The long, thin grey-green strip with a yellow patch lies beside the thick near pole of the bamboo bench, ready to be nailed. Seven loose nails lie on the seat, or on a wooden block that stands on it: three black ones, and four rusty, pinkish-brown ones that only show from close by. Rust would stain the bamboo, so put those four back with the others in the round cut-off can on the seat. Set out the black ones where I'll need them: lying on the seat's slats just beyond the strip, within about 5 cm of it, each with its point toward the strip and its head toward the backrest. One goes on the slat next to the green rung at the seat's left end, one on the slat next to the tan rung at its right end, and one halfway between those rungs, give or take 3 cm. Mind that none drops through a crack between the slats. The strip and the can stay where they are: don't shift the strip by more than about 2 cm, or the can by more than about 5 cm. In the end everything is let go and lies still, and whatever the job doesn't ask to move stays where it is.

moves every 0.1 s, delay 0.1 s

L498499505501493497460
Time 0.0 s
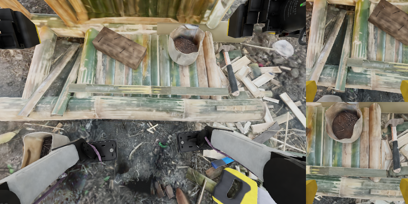C576 R567565311497589546600500505094 L428565299495588548600501510094

L496498511502485493460
L498504526503475487460
L500509540505468482472
L507520550504464479482
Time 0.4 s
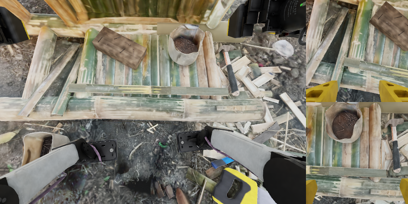C576 R567565311497589546600500505094 L427567302495588547597494523039

L511528553503462476500
L514537552501461476500
L515543550498460475500
L515544549497460476500
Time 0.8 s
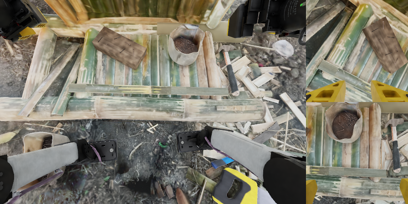C576 R567565311497589546600500505094 L432577317499589545581474553028

L514544549496460477500
L515544547495459478500
L516543546494459479500
L516540546494459480500
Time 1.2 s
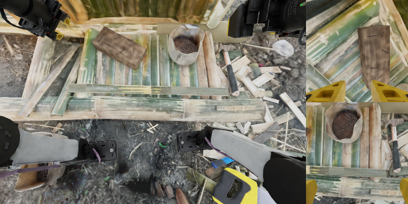C576 R567565311497589546600500505094 L437593331503593537549466580028

L516537546494459481500
L516540538490458482500
L518543531485458483500
L517548521480458485500
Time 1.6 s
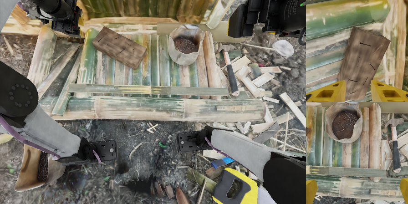C576 R567565311497589546600500505094 L441607345506595530509469595028

L516551511475459487500
L512550509476464490500
L509547510478468492500
L505537512486476495500
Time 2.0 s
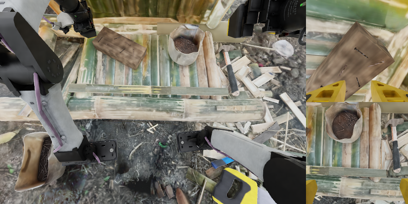C576 R567565311497589546600500505094 L445622355509598517472486595028

L504528512491482496500
L504516502493489497500
L504508497495493498500
L504506490494496498500
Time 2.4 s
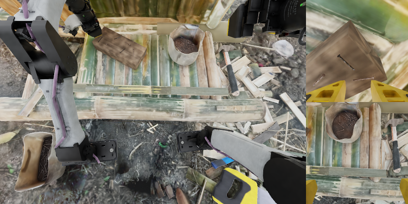C576 R567565311497589546600500505094 L444630362509598515456490589028

L504506489494498499500
L504506489494499499500
L504506489494499499500
L504506490494499499500
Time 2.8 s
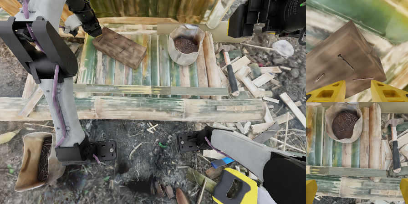C576 R567565311497589546600500505094 L445630362509599514454491588028

L503506493496500499500
L502505496
L501504499
L500504499
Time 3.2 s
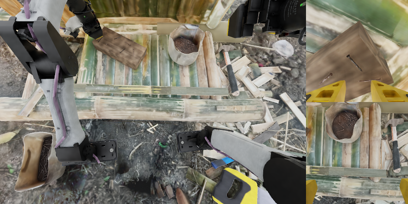C576 R567565311497589546600500505094 L445630360510599511454495589028

L500504499
L500503499
hold
hold
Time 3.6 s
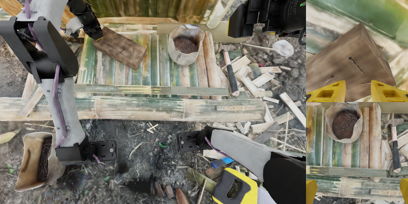C576 R567565311497589546600500505094 L446631359510599510454496589028

L500499502
L500499502
L500499502
L500499502
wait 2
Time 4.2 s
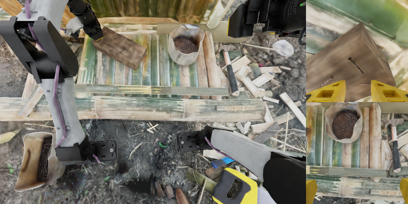C576 R567565311497589546600500505094 L446631359510599510454496589028

hold
L500504501
L501508501
L501513500
L501515500
L501513501
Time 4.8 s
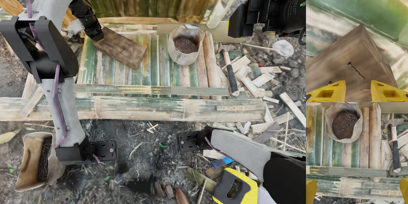C576 R567565311497589546600500505094 L446635359510599509454496589028

L501509503
L501508502
L500505502
L500506501
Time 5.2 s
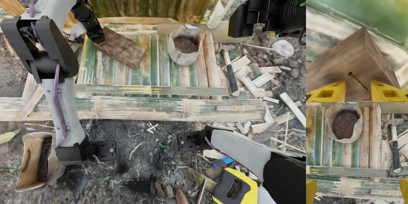C576 R567565311497589546600500505094 L446638359510599509454497589028

L500505501
L500505501
L500506501
L500505501
L500505501
L500505501
L500505501
L500505501500500500495
L500505501500500500495
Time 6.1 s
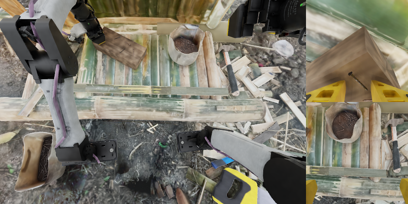C576 R567565311497589546600500505094 L446638359510599509454496589027

L500505501500500500495
L500505500500500500495
L500505500500500500495
L500505500500500500495
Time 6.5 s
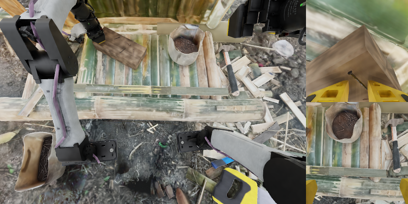C576 R567565311497589546600500505094 L446638359511599509454496589020

L499505500500500501495
L499505500500500501495
L499505500500500501495
L499505500500500501495
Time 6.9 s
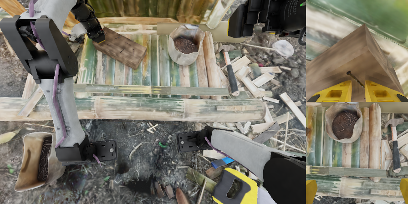C576 R567565311497589546600500505094 L447638359511599510454497589013

L498505500500500501495
L498505499499500501495
L498505499499500501495
L498505498499499501495
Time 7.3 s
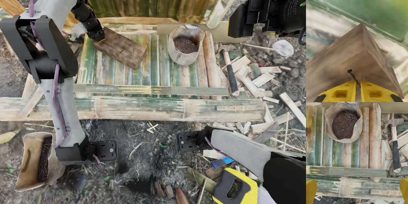C576 R567565311497589546600500505094 L447638360511599511454495589004

L498505497
L498505497
L498505496
L498505496
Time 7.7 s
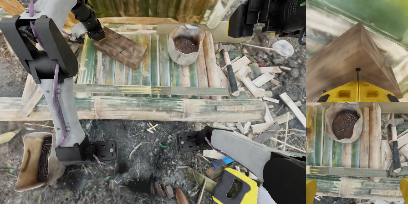C576 R567565311497589546600500505094 L447638360511599512454495589001

L498498496498500501507
L498491496
L498482496
L498474497
L498466498
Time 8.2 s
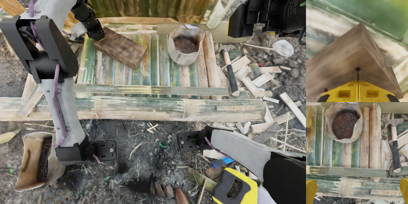C576 R567565311497589546600500505094 L447637360511599511454495589001

L498462497
L499476493497499501500
L498491489496499501500
L499501487494500501500
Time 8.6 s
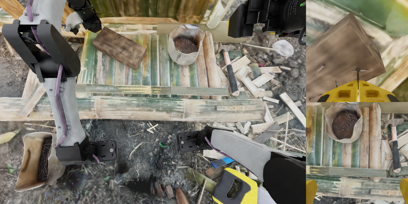C576 R567565311497589546600500505094 L447628363511598514454492589001

L499500490496500501500
L498491496
L498490498
L498490498
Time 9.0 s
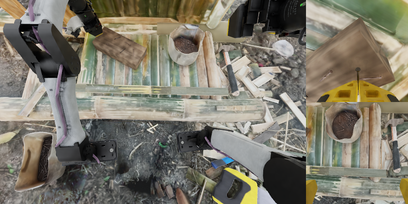C576 R567565311497589546600500505094 L447630360511599510454497589001

L498490497
L498490498
L499490499
L499491500
L500491501
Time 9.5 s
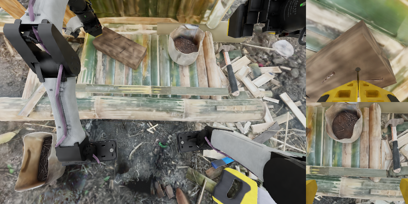C576 R567565311497589546600500505094 L446630359511599508454498589001

L500491502
L500492502
L500492502
L500492502
L500494502
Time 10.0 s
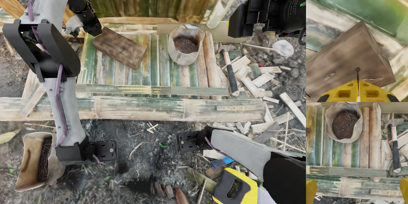C576 R567565311497589546600500505094 L446629359510599509454497589001

L500497501
hold
hold
L500502499
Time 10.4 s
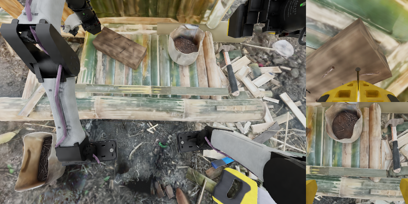C576 R567565311497589546600500505094 L446627360510599510454495589001

L500502499
L500502499
L500502499
L500502499
L500502499
L500502499
L500502499
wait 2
L500499502
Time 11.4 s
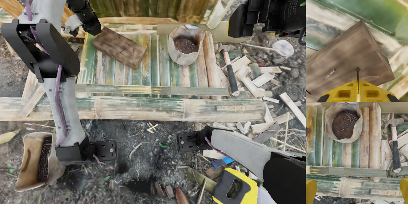C576 R567565311497589546600500505094 L446628359510599509454497589001

L500499502
L500499502
L500499502
L499496516512508504500
L499492531524516508500
L512496506518529510500
L525498483510539511500
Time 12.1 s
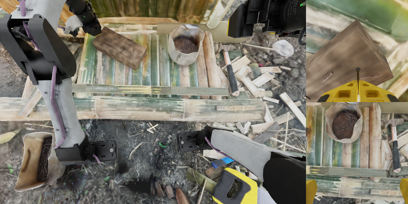C576 R567565311497589546600500505094 L446629360509598515461489591001

L541501468501544510500
L549505463497545510500
L551507464495545508500
L550509461493543508500
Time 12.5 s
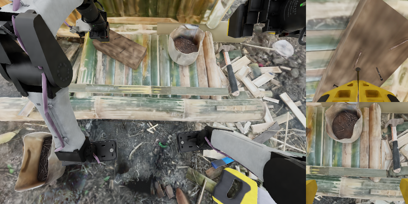C576 R567565311497589546600500505094 L460627349507599514502486599001

L548507461493542507500
L547507458492542506500
L546506456491542505500
L546505455490542504500
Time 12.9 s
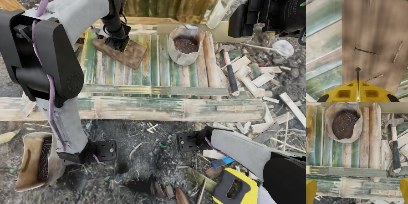C576 R567565311497589546600500505094 L478629337506600506544492589001

L545505455490542503500
L546506454489542502500
L549507461492541500500
L553509467494541498500
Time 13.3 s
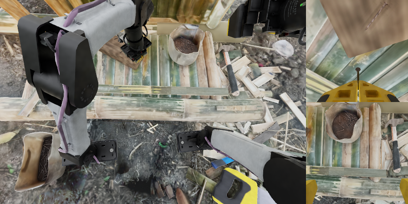C576 R567565311497589546600500505094 L493629327504600498574498567001

L554519479498540497500
L553530488500539496500
L535550488497534499500
L520563487494530501500
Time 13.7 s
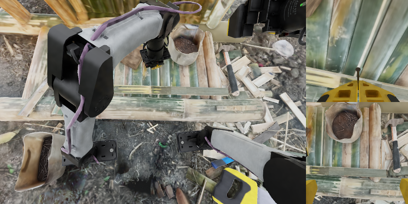C576 R567565311497589546600500505094 L513630317506600496596495527001

L504560486492522503500
L493555484490517505500
L492544485492510504500
L494537486494506503500
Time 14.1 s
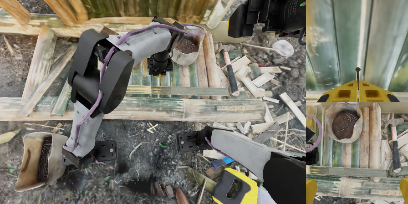C576 R567565311497589546600500505094 L517642313503600491600497507001

L496532488495503502500
L497529491496502502500
L498527493496502502500
L498528492496502502500
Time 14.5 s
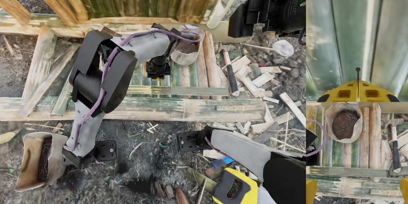C576 R567565311497589546600500505094 L515647312502599489600499503001

L498528492496502502500
L497529491495501503500
L497526491495501503500
L497524491495501503500
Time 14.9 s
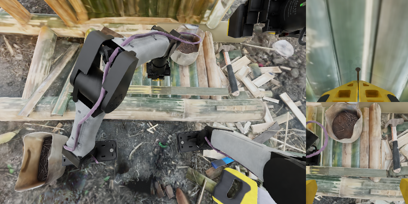C576 R567565311497589546600500505094 L515649312502599490600498503001

L496522491495501503500
L496522491495501503500
L495522491495501503500
L496519491495501503500
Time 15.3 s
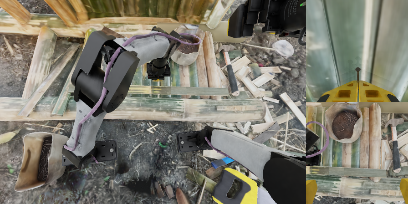C576 R567565311497589546600500505094 L515651311502599489600499503001

L498511494497501502500
L500503498
L500503498
L500504498
L500506498
L500507498
L500508498
L500508498499500500514
L500508498499500500511
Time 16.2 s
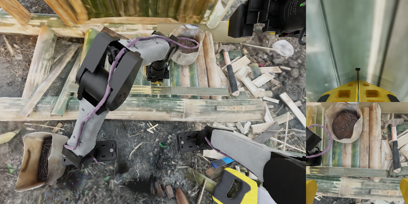C576 R567565311497589546600500505094 L514654310499599487600501502003

L501508498499500499507
L504508497
L505508497
L505508497
L505505498
L505501499
L505495501
L505489503
L505480505
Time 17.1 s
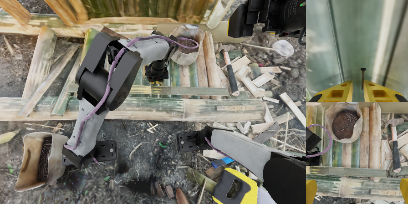C576 R567565311497589546600500505094 L513654310498599486600502502012

L504471507
L499462509502505499508
L493456510505509499508
L484451522509515496505
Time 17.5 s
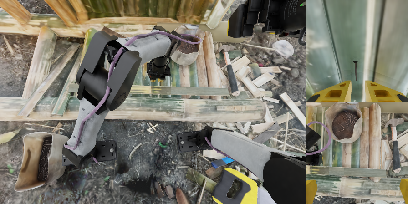C576 R567565311497589546600500505094 L515650311499599486600501501015

L479443537515520492500
L466443552518523490500
L455447560520524491500
L450456561520526493500
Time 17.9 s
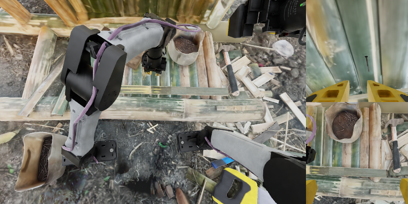C576 R567565311497589546600500505094 L508640318503600492598495481020

L450462559520528494500
L452462558520529495500
L453459559521529495500
L453456560522529495500
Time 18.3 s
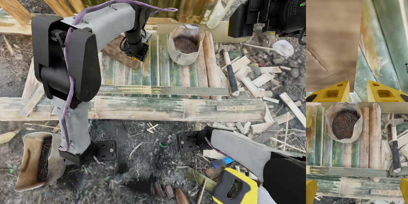C576 R567565311497589546600500505094 L491636333507600501591494459020

L453458556520529496500
L453468547516529498500
L455479539511528500500
L464501531504526502500
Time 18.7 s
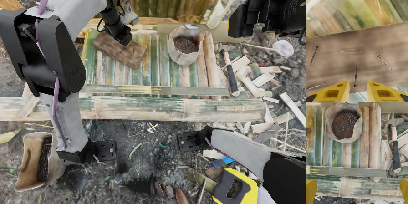C576 R567565311497589546600500505094 L475626349512598515578500437020

L472516526500523502500
L485519522500518501500
L493515519502514500500
L497501514503509499500
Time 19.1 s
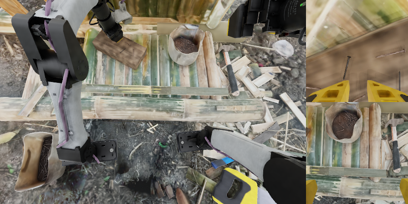C576 R567565311497589546600500505094 L467633357512599513565502424020

L498491512504505498500
L498487509505502498500
L497487507504500498500
L497489506503499498500
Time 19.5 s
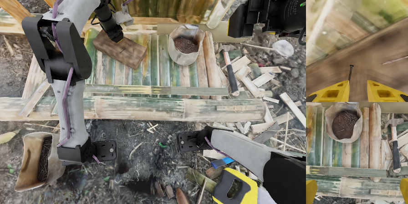C576 R567565311497589546600500505094 L467636359512599511558502419020

L497489505503499498500
L497489506503499498500
L497490505503499499500
L499490505503499499500
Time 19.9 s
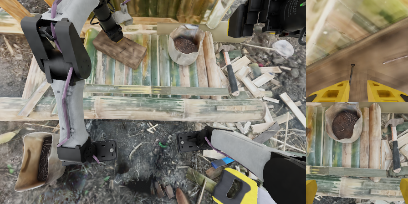C576 R567565311497589546600500505094 L467636359513598512558502419020

L500493503
L501493502
L501493502
L501493502
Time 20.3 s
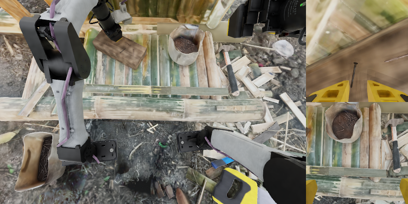C576 R567565311497589546600500505094 L466635360514598512559502419020

L501494502
L501494501
L501495500
L500495500
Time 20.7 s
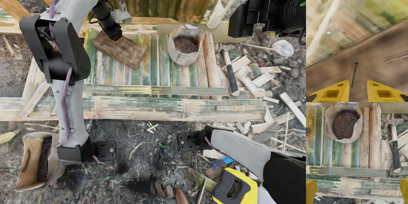C576 R567565311497589546600500505094 L466634360514598513559502419020

L501497500
hold
L500503499
L500504499
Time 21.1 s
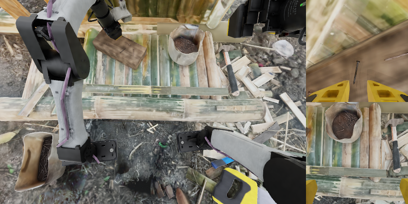C576 R567565311497589546600500505094 L466632361514598514559504419020

L500504499
L500504499
L500504499
L500504499
L500508500
L500512502
L500516503
L500520503
L500524502
L500527500497500501500
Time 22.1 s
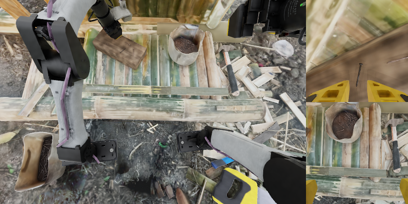C576 R567565311497589546600500505094 L466633362514598516559505419020

L500528498496500501500
L500528498496500501500
L499527497496500501500
L499525497496500501500
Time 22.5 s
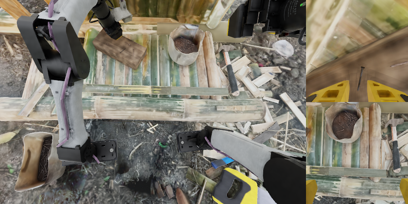C576 R567565311497589546600500505094 L466634362514597517559506419020

L498523497496500501500
L499521498496500501500
L499521497496500501500
L499521497496500501500
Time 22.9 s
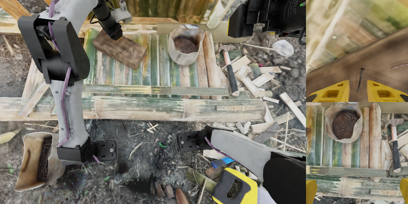C576 R567565311497589546600500505094 L466635362514598517559506419020

L498518497496500501500
L499511498
L499509498
L499509498
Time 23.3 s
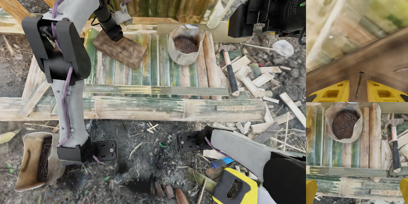C576 R567565311497589546600500505094 L466638362514598515559504419020

L499509498
L499509498
L499509498498500500495
L499509498498500500495
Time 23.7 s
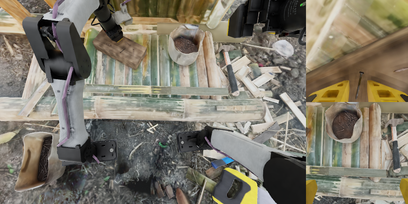C576 R567565311497589546600500505094 L466638362514598515559504419019

L499509498499500501495
L499509499499500501495
L498509499499500501495
L497509500499500501495
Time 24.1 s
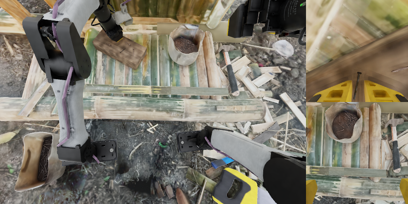C576 R567565311497589546600500505094 L467638362515598514559503419012

L497509500499500502495
L498509500499500502495
L498508500500500502495
L497508501
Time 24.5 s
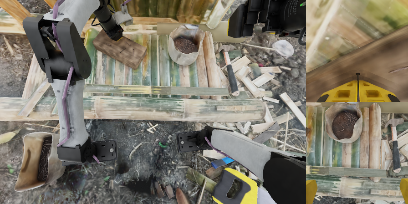C576 R567565311497589546600500505094 L467638361516598514558502419002

L497508501
L497508501
L497508501
L496502501500500502507
L496495501
L497486501
L497478501
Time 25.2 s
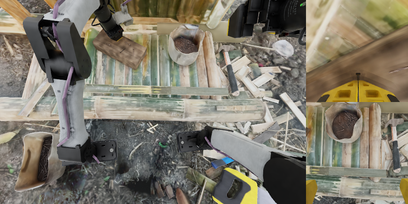C576 R567565311497589546600500505094 L467638361515598514558502419001

L498468500
L499459498
L500465497
L499477494
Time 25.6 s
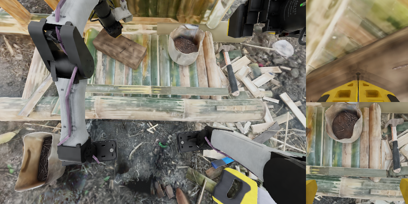C576 R567565311497589546600500505094 L466633363513598514559504419001

L499488492
L500488493
L500484496
L500483497
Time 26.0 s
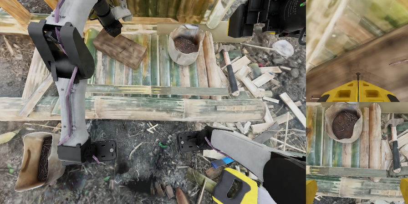C576 R567565311497589546600500505094 L466633362513598513559503419001

L500483497
L501483497
L501484498
L501484499
L501484501
L501484502503500499500
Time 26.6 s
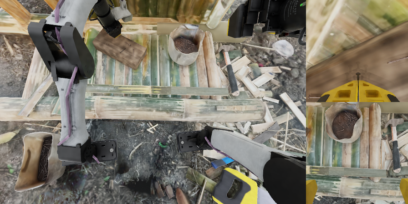C576 R567565311497589546600500505094 L466633361513599511559502419001

L501486502503500499500
L501490503
L501495502
hold
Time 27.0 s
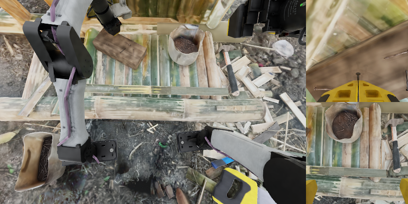C576 R567565311497589546600500505094 L466629361513598513559503419001

L501501501
L501501501
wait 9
L498495518513493499500
L496489535526486498500
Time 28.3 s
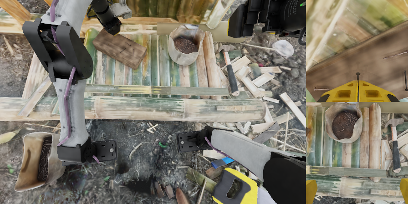C576 R567565311497589546600500505094 L466629362514598514559503419001

L487494505519477498500
L478494479511471498500
L471498459504468497500
L467502454500467498500
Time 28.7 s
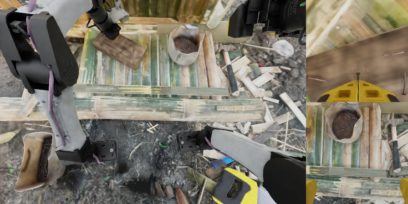C576 R567565311497589546600500505094 L464630355512596525572508431001

L466507456499468498500
L469509457498469499500
L471509459498471499500
L473507462499473500500
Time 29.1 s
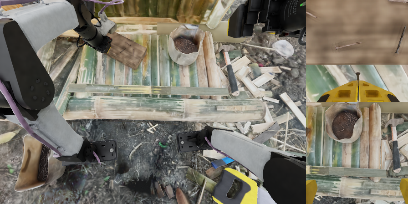C576 R567565311497589546600500505094 L455632339508597524589504454001

L474507467500475500500
L475508470501476500500
L478513475502478500500
L480517478502479500500
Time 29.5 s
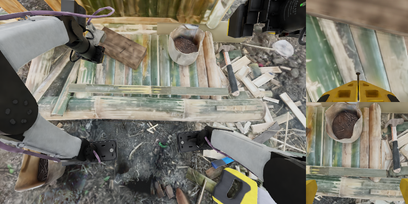C576 R567565311497589546600500505094 L448633327505597524597501475001

L483521481501482501500
L485524484500483501500
L488525487500486501500
L490526488499488501500
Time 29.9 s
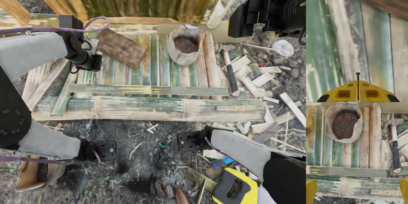C576 R567565311497589546600500505094 L445639321503597524600499490001

L492526486497491501500
L493527483494492501500
L494528482494494502500
L494529480494495502500
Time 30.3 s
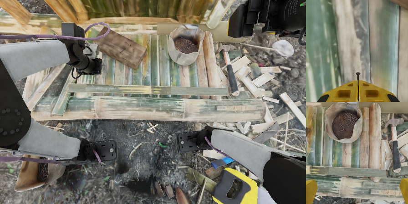C576 R567565311497589546600500505094 L445642319503597525600498497001

L494527481494496502500
L494525484495497502500
L494523488496497503500
L494523488496497503500
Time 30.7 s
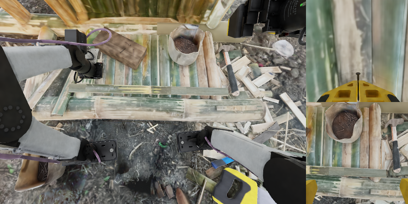C576 R567565311497589546600500505094 L445647316503597523600498498001

L494523488495497503500
L494521488495497502500
L494519489495497502500
L494517488496497502500
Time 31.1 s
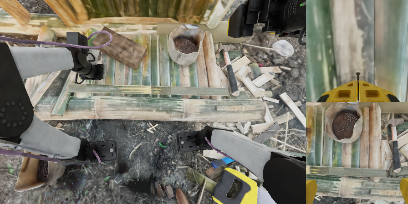C576 R567565311497589546600500505094 L444649316502597523600498499001

L494516488495497502500
L494515487495497502500
L495515487495497502500
L494515487495497502500
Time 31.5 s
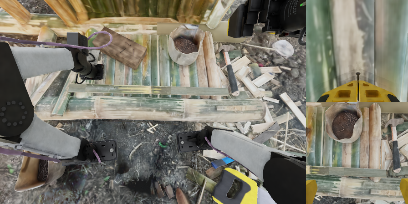C576 R567565311497589546600500505094 L444650317502597524600498499001

L495513488495498502500
L496508492497499502500
L497504496
L497504496
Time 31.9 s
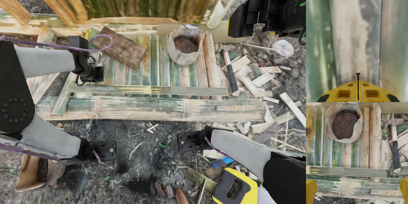C576 R567565311497589546600500505094 L444652314502598521600498500001

L497503494
L497502493
L497503493498499502514
L497503493498499502511
R496502511502501497460 L499499495498499501506
R491505522505503495460 L502495496
R470517529503502498460 L502489498
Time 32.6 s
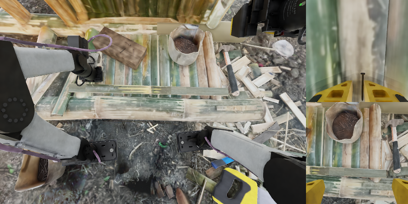C576 R566565312498588547600499506066 L442652314499598521600500501012

R454530532499502501462 L502483500
R441540532495503505471 L502474504
R436545531494504506489 L502465508
R435547528493505507500 L502461490497500499500
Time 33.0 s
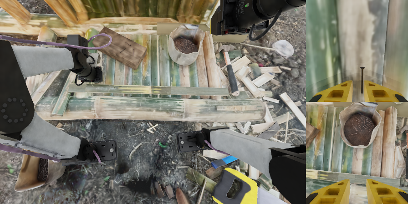C576 R549575319494590544599500512018 L442650313500598517600500502012

R435547526492505506500 L501462468492500499500
R436547525491506505500 L499450457492499499500
R436547523490505504500 L495440455493498498500
R437545522490505504500 L493426461498498498500
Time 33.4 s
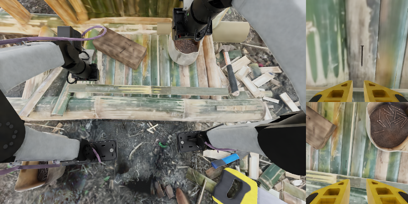C576 R527592325490594531599506512018 L442638308500599515600500503012

R437540521491505504500 L492418467501499498500
R440541516489504502500 L493412473504500498540
R442544509486504500500 L494412474505501497540
R450548503482503497500 L494414473505502497540
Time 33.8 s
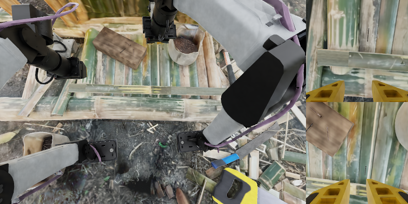C576 R507607332489597520599509510018 L437613301499598521600499509041

R459551496478503493500 L495415473505503497540
R469551500480503492500 L492413484510503499534
R475549505483503492500 L489412493515503501514
R483540508489503495500 L488421498517502503500
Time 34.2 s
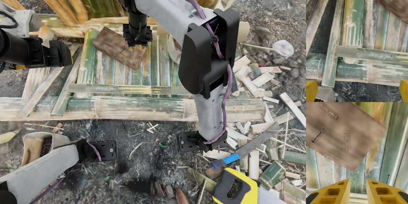C576 R491623337493600505599507508018 L432585299498595533599498511092

R487531510494502497500 L489431500516502505500
R495518501495501497500 L497462498509503503500
R499509497496501498500 L502486497504504502500
R502505493496501497500 L505501496500504500500
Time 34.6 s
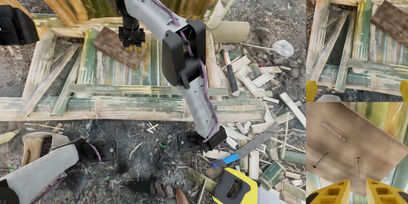C576 R486631342494600502600506506018 L427565300493588548599501513093

R503506491496501497500 L505501496500504500500
R503506492496500497500 L504497497502504500500
R502506492496500498500 L504496498502503500500
R502506493496500498500 L504496498502503500500
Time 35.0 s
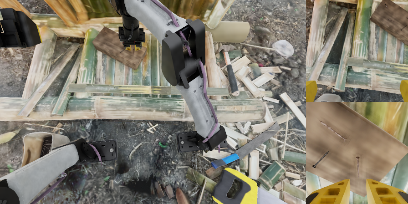C576 R486631342494600501600506506018 L427567300493588546599501512093

R501505495497500498500 L504495498502503500500
R500504497 L504495498502503500500
R500502498 L503496498
L502497498
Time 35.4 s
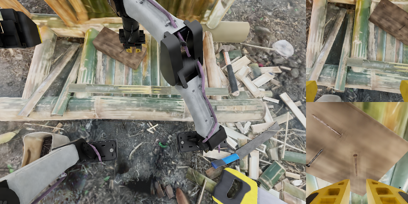C576 R487633340497600498600503506018 L428566300495588547599500510093

L501498499
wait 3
R499503502
R498507504
R497511504
R497516505
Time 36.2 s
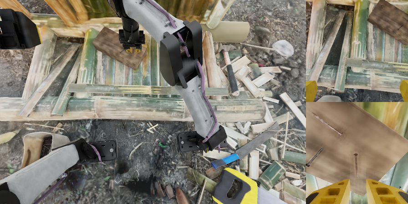C576 R487633340497600498600503506018 L428565299495588548600500509093

R496517505
R497517505
R498517503
R499517502
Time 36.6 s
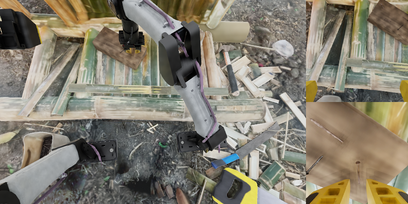C576 R486636341496600499600504506018 L428565299495588548600500509093

R500515501
R500512501
R500509501
R500507501
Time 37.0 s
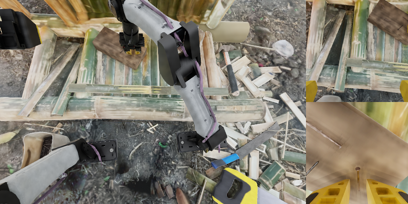C576 R486638341496600498600504506018 L428565299495588548600500509093

R500507501
R500507501
R500507500
R500506500
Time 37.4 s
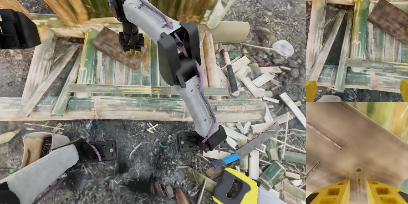C576 R486638341496600499600504506018 L428566299495588548600500509093

R500506500
R501506500500500500495
R501506500500500500495
R501506499499500500495
R499506499499500500495
R499506499499500500495
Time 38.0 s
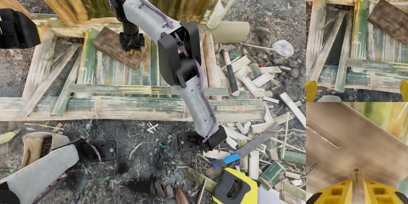C576 R486638342497600499600503506012 L428565299495588548600500509093

R498506499499500501495
R498506499499500501495
R497506499
R497506499
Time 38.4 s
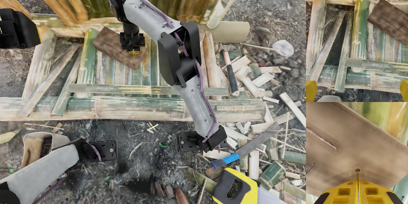C576 R487638342498600499600502506001 L428565299495588548600500509093

R497506499
R497506499
R497499499
R497493499
R497484499
R498475499
R500466499
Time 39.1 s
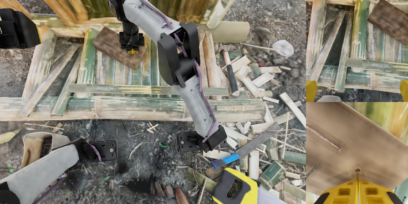C576 R486638342496600499600504506001 L428565299495588548600500509093

R503460497
R504472496
R508488491498500497500
R511499488496500495500
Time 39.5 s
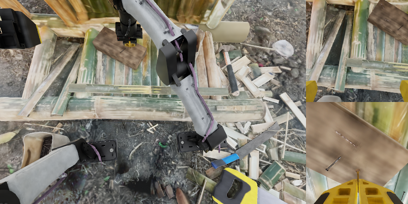C576 R483629344493600502600507506001 L428565299495588548600500509093

R508497491497500496500
R500478502504500501500
R499477503505500502500
R502485499
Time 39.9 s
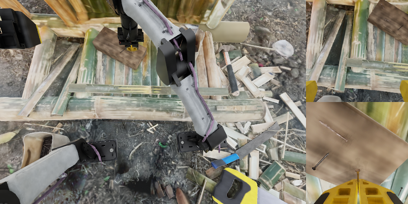C576 R485633342496600497600504505001 L428565299495588548600500509093

R502484499
R499476503504500502500
R498475504505500503500
R499481503504500502500
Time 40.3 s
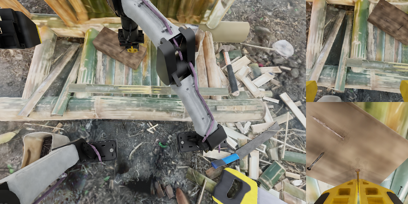C576 R486632341497600496600503505001 L428565299495588548600500509093

R502493499
R502504499
R502510499
R502510499
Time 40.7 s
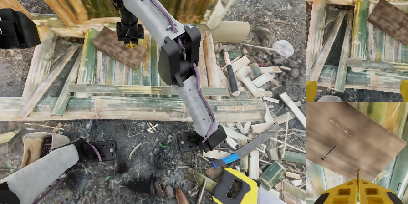C576 R485626342494600500600506505001 L428565299495588548600500509093

R501507501
R501507501
R499502502
R499502502
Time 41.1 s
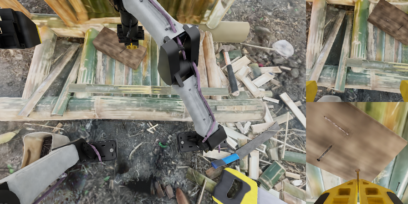C576 R486628341496600498600504505001 L428565299495588548600500509093

R499502501
R500503501
R500504500
R500504500
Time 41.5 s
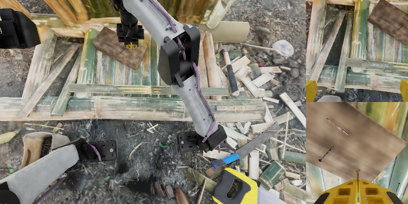C576 R486628342495600499600505505001 L428565299495588548600500509093

R500504500
R501505499
R501503498
R501502498
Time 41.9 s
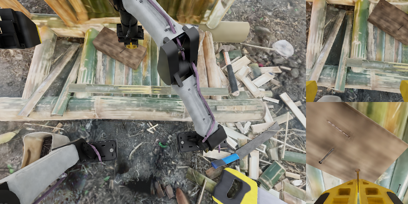C576 R485628342495600499600505505001 L428565299495588548600500509093

R501501498
R501501498
R496492516512496505500
R491483535525491511500
R516475533526484509500
R537459535526479508500
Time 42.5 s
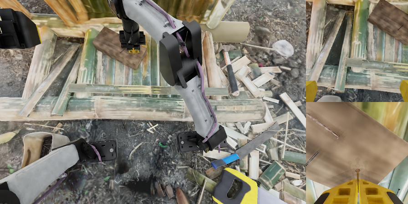C576 R488635340497600500600503509001 L428565299495588548600500509093

R556454540523477505500
R570462543519476500500
R570474541516475497500
R566482533513474495500
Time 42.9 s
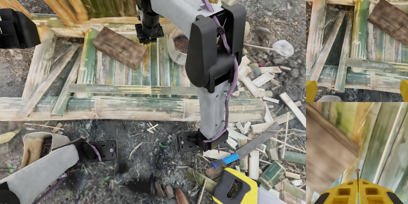C576 R506627348494599513596503527001 L428565299495588548600500509093

R559481528513474495500
R555476528514474496500
R551472534517476496500
R548471539519477496500
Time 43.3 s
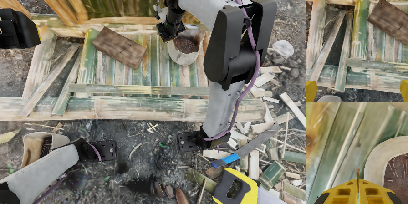C576 R527629354496599516589496546001 L428565299495588548600500509093

R543480539520479495500
R548492539519482493500
R549505530515487492500
R551515520511491490500
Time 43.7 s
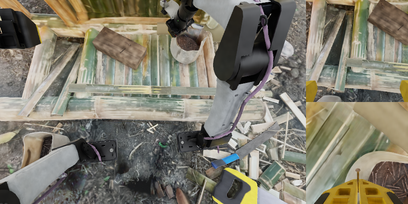C576 R532627362488595528577491563001 L428565299495588548600500509093

R552524510506496488500
R553532504502500486500
R554539501499503486500
R555546498497505485500
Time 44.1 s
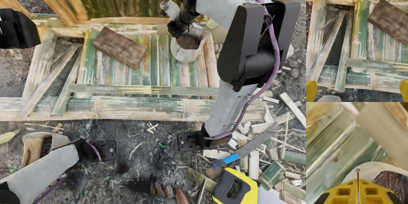C576 R532628364481592534569488571001 L428565299495588548600500509093

R557550494494507484500
R559555489491508483500
R559554489490509484500
R559554487489510484500
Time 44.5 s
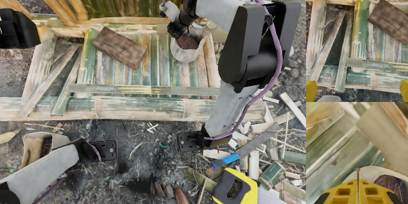C576 R531629364480591537566485573001 L428565299495588548600500509093

R560554487488510484500
R560553486488511484500
R560553486488511484500
R560553486488511484500
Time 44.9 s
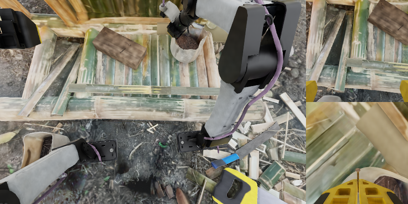C576 R531629365479590538566484574001 L428565299495588548600500509093

R560553486487511484500
R560553486487511484500
R545540489490508488500
R530527493493506492500
R515514495496503496500
R500501498499500499500
R498497495
R496493493
R497482493
R497471492
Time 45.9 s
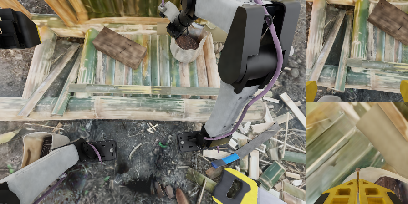C576 R531629364481591538565483574001 L428565299495588548600500509093

R501456495497504497500
R504444499496507494500
R506440503499506495500
R508452498499504497500
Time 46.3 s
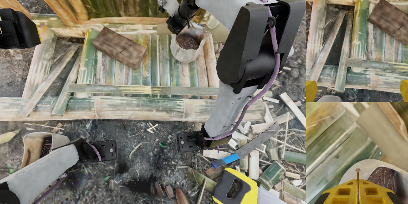C576 R531619364486593535567483572001 L428565299495588548600500509093

R509481490496502498500
R508494490495501499500
R504493496
R502491502
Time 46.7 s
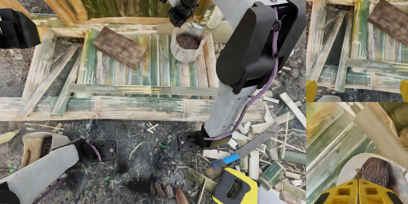C576 R532613362490594531568484572001 L428565299495588548600500509093

R500489505503500502500
R500489506504500502500
R500490506504500502500
R500492505503500501500
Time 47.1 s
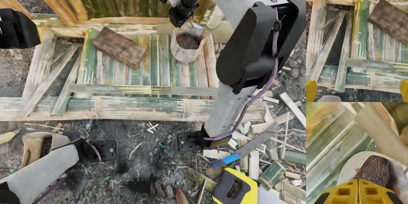C576 R532612361490595530568484572001 L428565299495588548600500509093

R501492505503500501500
R501493504
R501496502
R500497500
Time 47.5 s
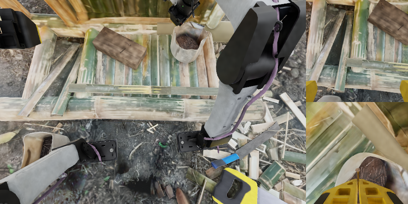C576 R532611363490594532568483571001 L428565299495588548600500509093

R499498500
R499498499
R499498499
R499498499
R499498499
R499498499
R499498499
R499498499
R499499499
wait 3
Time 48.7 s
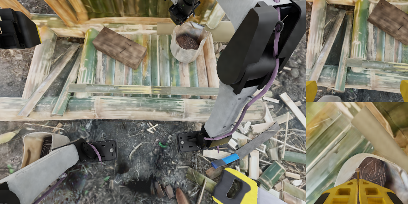C576 R532610363489594533568483571001 L428565299495588548600500509093

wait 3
R508503501497505501500
R516504503495510501500
R523505504493515501500
R528508507491518501500
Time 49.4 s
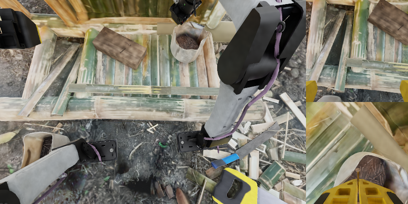C576 R534609363489594533570483569001 L428565299495588548600500509093

R529519506488520501500
R530528503485520500500
R529533499484521500500
R529533499485521499500
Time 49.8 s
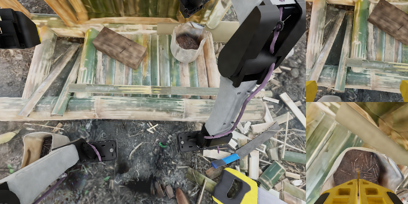C576 R542607367492595531581488557001 L428565299495588548600500509093

R526537499487519499500
R523543499489517498500
R517551498491512498500
R512557498492509498500
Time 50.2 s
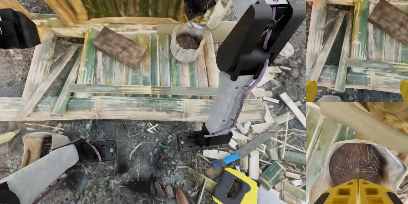C576 R548612367494597525589493546001 L428565299495588548600500509093

R508560499494506498500
R506558503497505498500
R506556505498504498500
R506553506498503498500
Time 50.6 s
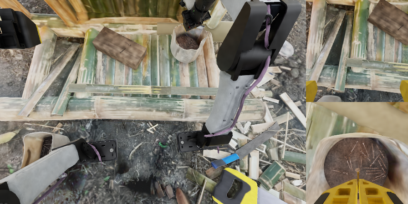C576 R549626365496598520591496542001 L428565299495588548600500509093

R506547506499503498500
R506545503498503498500
R506536501497503498500
R506529501497503498500
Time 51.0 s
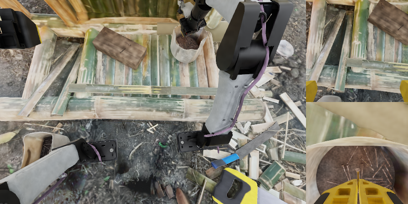C576 R549634366495598521591495542001 L428565299495588548600500509093

R507524500496503498500
R507523498496503498500
R507524496495503497500
R507524496495503497500
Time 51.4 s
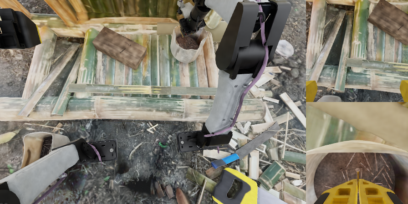C576 R549635367495597523591494542001 L428565299495588548600500509093

R506521495495503498500
R504514496496502499500
R503504498
hold
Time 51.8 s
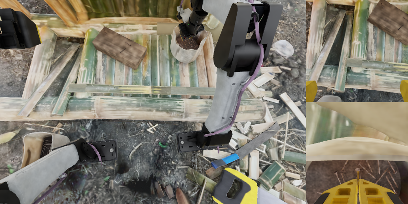C576 R551641367497598519591495540001 L428565299495588548600500509093

hold
R499498499
R499498500
R499498500
R499498501
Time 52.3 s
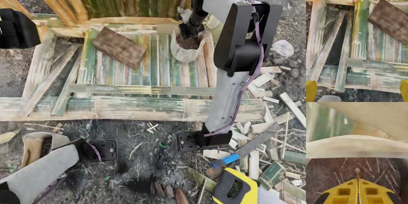C576 R551641366498598518592495540001 L428565299495588548600500509093

R499498501
R499498502
R499498502
R499498502
R499499502
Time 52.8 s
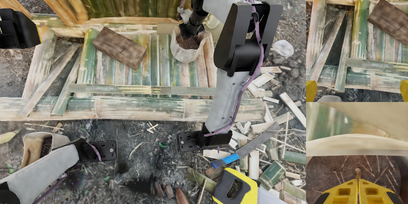C576 R551641366498598518592495540001 L428565299495588548600500509093

hold
hold
hold
hold
R500500500500500499515
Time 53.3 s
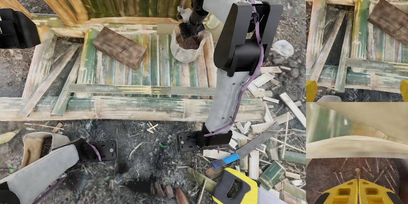C576 R551641366498598518592495540001 L428565299495588548600500509093

R500500500500500499515
R500500500500500500511
hold
hold
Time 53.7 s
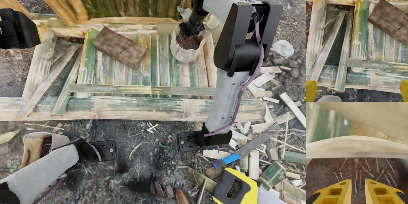C576 R551641366498598518592495540015 L428565299495588548600500509093

hold
R499492500
R500484500
R500472495498500500500
R501464489496500499500
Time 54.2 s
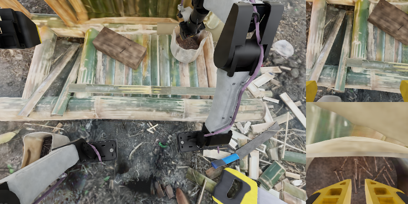C576 R551638367498598518592495540015 L428565299495588548600500509093

R498455487496500500500
R497448489
R490447497502500502500
R482450504507500503500
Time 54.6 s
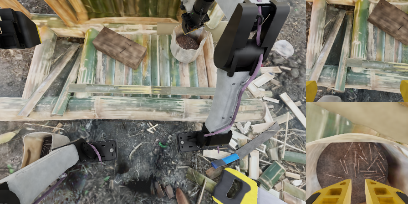C576 R551627367498599517592495539015 L428565299495588548600500509093

R469461508510499504500
R460465513514498505500
R449469514516498506500
R444470516519498508500
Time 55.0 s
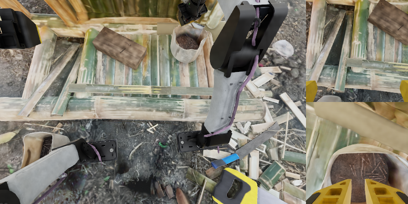C576 R545621369497598522591494540015 L428565299495588548600500509093

R436474511519499509500
R430479508518499510500
R422483506518499510500
R418485505518500511500
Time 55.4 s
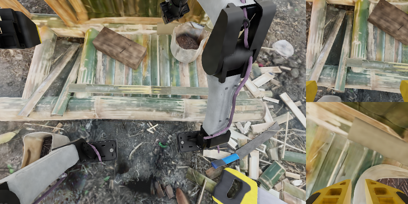C576 R523619371489593534590494544015 L428565299495588548600500509093

R416485503517500511500
R418484503517501511500
R420488504516502511500
R421497503514502510500
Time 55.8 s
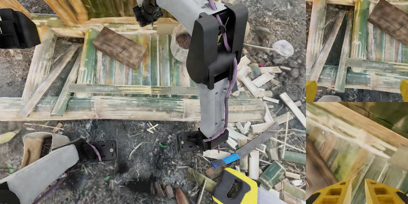C576 R495619369480587544588496547015 L428565299495588548600500509093

R421506503512502509500
R422510502512501509500
R428507504512501509500
R433502506512500510500
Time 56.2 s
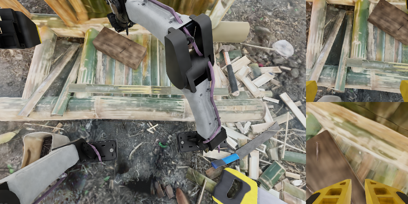C576 R473622367474582551587497549015 L428565299495588548600500509093

R446501509511501510500
R457504509510501510500
R477514505505502505500
R489522502502502502500
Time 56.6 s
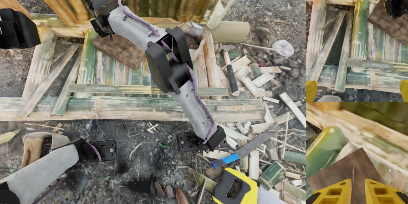C576 R453628366466576556585500552015 L428565299495588548600500509093

R495514502
R496505503502501502500
R496500503503501502500
R496501502502501502500
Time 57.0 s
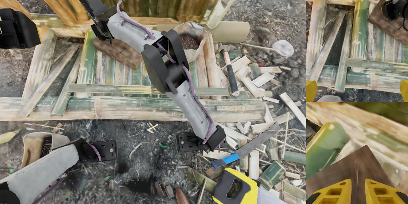C576 R452632366467576555586500551015 L428565299495588548600500509093

R497501502
R497501502
R498502501
R498502500
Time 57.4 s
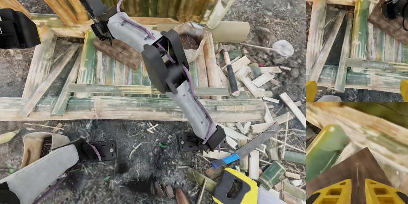C576 R452632366466575556586501551015 L428565299495588548600500509093

R499501500
R498499500
hold
hold
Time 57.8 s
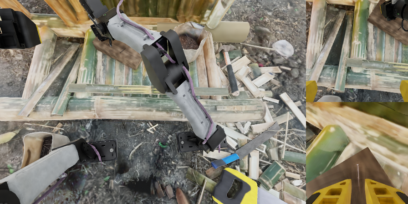C576 R451632366466575557586501551015 L428565299495588548600500509093

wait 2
R499504502
R498508504
R498512506
R497512507
R498509506
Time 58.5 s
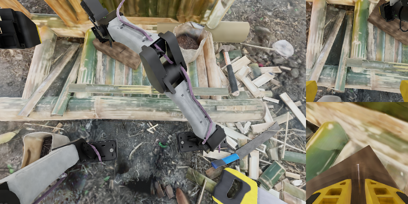C576 R451636366467576556586500551015 L428565299495588548600500509093

R498508506
R500510504
R501513502
R503513501
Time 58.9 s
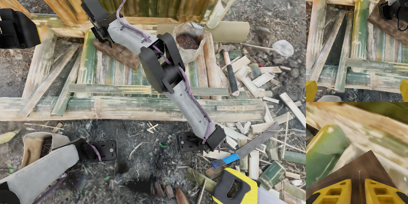C576 R450637368465574558586501550015 L428565299495588548600500509093

R504513500
R505513499498500498500
R505513498498500497500
R505513498498500497500
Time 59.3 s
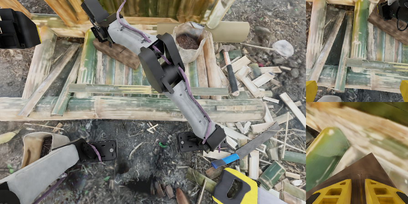C576 R449637369465573559586501550015 L428565299495588548600500509093

R505513498498500497500
R505512498498500497500
R505512498498499497500
R505512497497499497500
R504512497497499497500
R503512496497499497500
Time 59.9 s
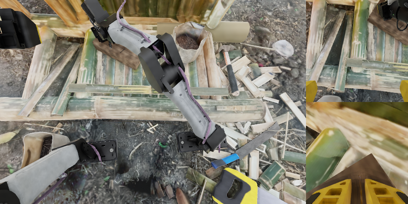C576 R449637369465572559586501550015 L428565299495588548600500509093

R503511496497499497500
R503511496497499498495
R503511496497499498495
R503511496497499497495
R504511496497500497495
R505511496497500497495
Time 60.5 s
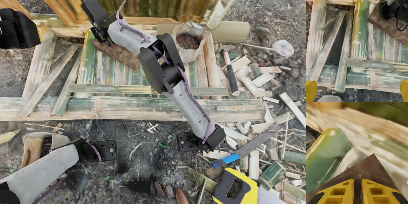C576 R448637368464572559586501551007 L428565299495588548600500509093

R507511497497500497500
R507511497497500497500
R507511497497500497500
R507511498497500497500
R507505497497500497500
R507498497497500497500
R507488498497500497500
R507477498497500497500
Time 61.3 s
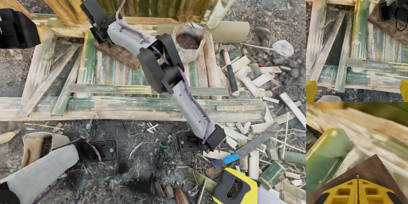C576 R448637368464572559586501551001 L428565299495588548600500509093

R506467499
R504458500
R501462503
R498466505504501504500
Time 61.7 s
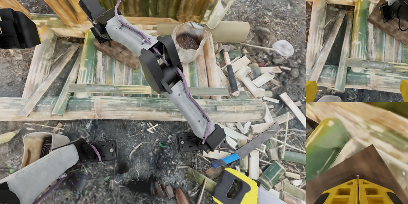C576 R450636366469578554586499552001 L428565299495588548600500509093

R496468507506501506500
R494467509507501507500
R493465509507501507500
R494465508506500506500
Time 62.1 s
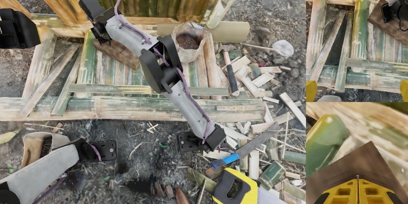C576 R451637365470579553586498551001 L428565299495588548600500509093

R495465508506500506500
R494464508506500506500
R495465508506500506500
R495466508506500506500
R495467507505500506500
R495468507505500506500
R494475505504500505500
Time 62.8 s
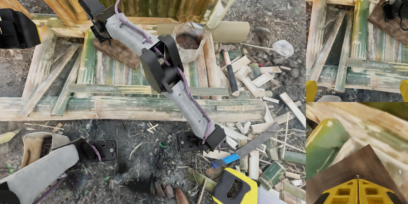C576 R451634366469578554586499551001 L428565299495588548600500509093

R494484503503500504500
R495494501
R498502499
R499505498
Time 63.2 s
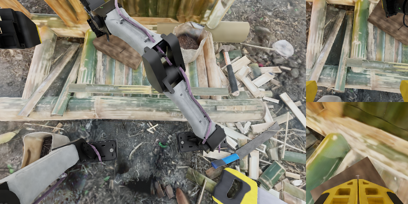C576 R450627368466574558586500551001 L428565299495588548600500509093

R499504498
R499504498
R500504499
R500504499
R500504499
R500504499
R500504500
R501504500
R501504500
R501505499
R501505499
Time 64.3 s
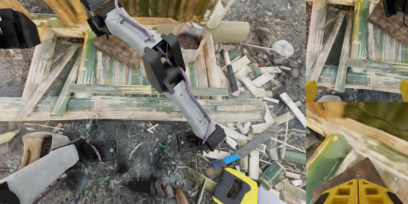C576 R450627368465574557586501551001 L428565299495588548600500509093

R514506494495499498500
R528506489490498496500
R552502485486499493500
R572486489485501492500
R584473492486502492500
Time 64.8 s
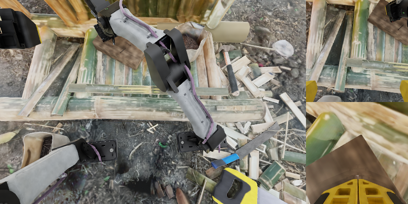C576 R459633364470583548586502551001 L428565299495588548600500509093

R587470492487502492500
R586475487486500490500
R585484482484499489500
R583488480484498489500
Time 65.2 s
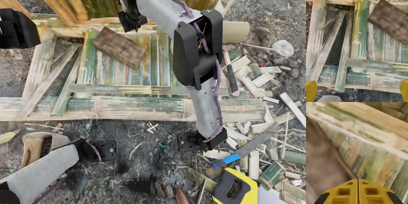C576 R486623366479589540590502544001 L428565299495588548600500509093

R583488479483498489500
R580485480484498490500
R576482482486498491500
R569478484488498492500
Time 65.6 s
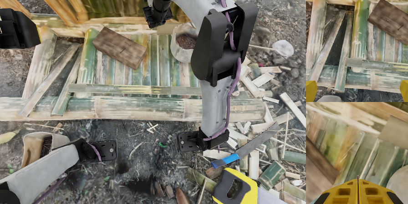C576 R513620364488595528592500540001 L428565299495588548600500509093

R564475485489497493500
R558474488491497493500
R555478490491497494500
R549486506498497495500
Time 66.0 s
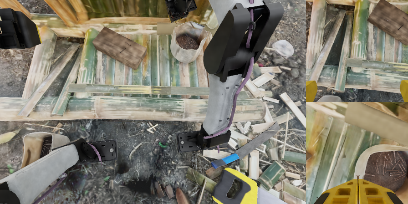C576 R533611365494597523593497537001 L428565299495588548600500509093

R544494522504497495500
R536514528505497495500
R530528529506497496500
R519547514501496496500
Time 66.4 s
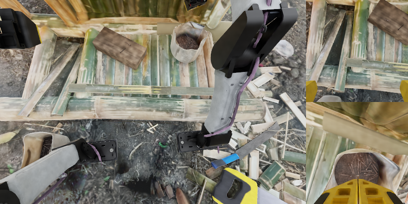C576 R546605373496595532593492535001 L428565299495588548600500509093

R512560500496496497500
R506557491494497497500
R503542493498497498500
R503531497500498498500
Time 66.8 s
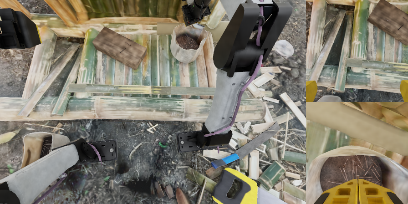C576 R550623371497597524593493537001 L428565299495588548600500509093

R503528496500498498500
R503523495500498498500
R503524493498498498500
R504522489496498498500
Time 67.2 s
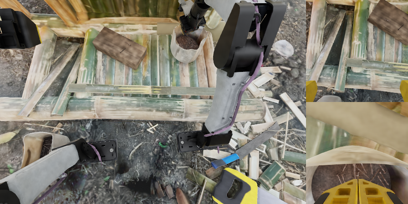C576 R550635370498597523593493537001 L428565299495588548600500509093

R504520487495498498500
R504517487495498498500
R503513488495498498500
R503509491496498498500
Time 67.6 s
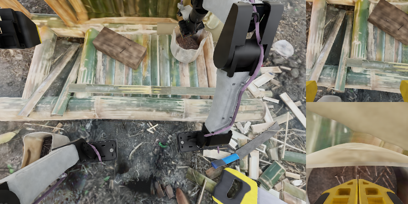C576 R550639368498598522593494537001 L428565299495588548600500509093

R503508492496498498500
R503508492496498498500
R503508492496498498500
R503508492496498499500
R502508492496498499500
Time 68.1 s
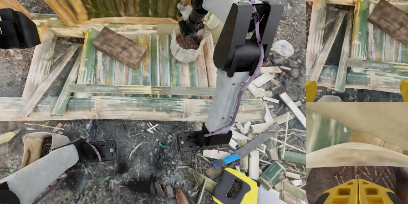C576 R550639368498598522592493538001 L428565299495588548600500509093

R502507492497499499500
R502506494
R502504497
hold
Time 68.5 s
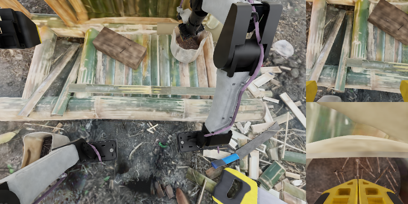C576 R551641366499598519592494540001 L428565299495588548600500509093

R500499502
R500499502
R500499502
R500499502
R500499502
R500499502
R500499502
R500499502
R500499502
R500499502
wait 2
R500499501500500500519
R500499501500500500519
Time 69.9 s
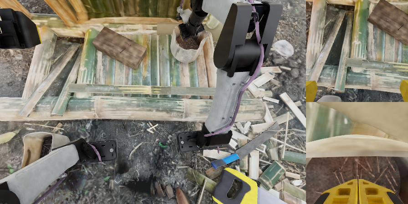C576 R551641366499598519592494540004 L428565299495588548600500509093

R500499501500500500512
hold
hold
R500502498
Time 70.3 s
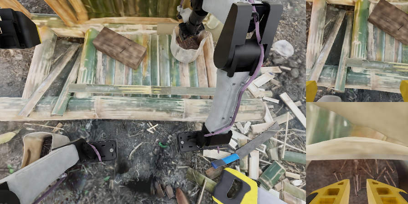C576 R551640367499598519592493540019 L428565299495588548600500509093

R500494498
R500486498
R500474494497500500500
R500465489495500500500
R499456486494500500500
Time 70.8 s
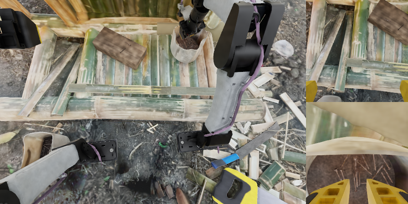C576 R551636367499598519592493540019 L428565299495588548600500509093

R497452485494500501500
R490454488497498502500
R483459491500497503500
R472469495503496504500
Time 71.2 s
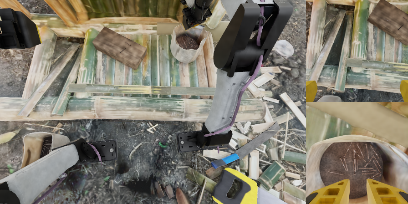C576 R551623367499598518592494540019 L428565299495588548600500509093

R462471501506495505500
R448475501508492507500
R440477500509491508500
R433484495508491509500
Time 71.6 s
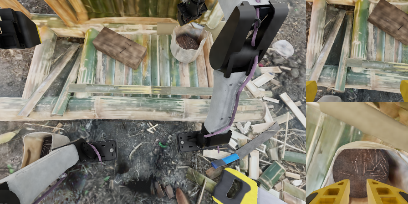C576 R542619368496598521589494545019 L428565299495588548600500509093

R429486491508490510500
R422487488508489510500
R416487486509489510500
R413488485509489511500
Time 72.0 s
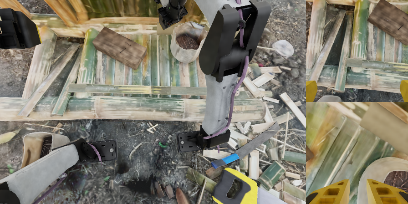C576 R521621365489597522584497555019 L428565299495588548600500509093

R412489483508489511500
R414489483508489511500
R416492484507489510500
R418498484506489509500
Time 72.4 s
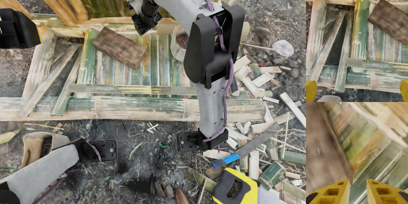C576 R495621358479594526575499566019 L428565299495588548600500509093

R419503485505490508500
R428511486504491507500
R436514487503492506500
R449515491502494505500
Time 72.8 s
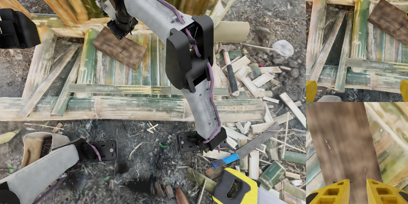C576 R471623353471592527566499575019 L428565299495588548600500509093

R459515495502496505500
R473517496500497503500
R483518496498498502500
R489512497
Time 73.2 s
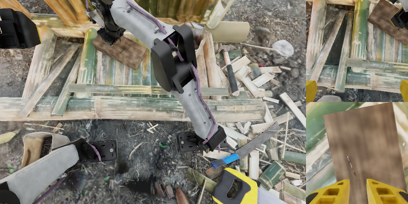C576 R461630351469591526563499578019 L428565299495588548600500509093

R491505496
R491499496
R491498496500500503500
R491499496500500503500
R491498496500499503500
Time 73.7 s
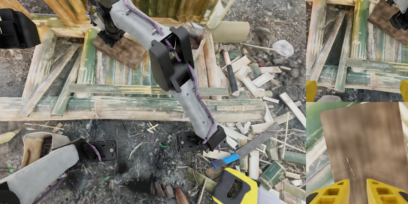C576 R460632351469592526563499578019 L428565299495588548600500509093

R492499496
R494499496
R497500497
hold
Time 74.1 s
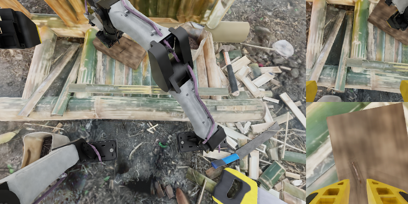C576 R458632351467591525562501579019 L428565299495588548600500509093

hold
R501497500
R500497501
R501497501
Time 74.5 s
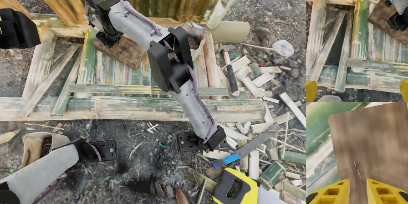C576 R458633350467591525562501579019 L428565299495588548600500509093

R500496501
R500496501
R500496501
R500496501
R500496501
R500496501
R500496501
R500496501
R500496501
R500496501
R500496501
R498499503
R496503504
R495509505
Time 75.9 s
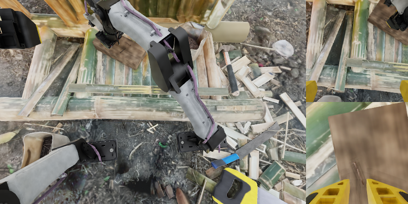C576 R458632350467591525562501579019 L428565299495588548600500509093

R496521503
R499533499497501497500
R501542497495501496500
R502543496495501495500
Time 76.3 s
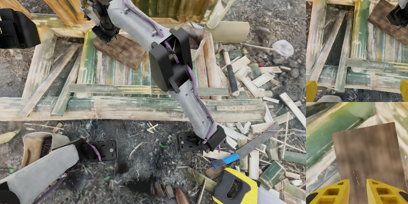C576 R455627353463588529562500579019 L428565299495588548600500509093

R501541497496500496500
R501538497496500496500
R501535497497500496500
R501533497497500496500
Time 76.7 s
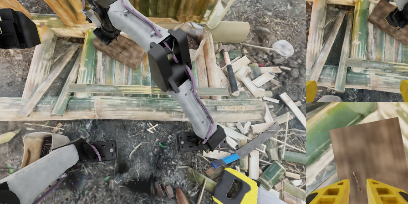C576 R456630353464589528562500578019 L428565299495588548600500509093

R501532497497500496500
R502532496496500496500
R502533496496500496500
R502529496497500496500
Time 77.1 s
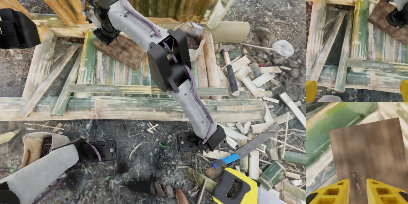C576 R455632353464589528562500578019 L428565299495588548600500509093

R502520496498500497500
R500506498
R500502499
R501502498
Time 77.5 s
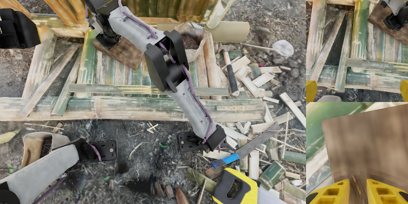C576 R456637352466590526562501578019 L428565299495588548600500509093

R502502498
R502502498
R502502498499500499495
R502502498499500499495
R502502498499500499495
R503502499499500499495
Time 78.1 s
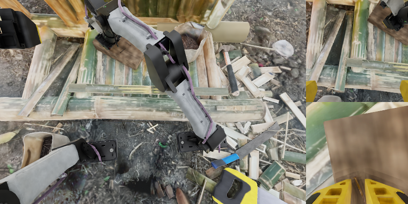C576 R455637352465590526562501579015 L428565299495588548600500509093

R504502499499501499495
R504502500499501499495
R505502500499501499495
R505502500499501499495
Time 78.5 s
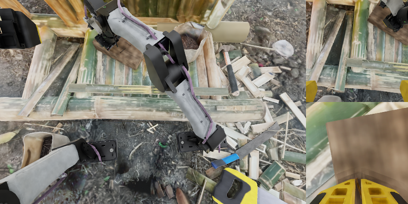C576 R454637352465590526562501579004 L428565299495588548600500509093

R505502499
R504502498
R504502498
R504502498
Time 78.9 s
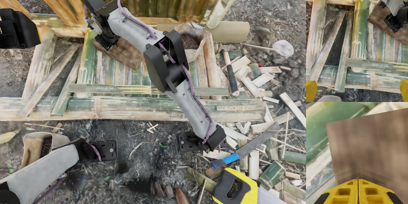C576 R454637352465590527562501579001 L428565299495588548600500509093

R504496498498500498507
R504489497
R503480498
R501472500
R499463502
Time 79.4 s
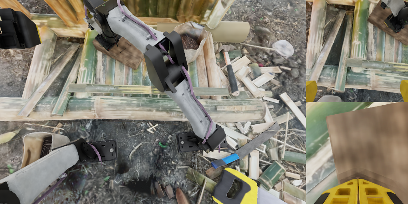C576 R456636351467591524562501579001 L428565299495588548600500509093

R500460501
R501474500
R503491497
R504502497
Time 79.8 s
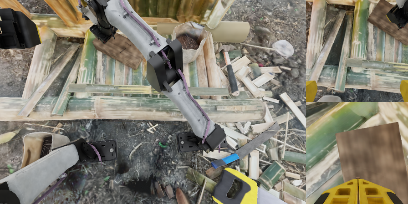C576 R454626352465590526562501579001 L428565299495588548600500509093

R502502499
R499495501
R497489503502500503500
R496487505503500503500
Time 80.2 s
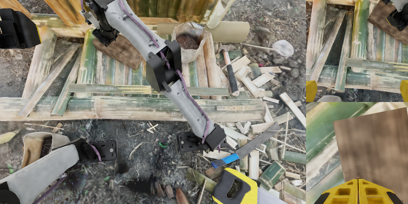C576 R456630350469592523562502579001 L428565299495588548600500509093

R496487505503500503500
R496488504503500503500
R498493503
R499497501
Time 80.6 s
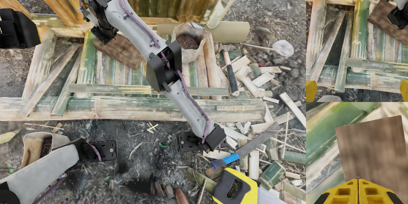C576 R455627351467591525562501579001 L428565299495588548600500509093

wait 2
R512496504500502500500
R524493508500504500500
R550492508496507497500
R571483507495510495500
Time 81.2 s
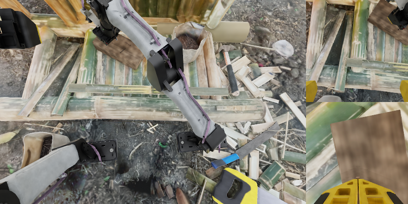C576 R457629352468592524562501578001 L428565299495588548600500509093

R573459518501511499500
R575453519502511499500
R576458514501510498500
R577467508499509496500
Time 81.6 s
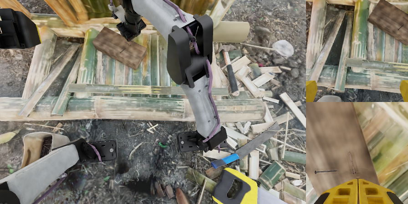C576 R485627355479596519574503567001 L428565299495588548600500509093

R577475503497508494500
R576476501496508493500
R572475501497507494500
R569474500497507494500
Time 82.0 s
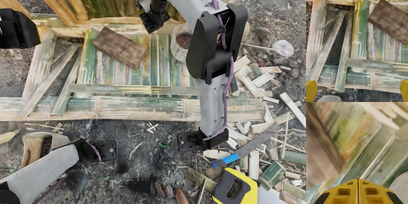C576 R509623360486597517583502556001 L428565299495588548600500509093

R564473499498506494500
R560471500499505495500
R554470501500504495500
R551470502501504496500
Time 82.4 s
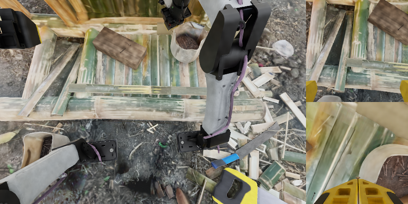C576 R530620362493599515588500547001 L428565299495588548600500509093

R545473512505504497500
R541477521509504497500
R533487529513503498500
R527500533514502499500
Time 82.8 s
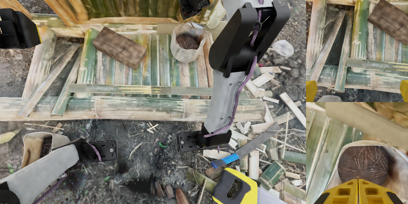C576 R544611368496597523592495540001 L428565299495588548600500509093

R517524520507500499500
R510539506501499498500
R504546495498498498500
R502542493498498499500
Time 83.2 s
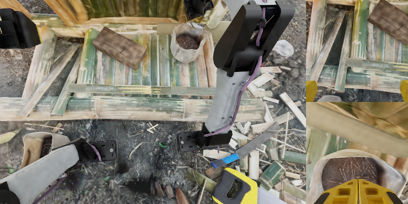C576 R550620373497596526593493537001 L428565299495588548600500509093

R501531496501498499500
R501523499502498499500
R501519499502498499500
R500518497501498499500
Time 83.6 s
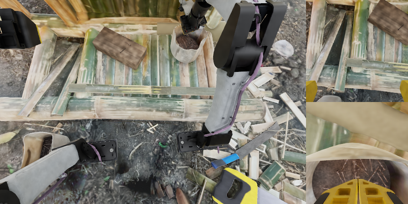C576 R550633369498598521593494537001 L428565299495588548600500509093

R501517494499498499500
R501517490497498499500
R501512491497498499500
R501509492497498499500
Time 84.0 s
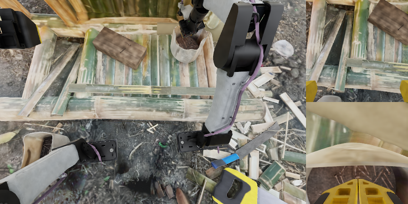C576 R551639368498598521593494537001 L428565299495588548600500509093

R501506494498498499500
R501506494498498499500
R501506494498498499500
R501506494498498499500
R501505494498498499500
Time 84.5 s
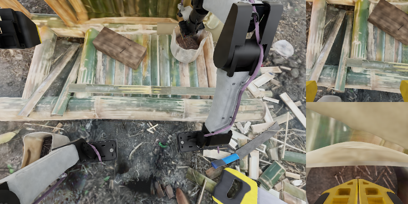C576 R551640368498598520593494538001 L428565299495588548600500509093

R501503496
R500500499
hold
hold
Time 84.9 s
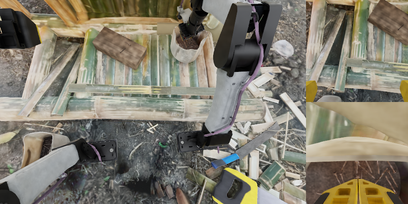C576 R551641367498598519592494539001 L428565299495588548600500509093

hold
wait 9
R500499500500500500516
R500499500500500500516
R500499500500500500511
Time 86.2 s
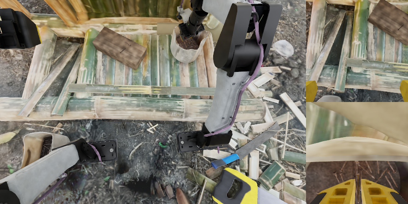C576 R551641367498598519592494539006 L428565299495588548600500509093

hold
hold
hold
R500491500
R500483500
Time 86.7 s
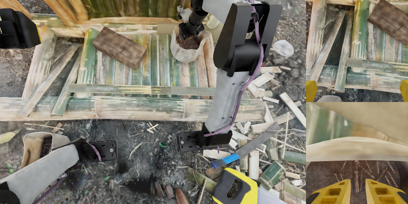C576 R551641367498598519592494539017 L428565299495588548600500509093

R501471495498500500500
R501462489496500500500
R499454487495500500500
R496447486496499500500
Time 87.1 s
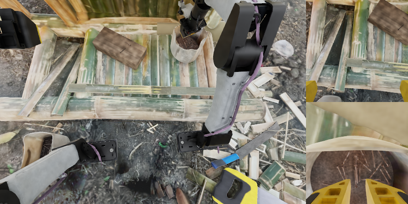C576 R551634367498599517592495539017 L428565299495588548600500509093

R489449491499498501500
R483456493501498502500
R471466496503496503500
R461473500506495504500
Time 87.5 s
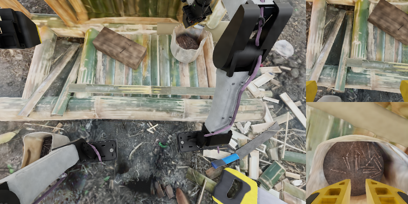C576 R549621367498598518591495540017 L428565299495588548600500509093

R451482497506494504500
R445487495505493505500
R436491491505492506500
R430496487504491507500
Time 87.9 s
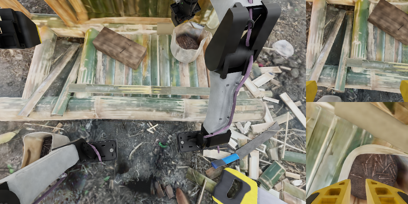C576 R535618366495598520587494548017 L428565299495588548600500509093

R423500482503490507500
R418501480502490507500
R417502481502490507500
R418506481502491507500
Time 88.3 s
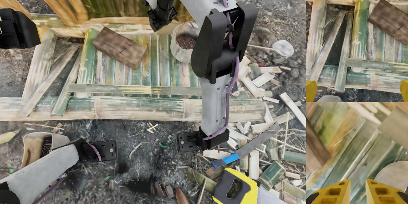C576 R511620360490597520580496560017 L428565299495588548600500509093

R426512487502492506500
R433520490501493505500
R448526495499495504500
R459528497499497504500
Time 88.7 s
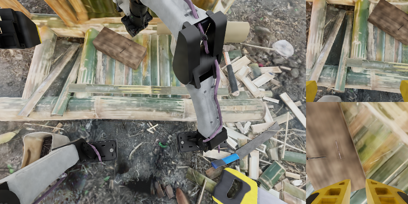C576 R487622355483596522572497569017 L428565299495588548600500509093

R475528498497499502500
R486528497496500501500
R492520499497501501500
R495513498
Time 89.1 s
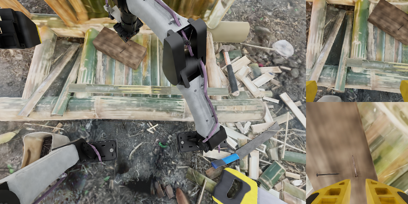C576 R480628354482596520570498571017 L428565299495588548600500509093

R495509498
R494508498
R495508498
R495508498
R495508498
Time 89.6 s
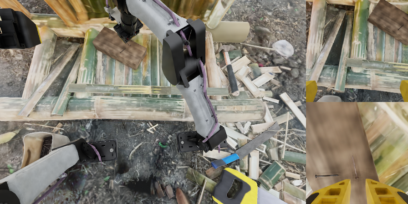C576 R480629354482597519571499571017 L428565299495588548600500509093

R496508498
R498508497
R500505498
hold
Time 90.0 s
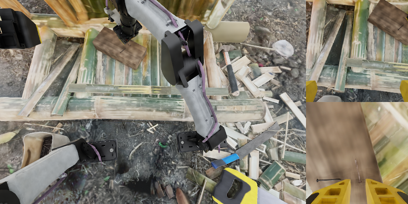C576 R479632354481597518571501570017 L428565299495588548600500509093

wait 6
R500502501500502500500
R499506503499504501500
R498510504499506501500
R497515505499507501500
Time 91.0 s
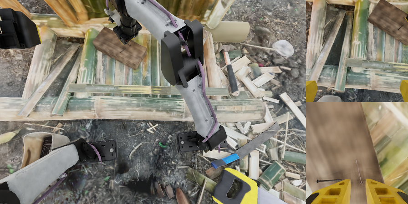C576 R478632354481597518572501569017 L428565299495588548600500509093

R497516505499506501500
R498514505500505501500
R498512505500503501500
R499511504
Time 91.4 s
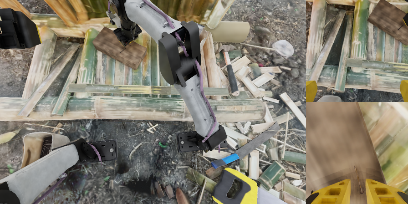C576 R478636354482597517575503566017 L428565299495588548600500509093

R499509503
R500507502
R500505501
R501505501
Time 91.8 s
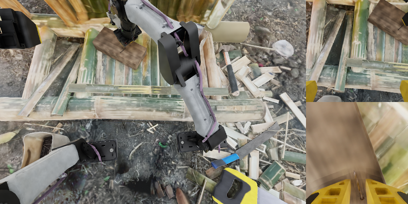C576 R478638355481597518576503565017 L428565299495588548600500509093

R501505501
R501505501
R501505500
R501505500
R501505500
R501505500
R500505499
R500505499
R500504499
R501504500
R501504499500501500495
R500504499500500500495
R500504499500500500495
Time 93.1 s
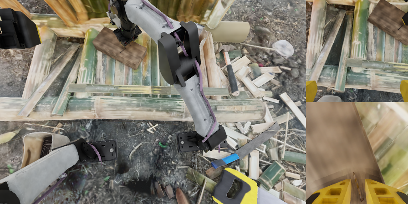C576 R478638355481596519577503564014 L428565299495588548600500509093

R500504498499500499495
R500504498499500499495
R500504497499500499495
R499504496
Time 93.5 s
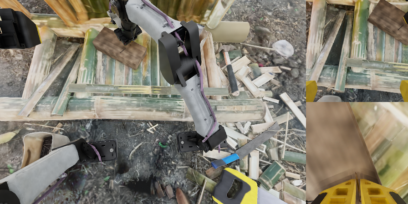C576 R478638356481596520577502564003 L428565299495588548600500509093

R499504495
R499504495
R499504495
R499497495
R499491495
R499482495
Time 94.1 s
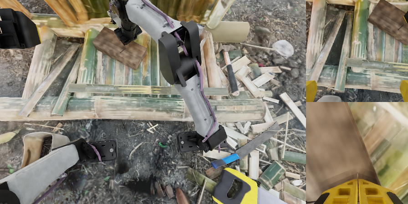C576 R478638356481596520577502563001 L428565299495588548600500509093

R499474495
R499464495
R500454495
R500461496
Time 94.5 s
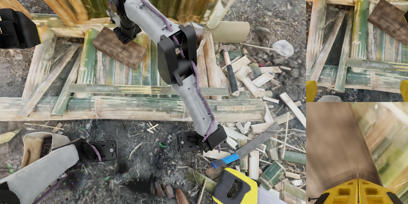C576 R477636356482597517577503564001 L428565299495588548600500509093

R502473495
R504485493
R503485495
R500478499
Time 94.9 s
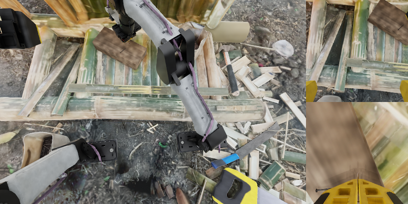C576 R478634355483597516577503564001 L428565299495588548600500509093

R499475500503499502500
R498475501503499503500
R498474501504500503500
R498477503504500503500
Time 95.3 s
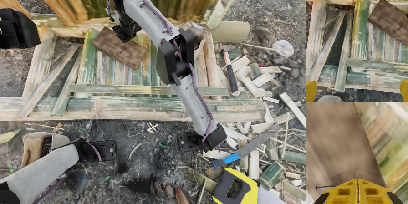C576 R478634355484598515577503564001 L428565299495588548600500509093

R499479502504500502500
R498478503504500502500
R498479503504500502500
R499485502503500502500
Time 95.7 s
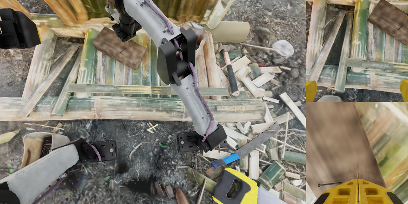C576 R478631355483597516577503564001 L428565299495588548600500509093

R500494500
hold
R499506502
R500508501
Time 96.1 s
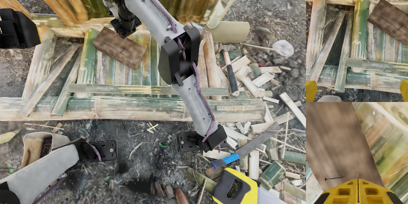C576 R478626355481596518577503564001 L428565299495588548600500509093

R500508501
R500508501
R500508500
R501508500
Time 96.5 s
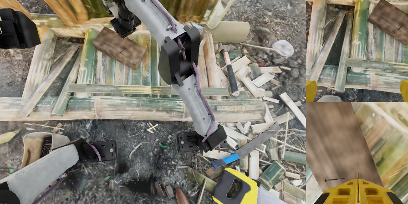C576 R477626355480596519577503564001 L428565299495588548600500509093

R501508499
R501508499
R501508500
R501508499
R501507499
R501503499
R500500500
hold
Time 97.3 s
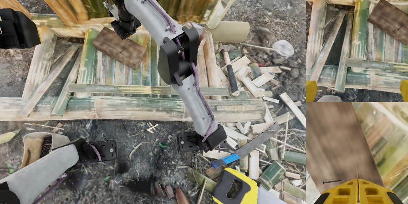C576 R478628355481597518577503564001 L428565299495588548600500509093

R500497500
R500497500
R500497500
R514493505501501499500
R527489509502503499500
R551485509500506497500
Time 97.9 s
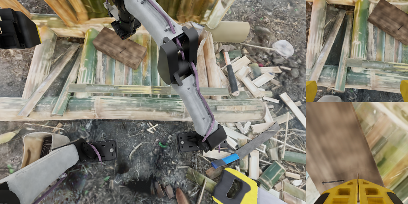C576 R478630355482597516577503564001 L428565299495588548600500509093

R569471511501507497500
R576456518504508499500
R574453519506507499500
R568459515505506498500
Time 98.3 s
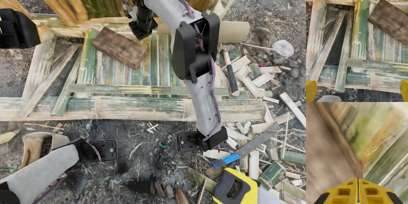C576 R499629356489599512583503556001 L428565299495588548600500509093

R564468509503505497500
R562474505501504496500
R561474502500504496500
R559472503501504496500
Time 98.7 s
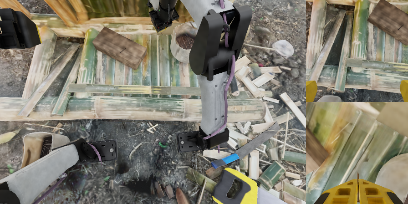C576 R516623361491599514587501550001 L428565299495588548600500509093

R557470502501504496500
R552467509505503497500
R548464517509503498500
R544467528515502499500
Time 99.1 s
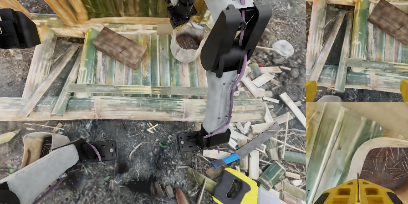C576 R536619364496599513590498543001 L428565299495588548600500509093

R541473536518502499500
R533492527514501499500
R525506517510501499500
R514520505505500499500
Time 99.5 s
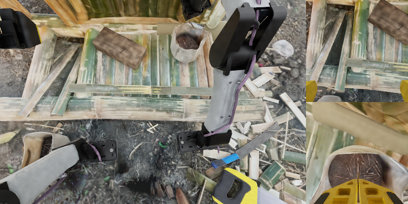C576 R548618372497597523592494538001 L428565299495588548600500509093

R508522500503499499500
R504515502505499499500
R504509504506499499500
R504506504507499500500
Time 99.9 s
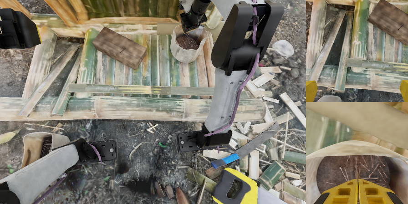C576 R550631369498598518592495539001 L428565299495588548600500509093

R504504504506499500500
R504502503505499500500
R503500504505499500500
R504501500503499500500
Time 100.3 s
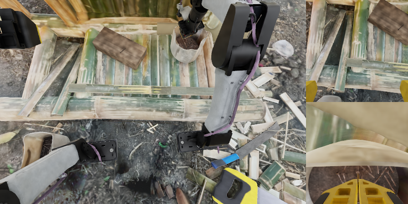C576 R550639368498598517592495539001 L428565299495588548600500509093

R504504495501499499500
R504499496
R504495499
R504491501
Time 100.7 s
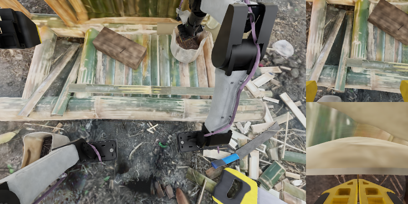C576 R550643366498599516592495539001 L428565299495588548600500509093

R504490502
R504491501
R504490500
R503490500
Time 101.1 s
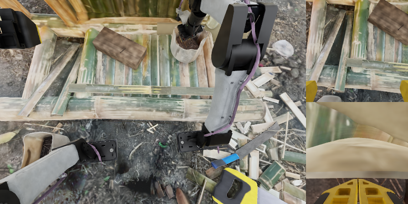C576 R550643366498599517592495539001 L428565299495588548600500509093

R503489502
R502489503
R502493503
R501498501
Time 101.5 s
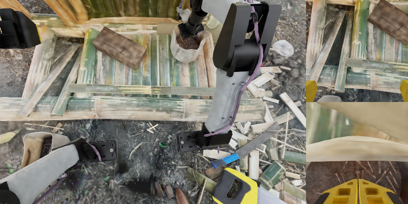C576 R551641366498598518591494540001 L428565299495588548600500509093

hold
hold
R500502500
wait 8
R500501500499500500514
R500501500499500500514
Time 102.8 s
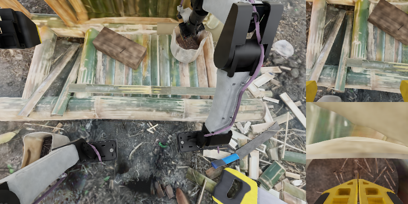C576 R551640367499598519592494540003 L428565299495588548600500509093

R500501500499500500509
R500503499
R500504498
R500505498
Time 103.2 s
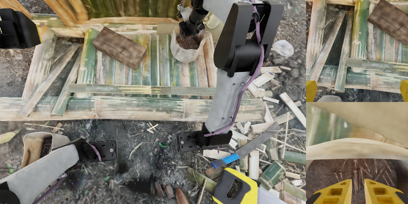C576 R551639367499598520592493540014 L428565299495588548600500509093

R500496498
R500488499
R500475494497500500500
R501466488495500500500
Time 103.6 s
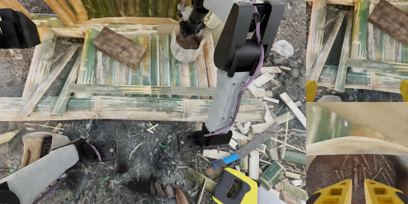C576 R551637367499598519592494540014 L428565299495588548600500509093

R501456486494500500500
R501449486495500500500
R496448493499496499500
R492455497502493498500
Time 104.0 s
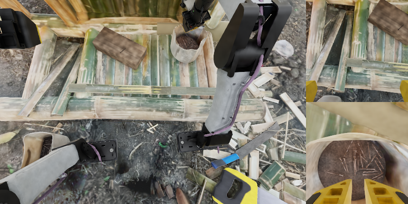C576 R551624367499598517592494540014 L428565299495588548600500509093

R484468499504487496500
R477477502506482495500
R466486498506475493500
R459488496506469492500
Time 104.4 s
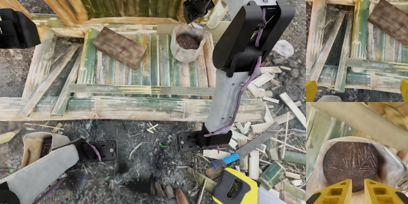C576 R548616368499598521587490549014 L428565299495588548600500509093

R454491491506463490510
R451491488507459489510
R448492485507455488506
R445492484507452488500
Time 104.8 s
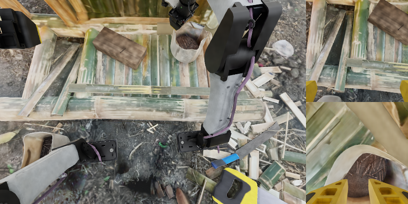C576 R534619364500598521563484576023 L428565299495588548600500509093

R443493484506450487500
R444495483506449486500
R445496482505449486500
R447499480504449485500
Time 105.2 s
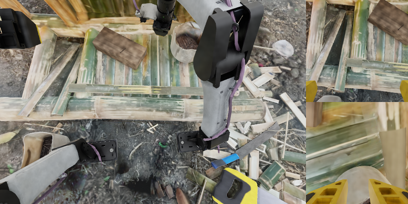C576 R515621358501597523516477596023 L428565299495588548600500509093

R447500480503449485500
R448504480502448484500
R448508480501448483500
R449514478499448482500
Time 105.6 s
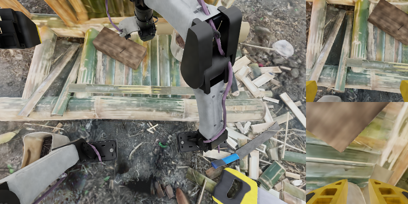C576 R498620351500596527464475590023 L428565299495588548600500509093

R454519476497452482500
R459520475496455482500
R467521479495462484500
R473521484495468486500
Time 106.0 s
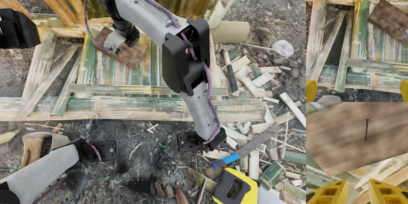C576 R481624346501596527424483563023 L428565299495588548600500509093

R480522493497478490500
R485522498498485493500
R493516498498491495500
R497510496498495496500
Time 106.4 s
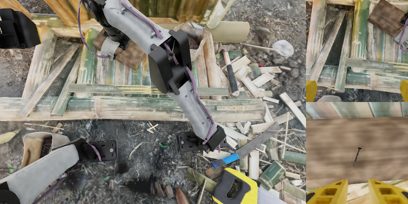C576 R474630345501596526411489545023 L428565299495588548600500509093

R500505494498497496500
R500504493499498497500
R500506493499498497500
R500507493498498497500
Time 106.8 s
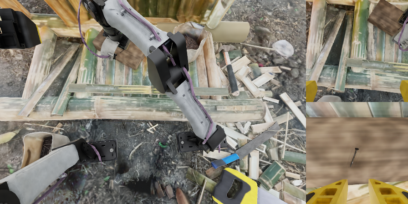C576 R473631346502597526410490543023 L428565299495588548600500509093

R498502495
R498499497
hold
hold
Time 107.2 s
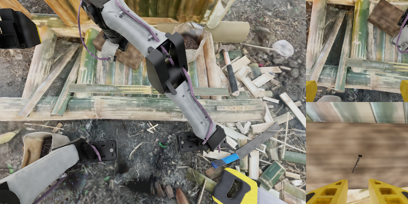C576 R473631344503597525409492542023 L428565299495588548600500509093

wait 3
R502506501
R503510502
R503513503
R501512506
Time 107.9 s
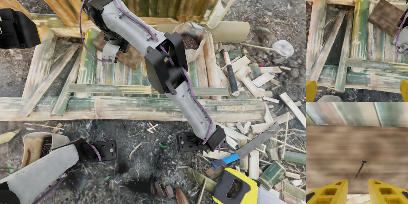C576 R474634344504597524409494541023 L428565299495588548600500509093

R499508507502500502500
R497504509503500503500
R498505507503501502500
R498507507503501502500
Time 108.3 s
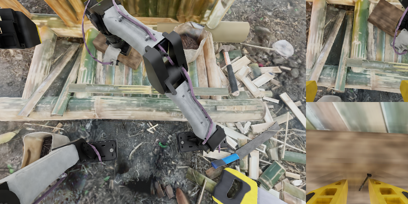C576 R474638343506597523409496541023 L428565299495588548600500509093

R498507507502501502500
R498507507502501502500
R498507507502501502500
R498507506502501502500
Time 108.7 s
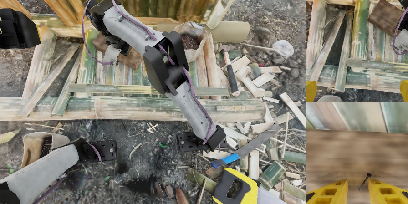C576 R474638343506597524409496541023 L428565299495588548600500509093

R498507506
R498507506
R498507506
R498507506
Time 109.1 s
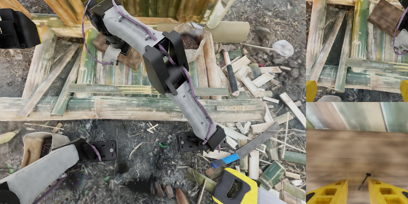C576 R474638343506597524409495541024 L428565299495588548600500509093

R498507505501501502495
R498507505501501502495
R498507505500501502495
R498507505500501503495
R498507504500501502495
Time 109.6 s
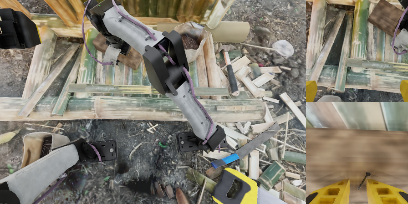C576 R474638344506597525409495541019 L428565299495588548600500509093

R500507503500501502495
R500507503499501502495
R499507503499501502495
R499507503499501502495
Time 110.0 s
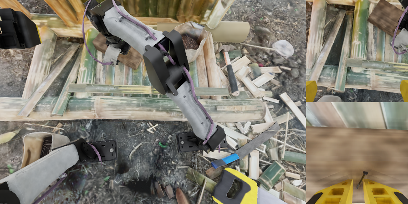C576 R474638344506596526409494541010 L428565299495588548600500509093

R499507501499501501495
R500506500499500501495
R500506499
R500507499
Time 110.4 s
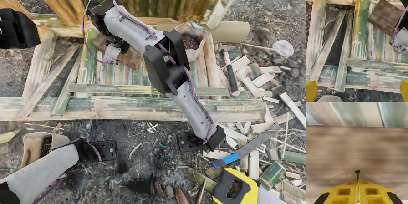C576 R474638345504596527409493541001 L428565299495588548600500509093

R500506499
R500507499498500500507
R500500499
R500493499
R500484499
R501476498
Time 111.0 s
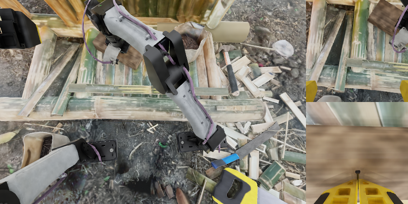C576 R473638345504596527409492541001 L428565299495588548600500509093

R503466497
R505461496
R507474494
R511490490496500496500
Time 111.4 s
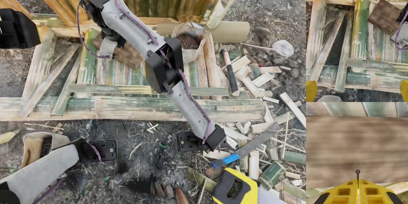C576 R471631348501596529409489541001 L428565299495588548600500509093

R512501488495500495500
R509502491496500496500
R507498494498500498500
R505493496
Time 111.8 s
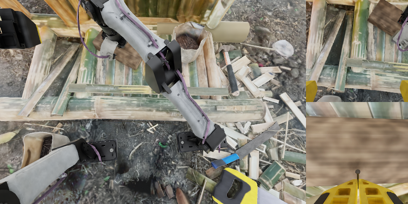C576 R472630346503596526409492541001 L428565299495588548600500509093

R503485498
R498470503504500504500
R497469504505500504500
R499476502503500503500
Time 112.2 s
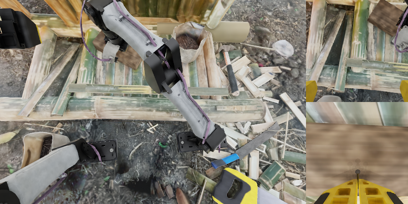C576 R473633345505597524409495541001 L428565299495588548600500509093

R503488498
R504499496
R503506497498500498500
R502509497498500498500
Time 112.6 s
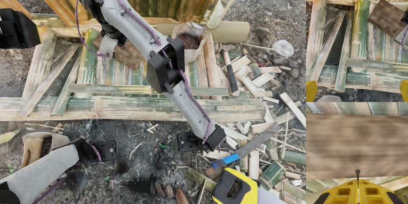C576 R473627346503596527409491541001 L428565299495588548600500509093

R501507498
R500507499
R499503501
R497498503
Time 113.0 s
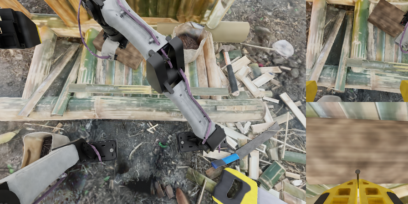C576 R474629344505597524409495541001 L428565299495588548600500509093

R497498503
R497498502
R498498501
R499498500
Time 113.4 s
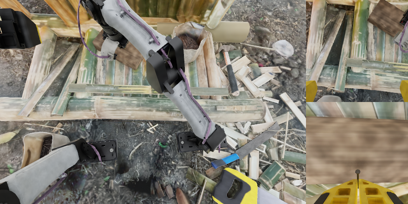C576 R474629345504597525409493541001 L428565299495588548600500509093

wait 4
R509498495499507502500
R519497490498514504500
R532494483498525508500
R535489486500534514500
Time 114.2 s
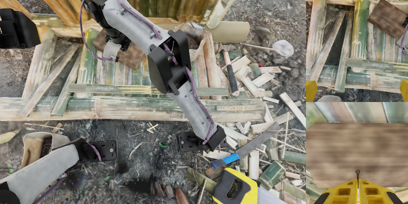C576 R478630341507597521412496547001 L428565299495588548600500509093

R540490485500542516500
R541493483499545516500
R545497477497547514500
R547500472494548512500
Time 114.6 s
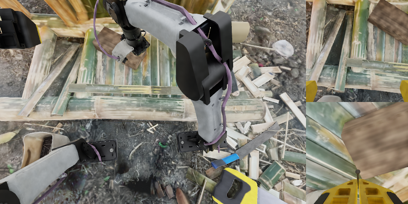C576 R494625334504598518436489576001 L428565299495588548600500509093

R549500471493549510500
R551499471493549509500
R554500471492550507500
R555500470491550505500
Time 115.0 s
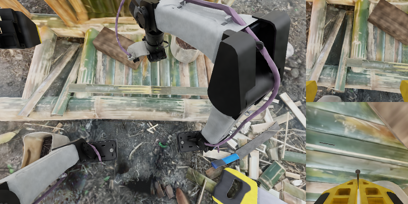C576 R512623324502599511478490597001 L428565299495588548600500509093

R555499472491550504500
R556500470490550503500
R556500470490550501500
R556501472490549501500
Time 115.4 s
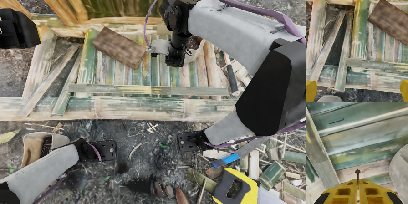C576 R531621318502600505527495596001 L428565299495588548600500509093

R553501475490548500500
R552501476490547500500
R548501478490544499500
R546501479490542499500
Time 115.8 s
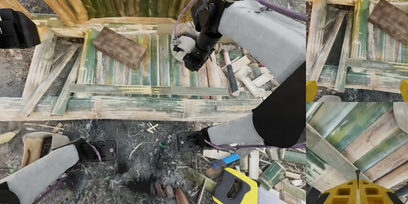C576 R549619313502600498569500572001 L428565299495588548600500509093

R542501481491539498500
R540501482491537498500
R538501487494535498500
R537501493496533497500
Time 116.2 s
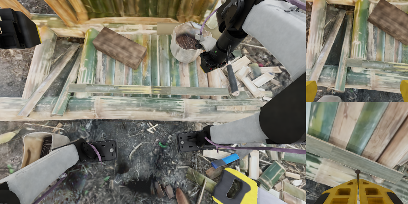C576 R564618310501600492592502539001 L428565299495588548600500509093

R535506504500530497500
R533511513503528497500
R523526515501521497500
R515540513497515498500
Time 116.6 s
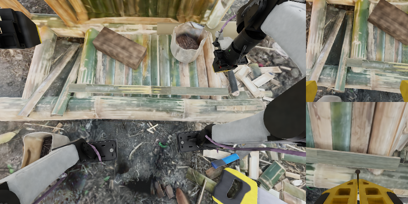C576 R575618310501600494599500511001 L428565299495588548600500509093

R505549508493509499500
R500553502491505500500
R498549499491503500500
R497545499492502499500
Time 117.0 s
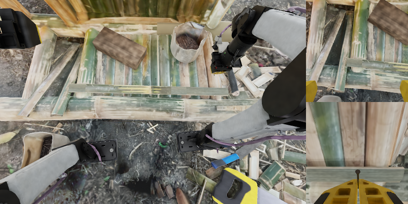C576 R577630313500600490600500502001 L428565299495588548600500509093

R496540498492502499500
R496538496492501499500
R497533492491501500500
R497530489490501500500
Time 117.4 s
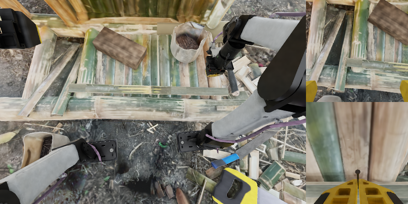C576 R576639314499599486600501501001 L428565299495588548600500509093

R498526486492501500500
R499525484493501499500
R499524484494501499500
R500523486494501499500
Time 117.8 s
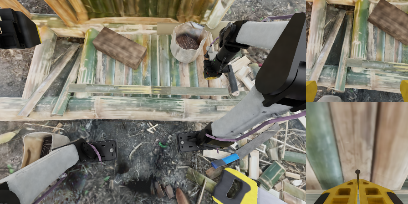C576 R576644312499599483600501501001 L428565299495588548600500509093

R500522489495501499500
R501522489495501499500
R501520489494501499500
R501519490494501499500
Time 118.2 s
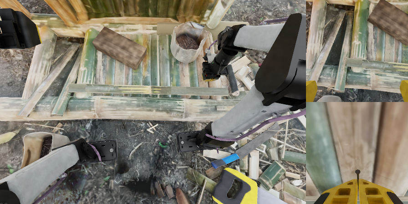C576 R576647311499599483600501501001 L428565299495588548600500509093

R500516490494501499500
R500515489494501499500
R500513489494501499500
R500513488494501499500
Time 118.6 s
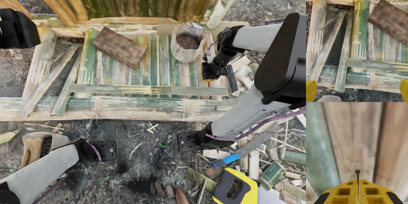C576 R576648312499599484600501501001 L428565299495588548600500509093

R500513488493501500500
R500513487493501500500
R500511489494501500500
R500506492496501499500
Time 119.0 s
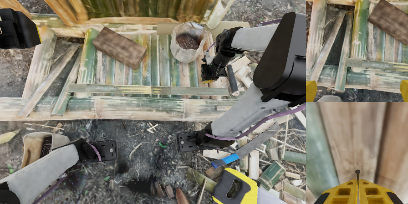C576 R576650310499598481600501501001 L428565299495588548600500509093

R500502497
R500500499
hold
hold
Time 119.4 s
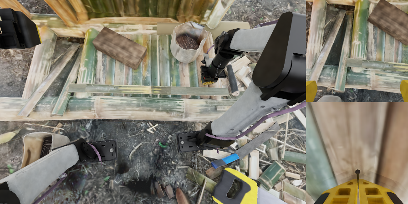C576 R576651309500598479600500500001 L428565299495588548600500509093

hold
R499501499
R499503499
R499504499
R499506499
R500506499500500501514
R499505499500500501512
R499505499500500501507
R496505499
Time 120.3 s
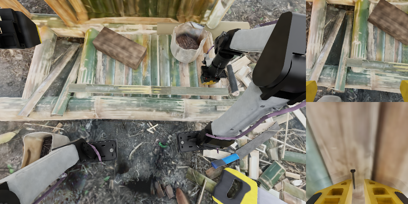C576 R577651309502598478600498500013 L428565299495588548600500509093

R496505499
R496505499
R496501500
R496498501
R496491503
R496485504
R496476507
R497470510
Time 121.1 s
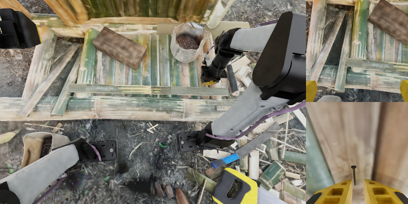C576 R577650309502597476600498500013 L428565299495588548600500509093

R496458509505500502500
R496448507508500502500
R495428505513500502500
R495415506517499502500
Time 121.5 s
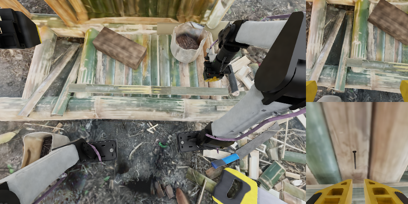C576 R577643310501597477600499500013 L428565299495588548600500509093

R493408504520499502540
R491408501521498503540
R487411498522497503540
R485414496523497504540
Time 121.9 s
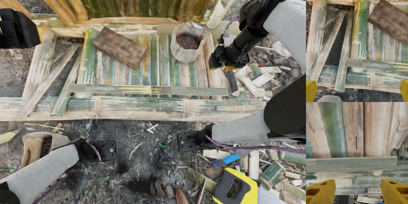C576 R576614312502600498600498499056 L428565299495588548600500509093

R483415497524496504535
R481415497526495503515
R481416498526495503500
R481418498526495503500
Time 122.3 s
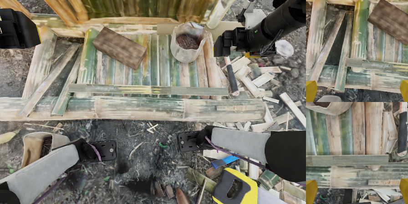C576 R572589311501598521600499501094 L428565299495588548600500509093

R484425499523496503500
R486433499521497502500
R489458498514498502500
R492479498510499502500
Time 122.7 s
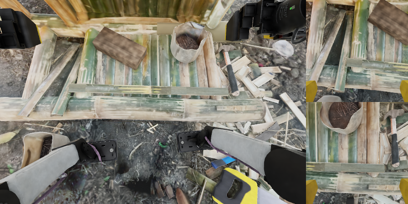C576 R569569311500592540600498504094 L428565299495588548600500509093

R495490499507499502500
R496491501506499502500
R496489503507499502500
R496489503507499502500
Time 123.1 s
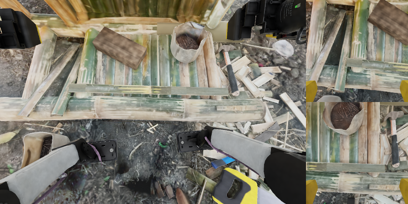C576 R568568310499591541600499504094 L428565299495588548600500509093

R496489503507499502500
R497489503507499502500
R497489503507499501500
R499490503506499500500
R500494504504500500500
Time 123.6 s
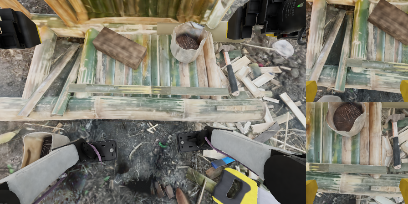C576 R567566310498590543600500505094 L428565299495588548600500509093

R500497504
R501499503
R501499502
hold
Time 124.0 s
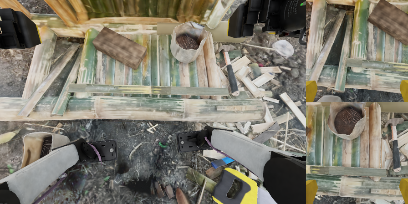C576 R567565310498589546600500505094 L428565299495588548600500509093

hold
hold
hold
hold
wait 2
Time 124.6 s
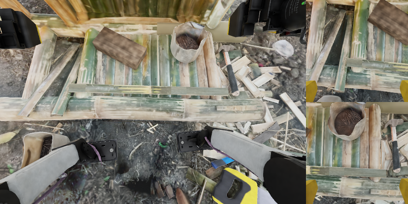C576 R567564311498588547600500505094 L428565299495588548600500509093

hold
hold
hold
hold
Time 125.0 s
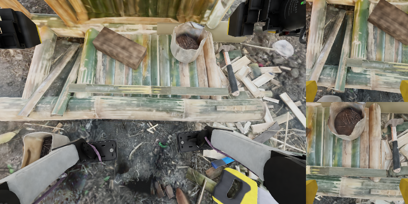C576 R567565311498589546600500505094 L428565299495588548600500509093

hold
hold
hold
hold
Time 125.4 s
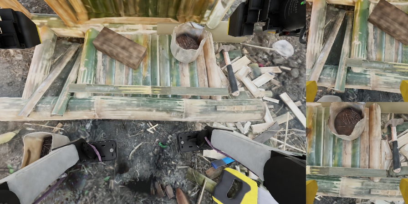C576 R567565311498589546600500505094 L428565299495588548600500509093

done
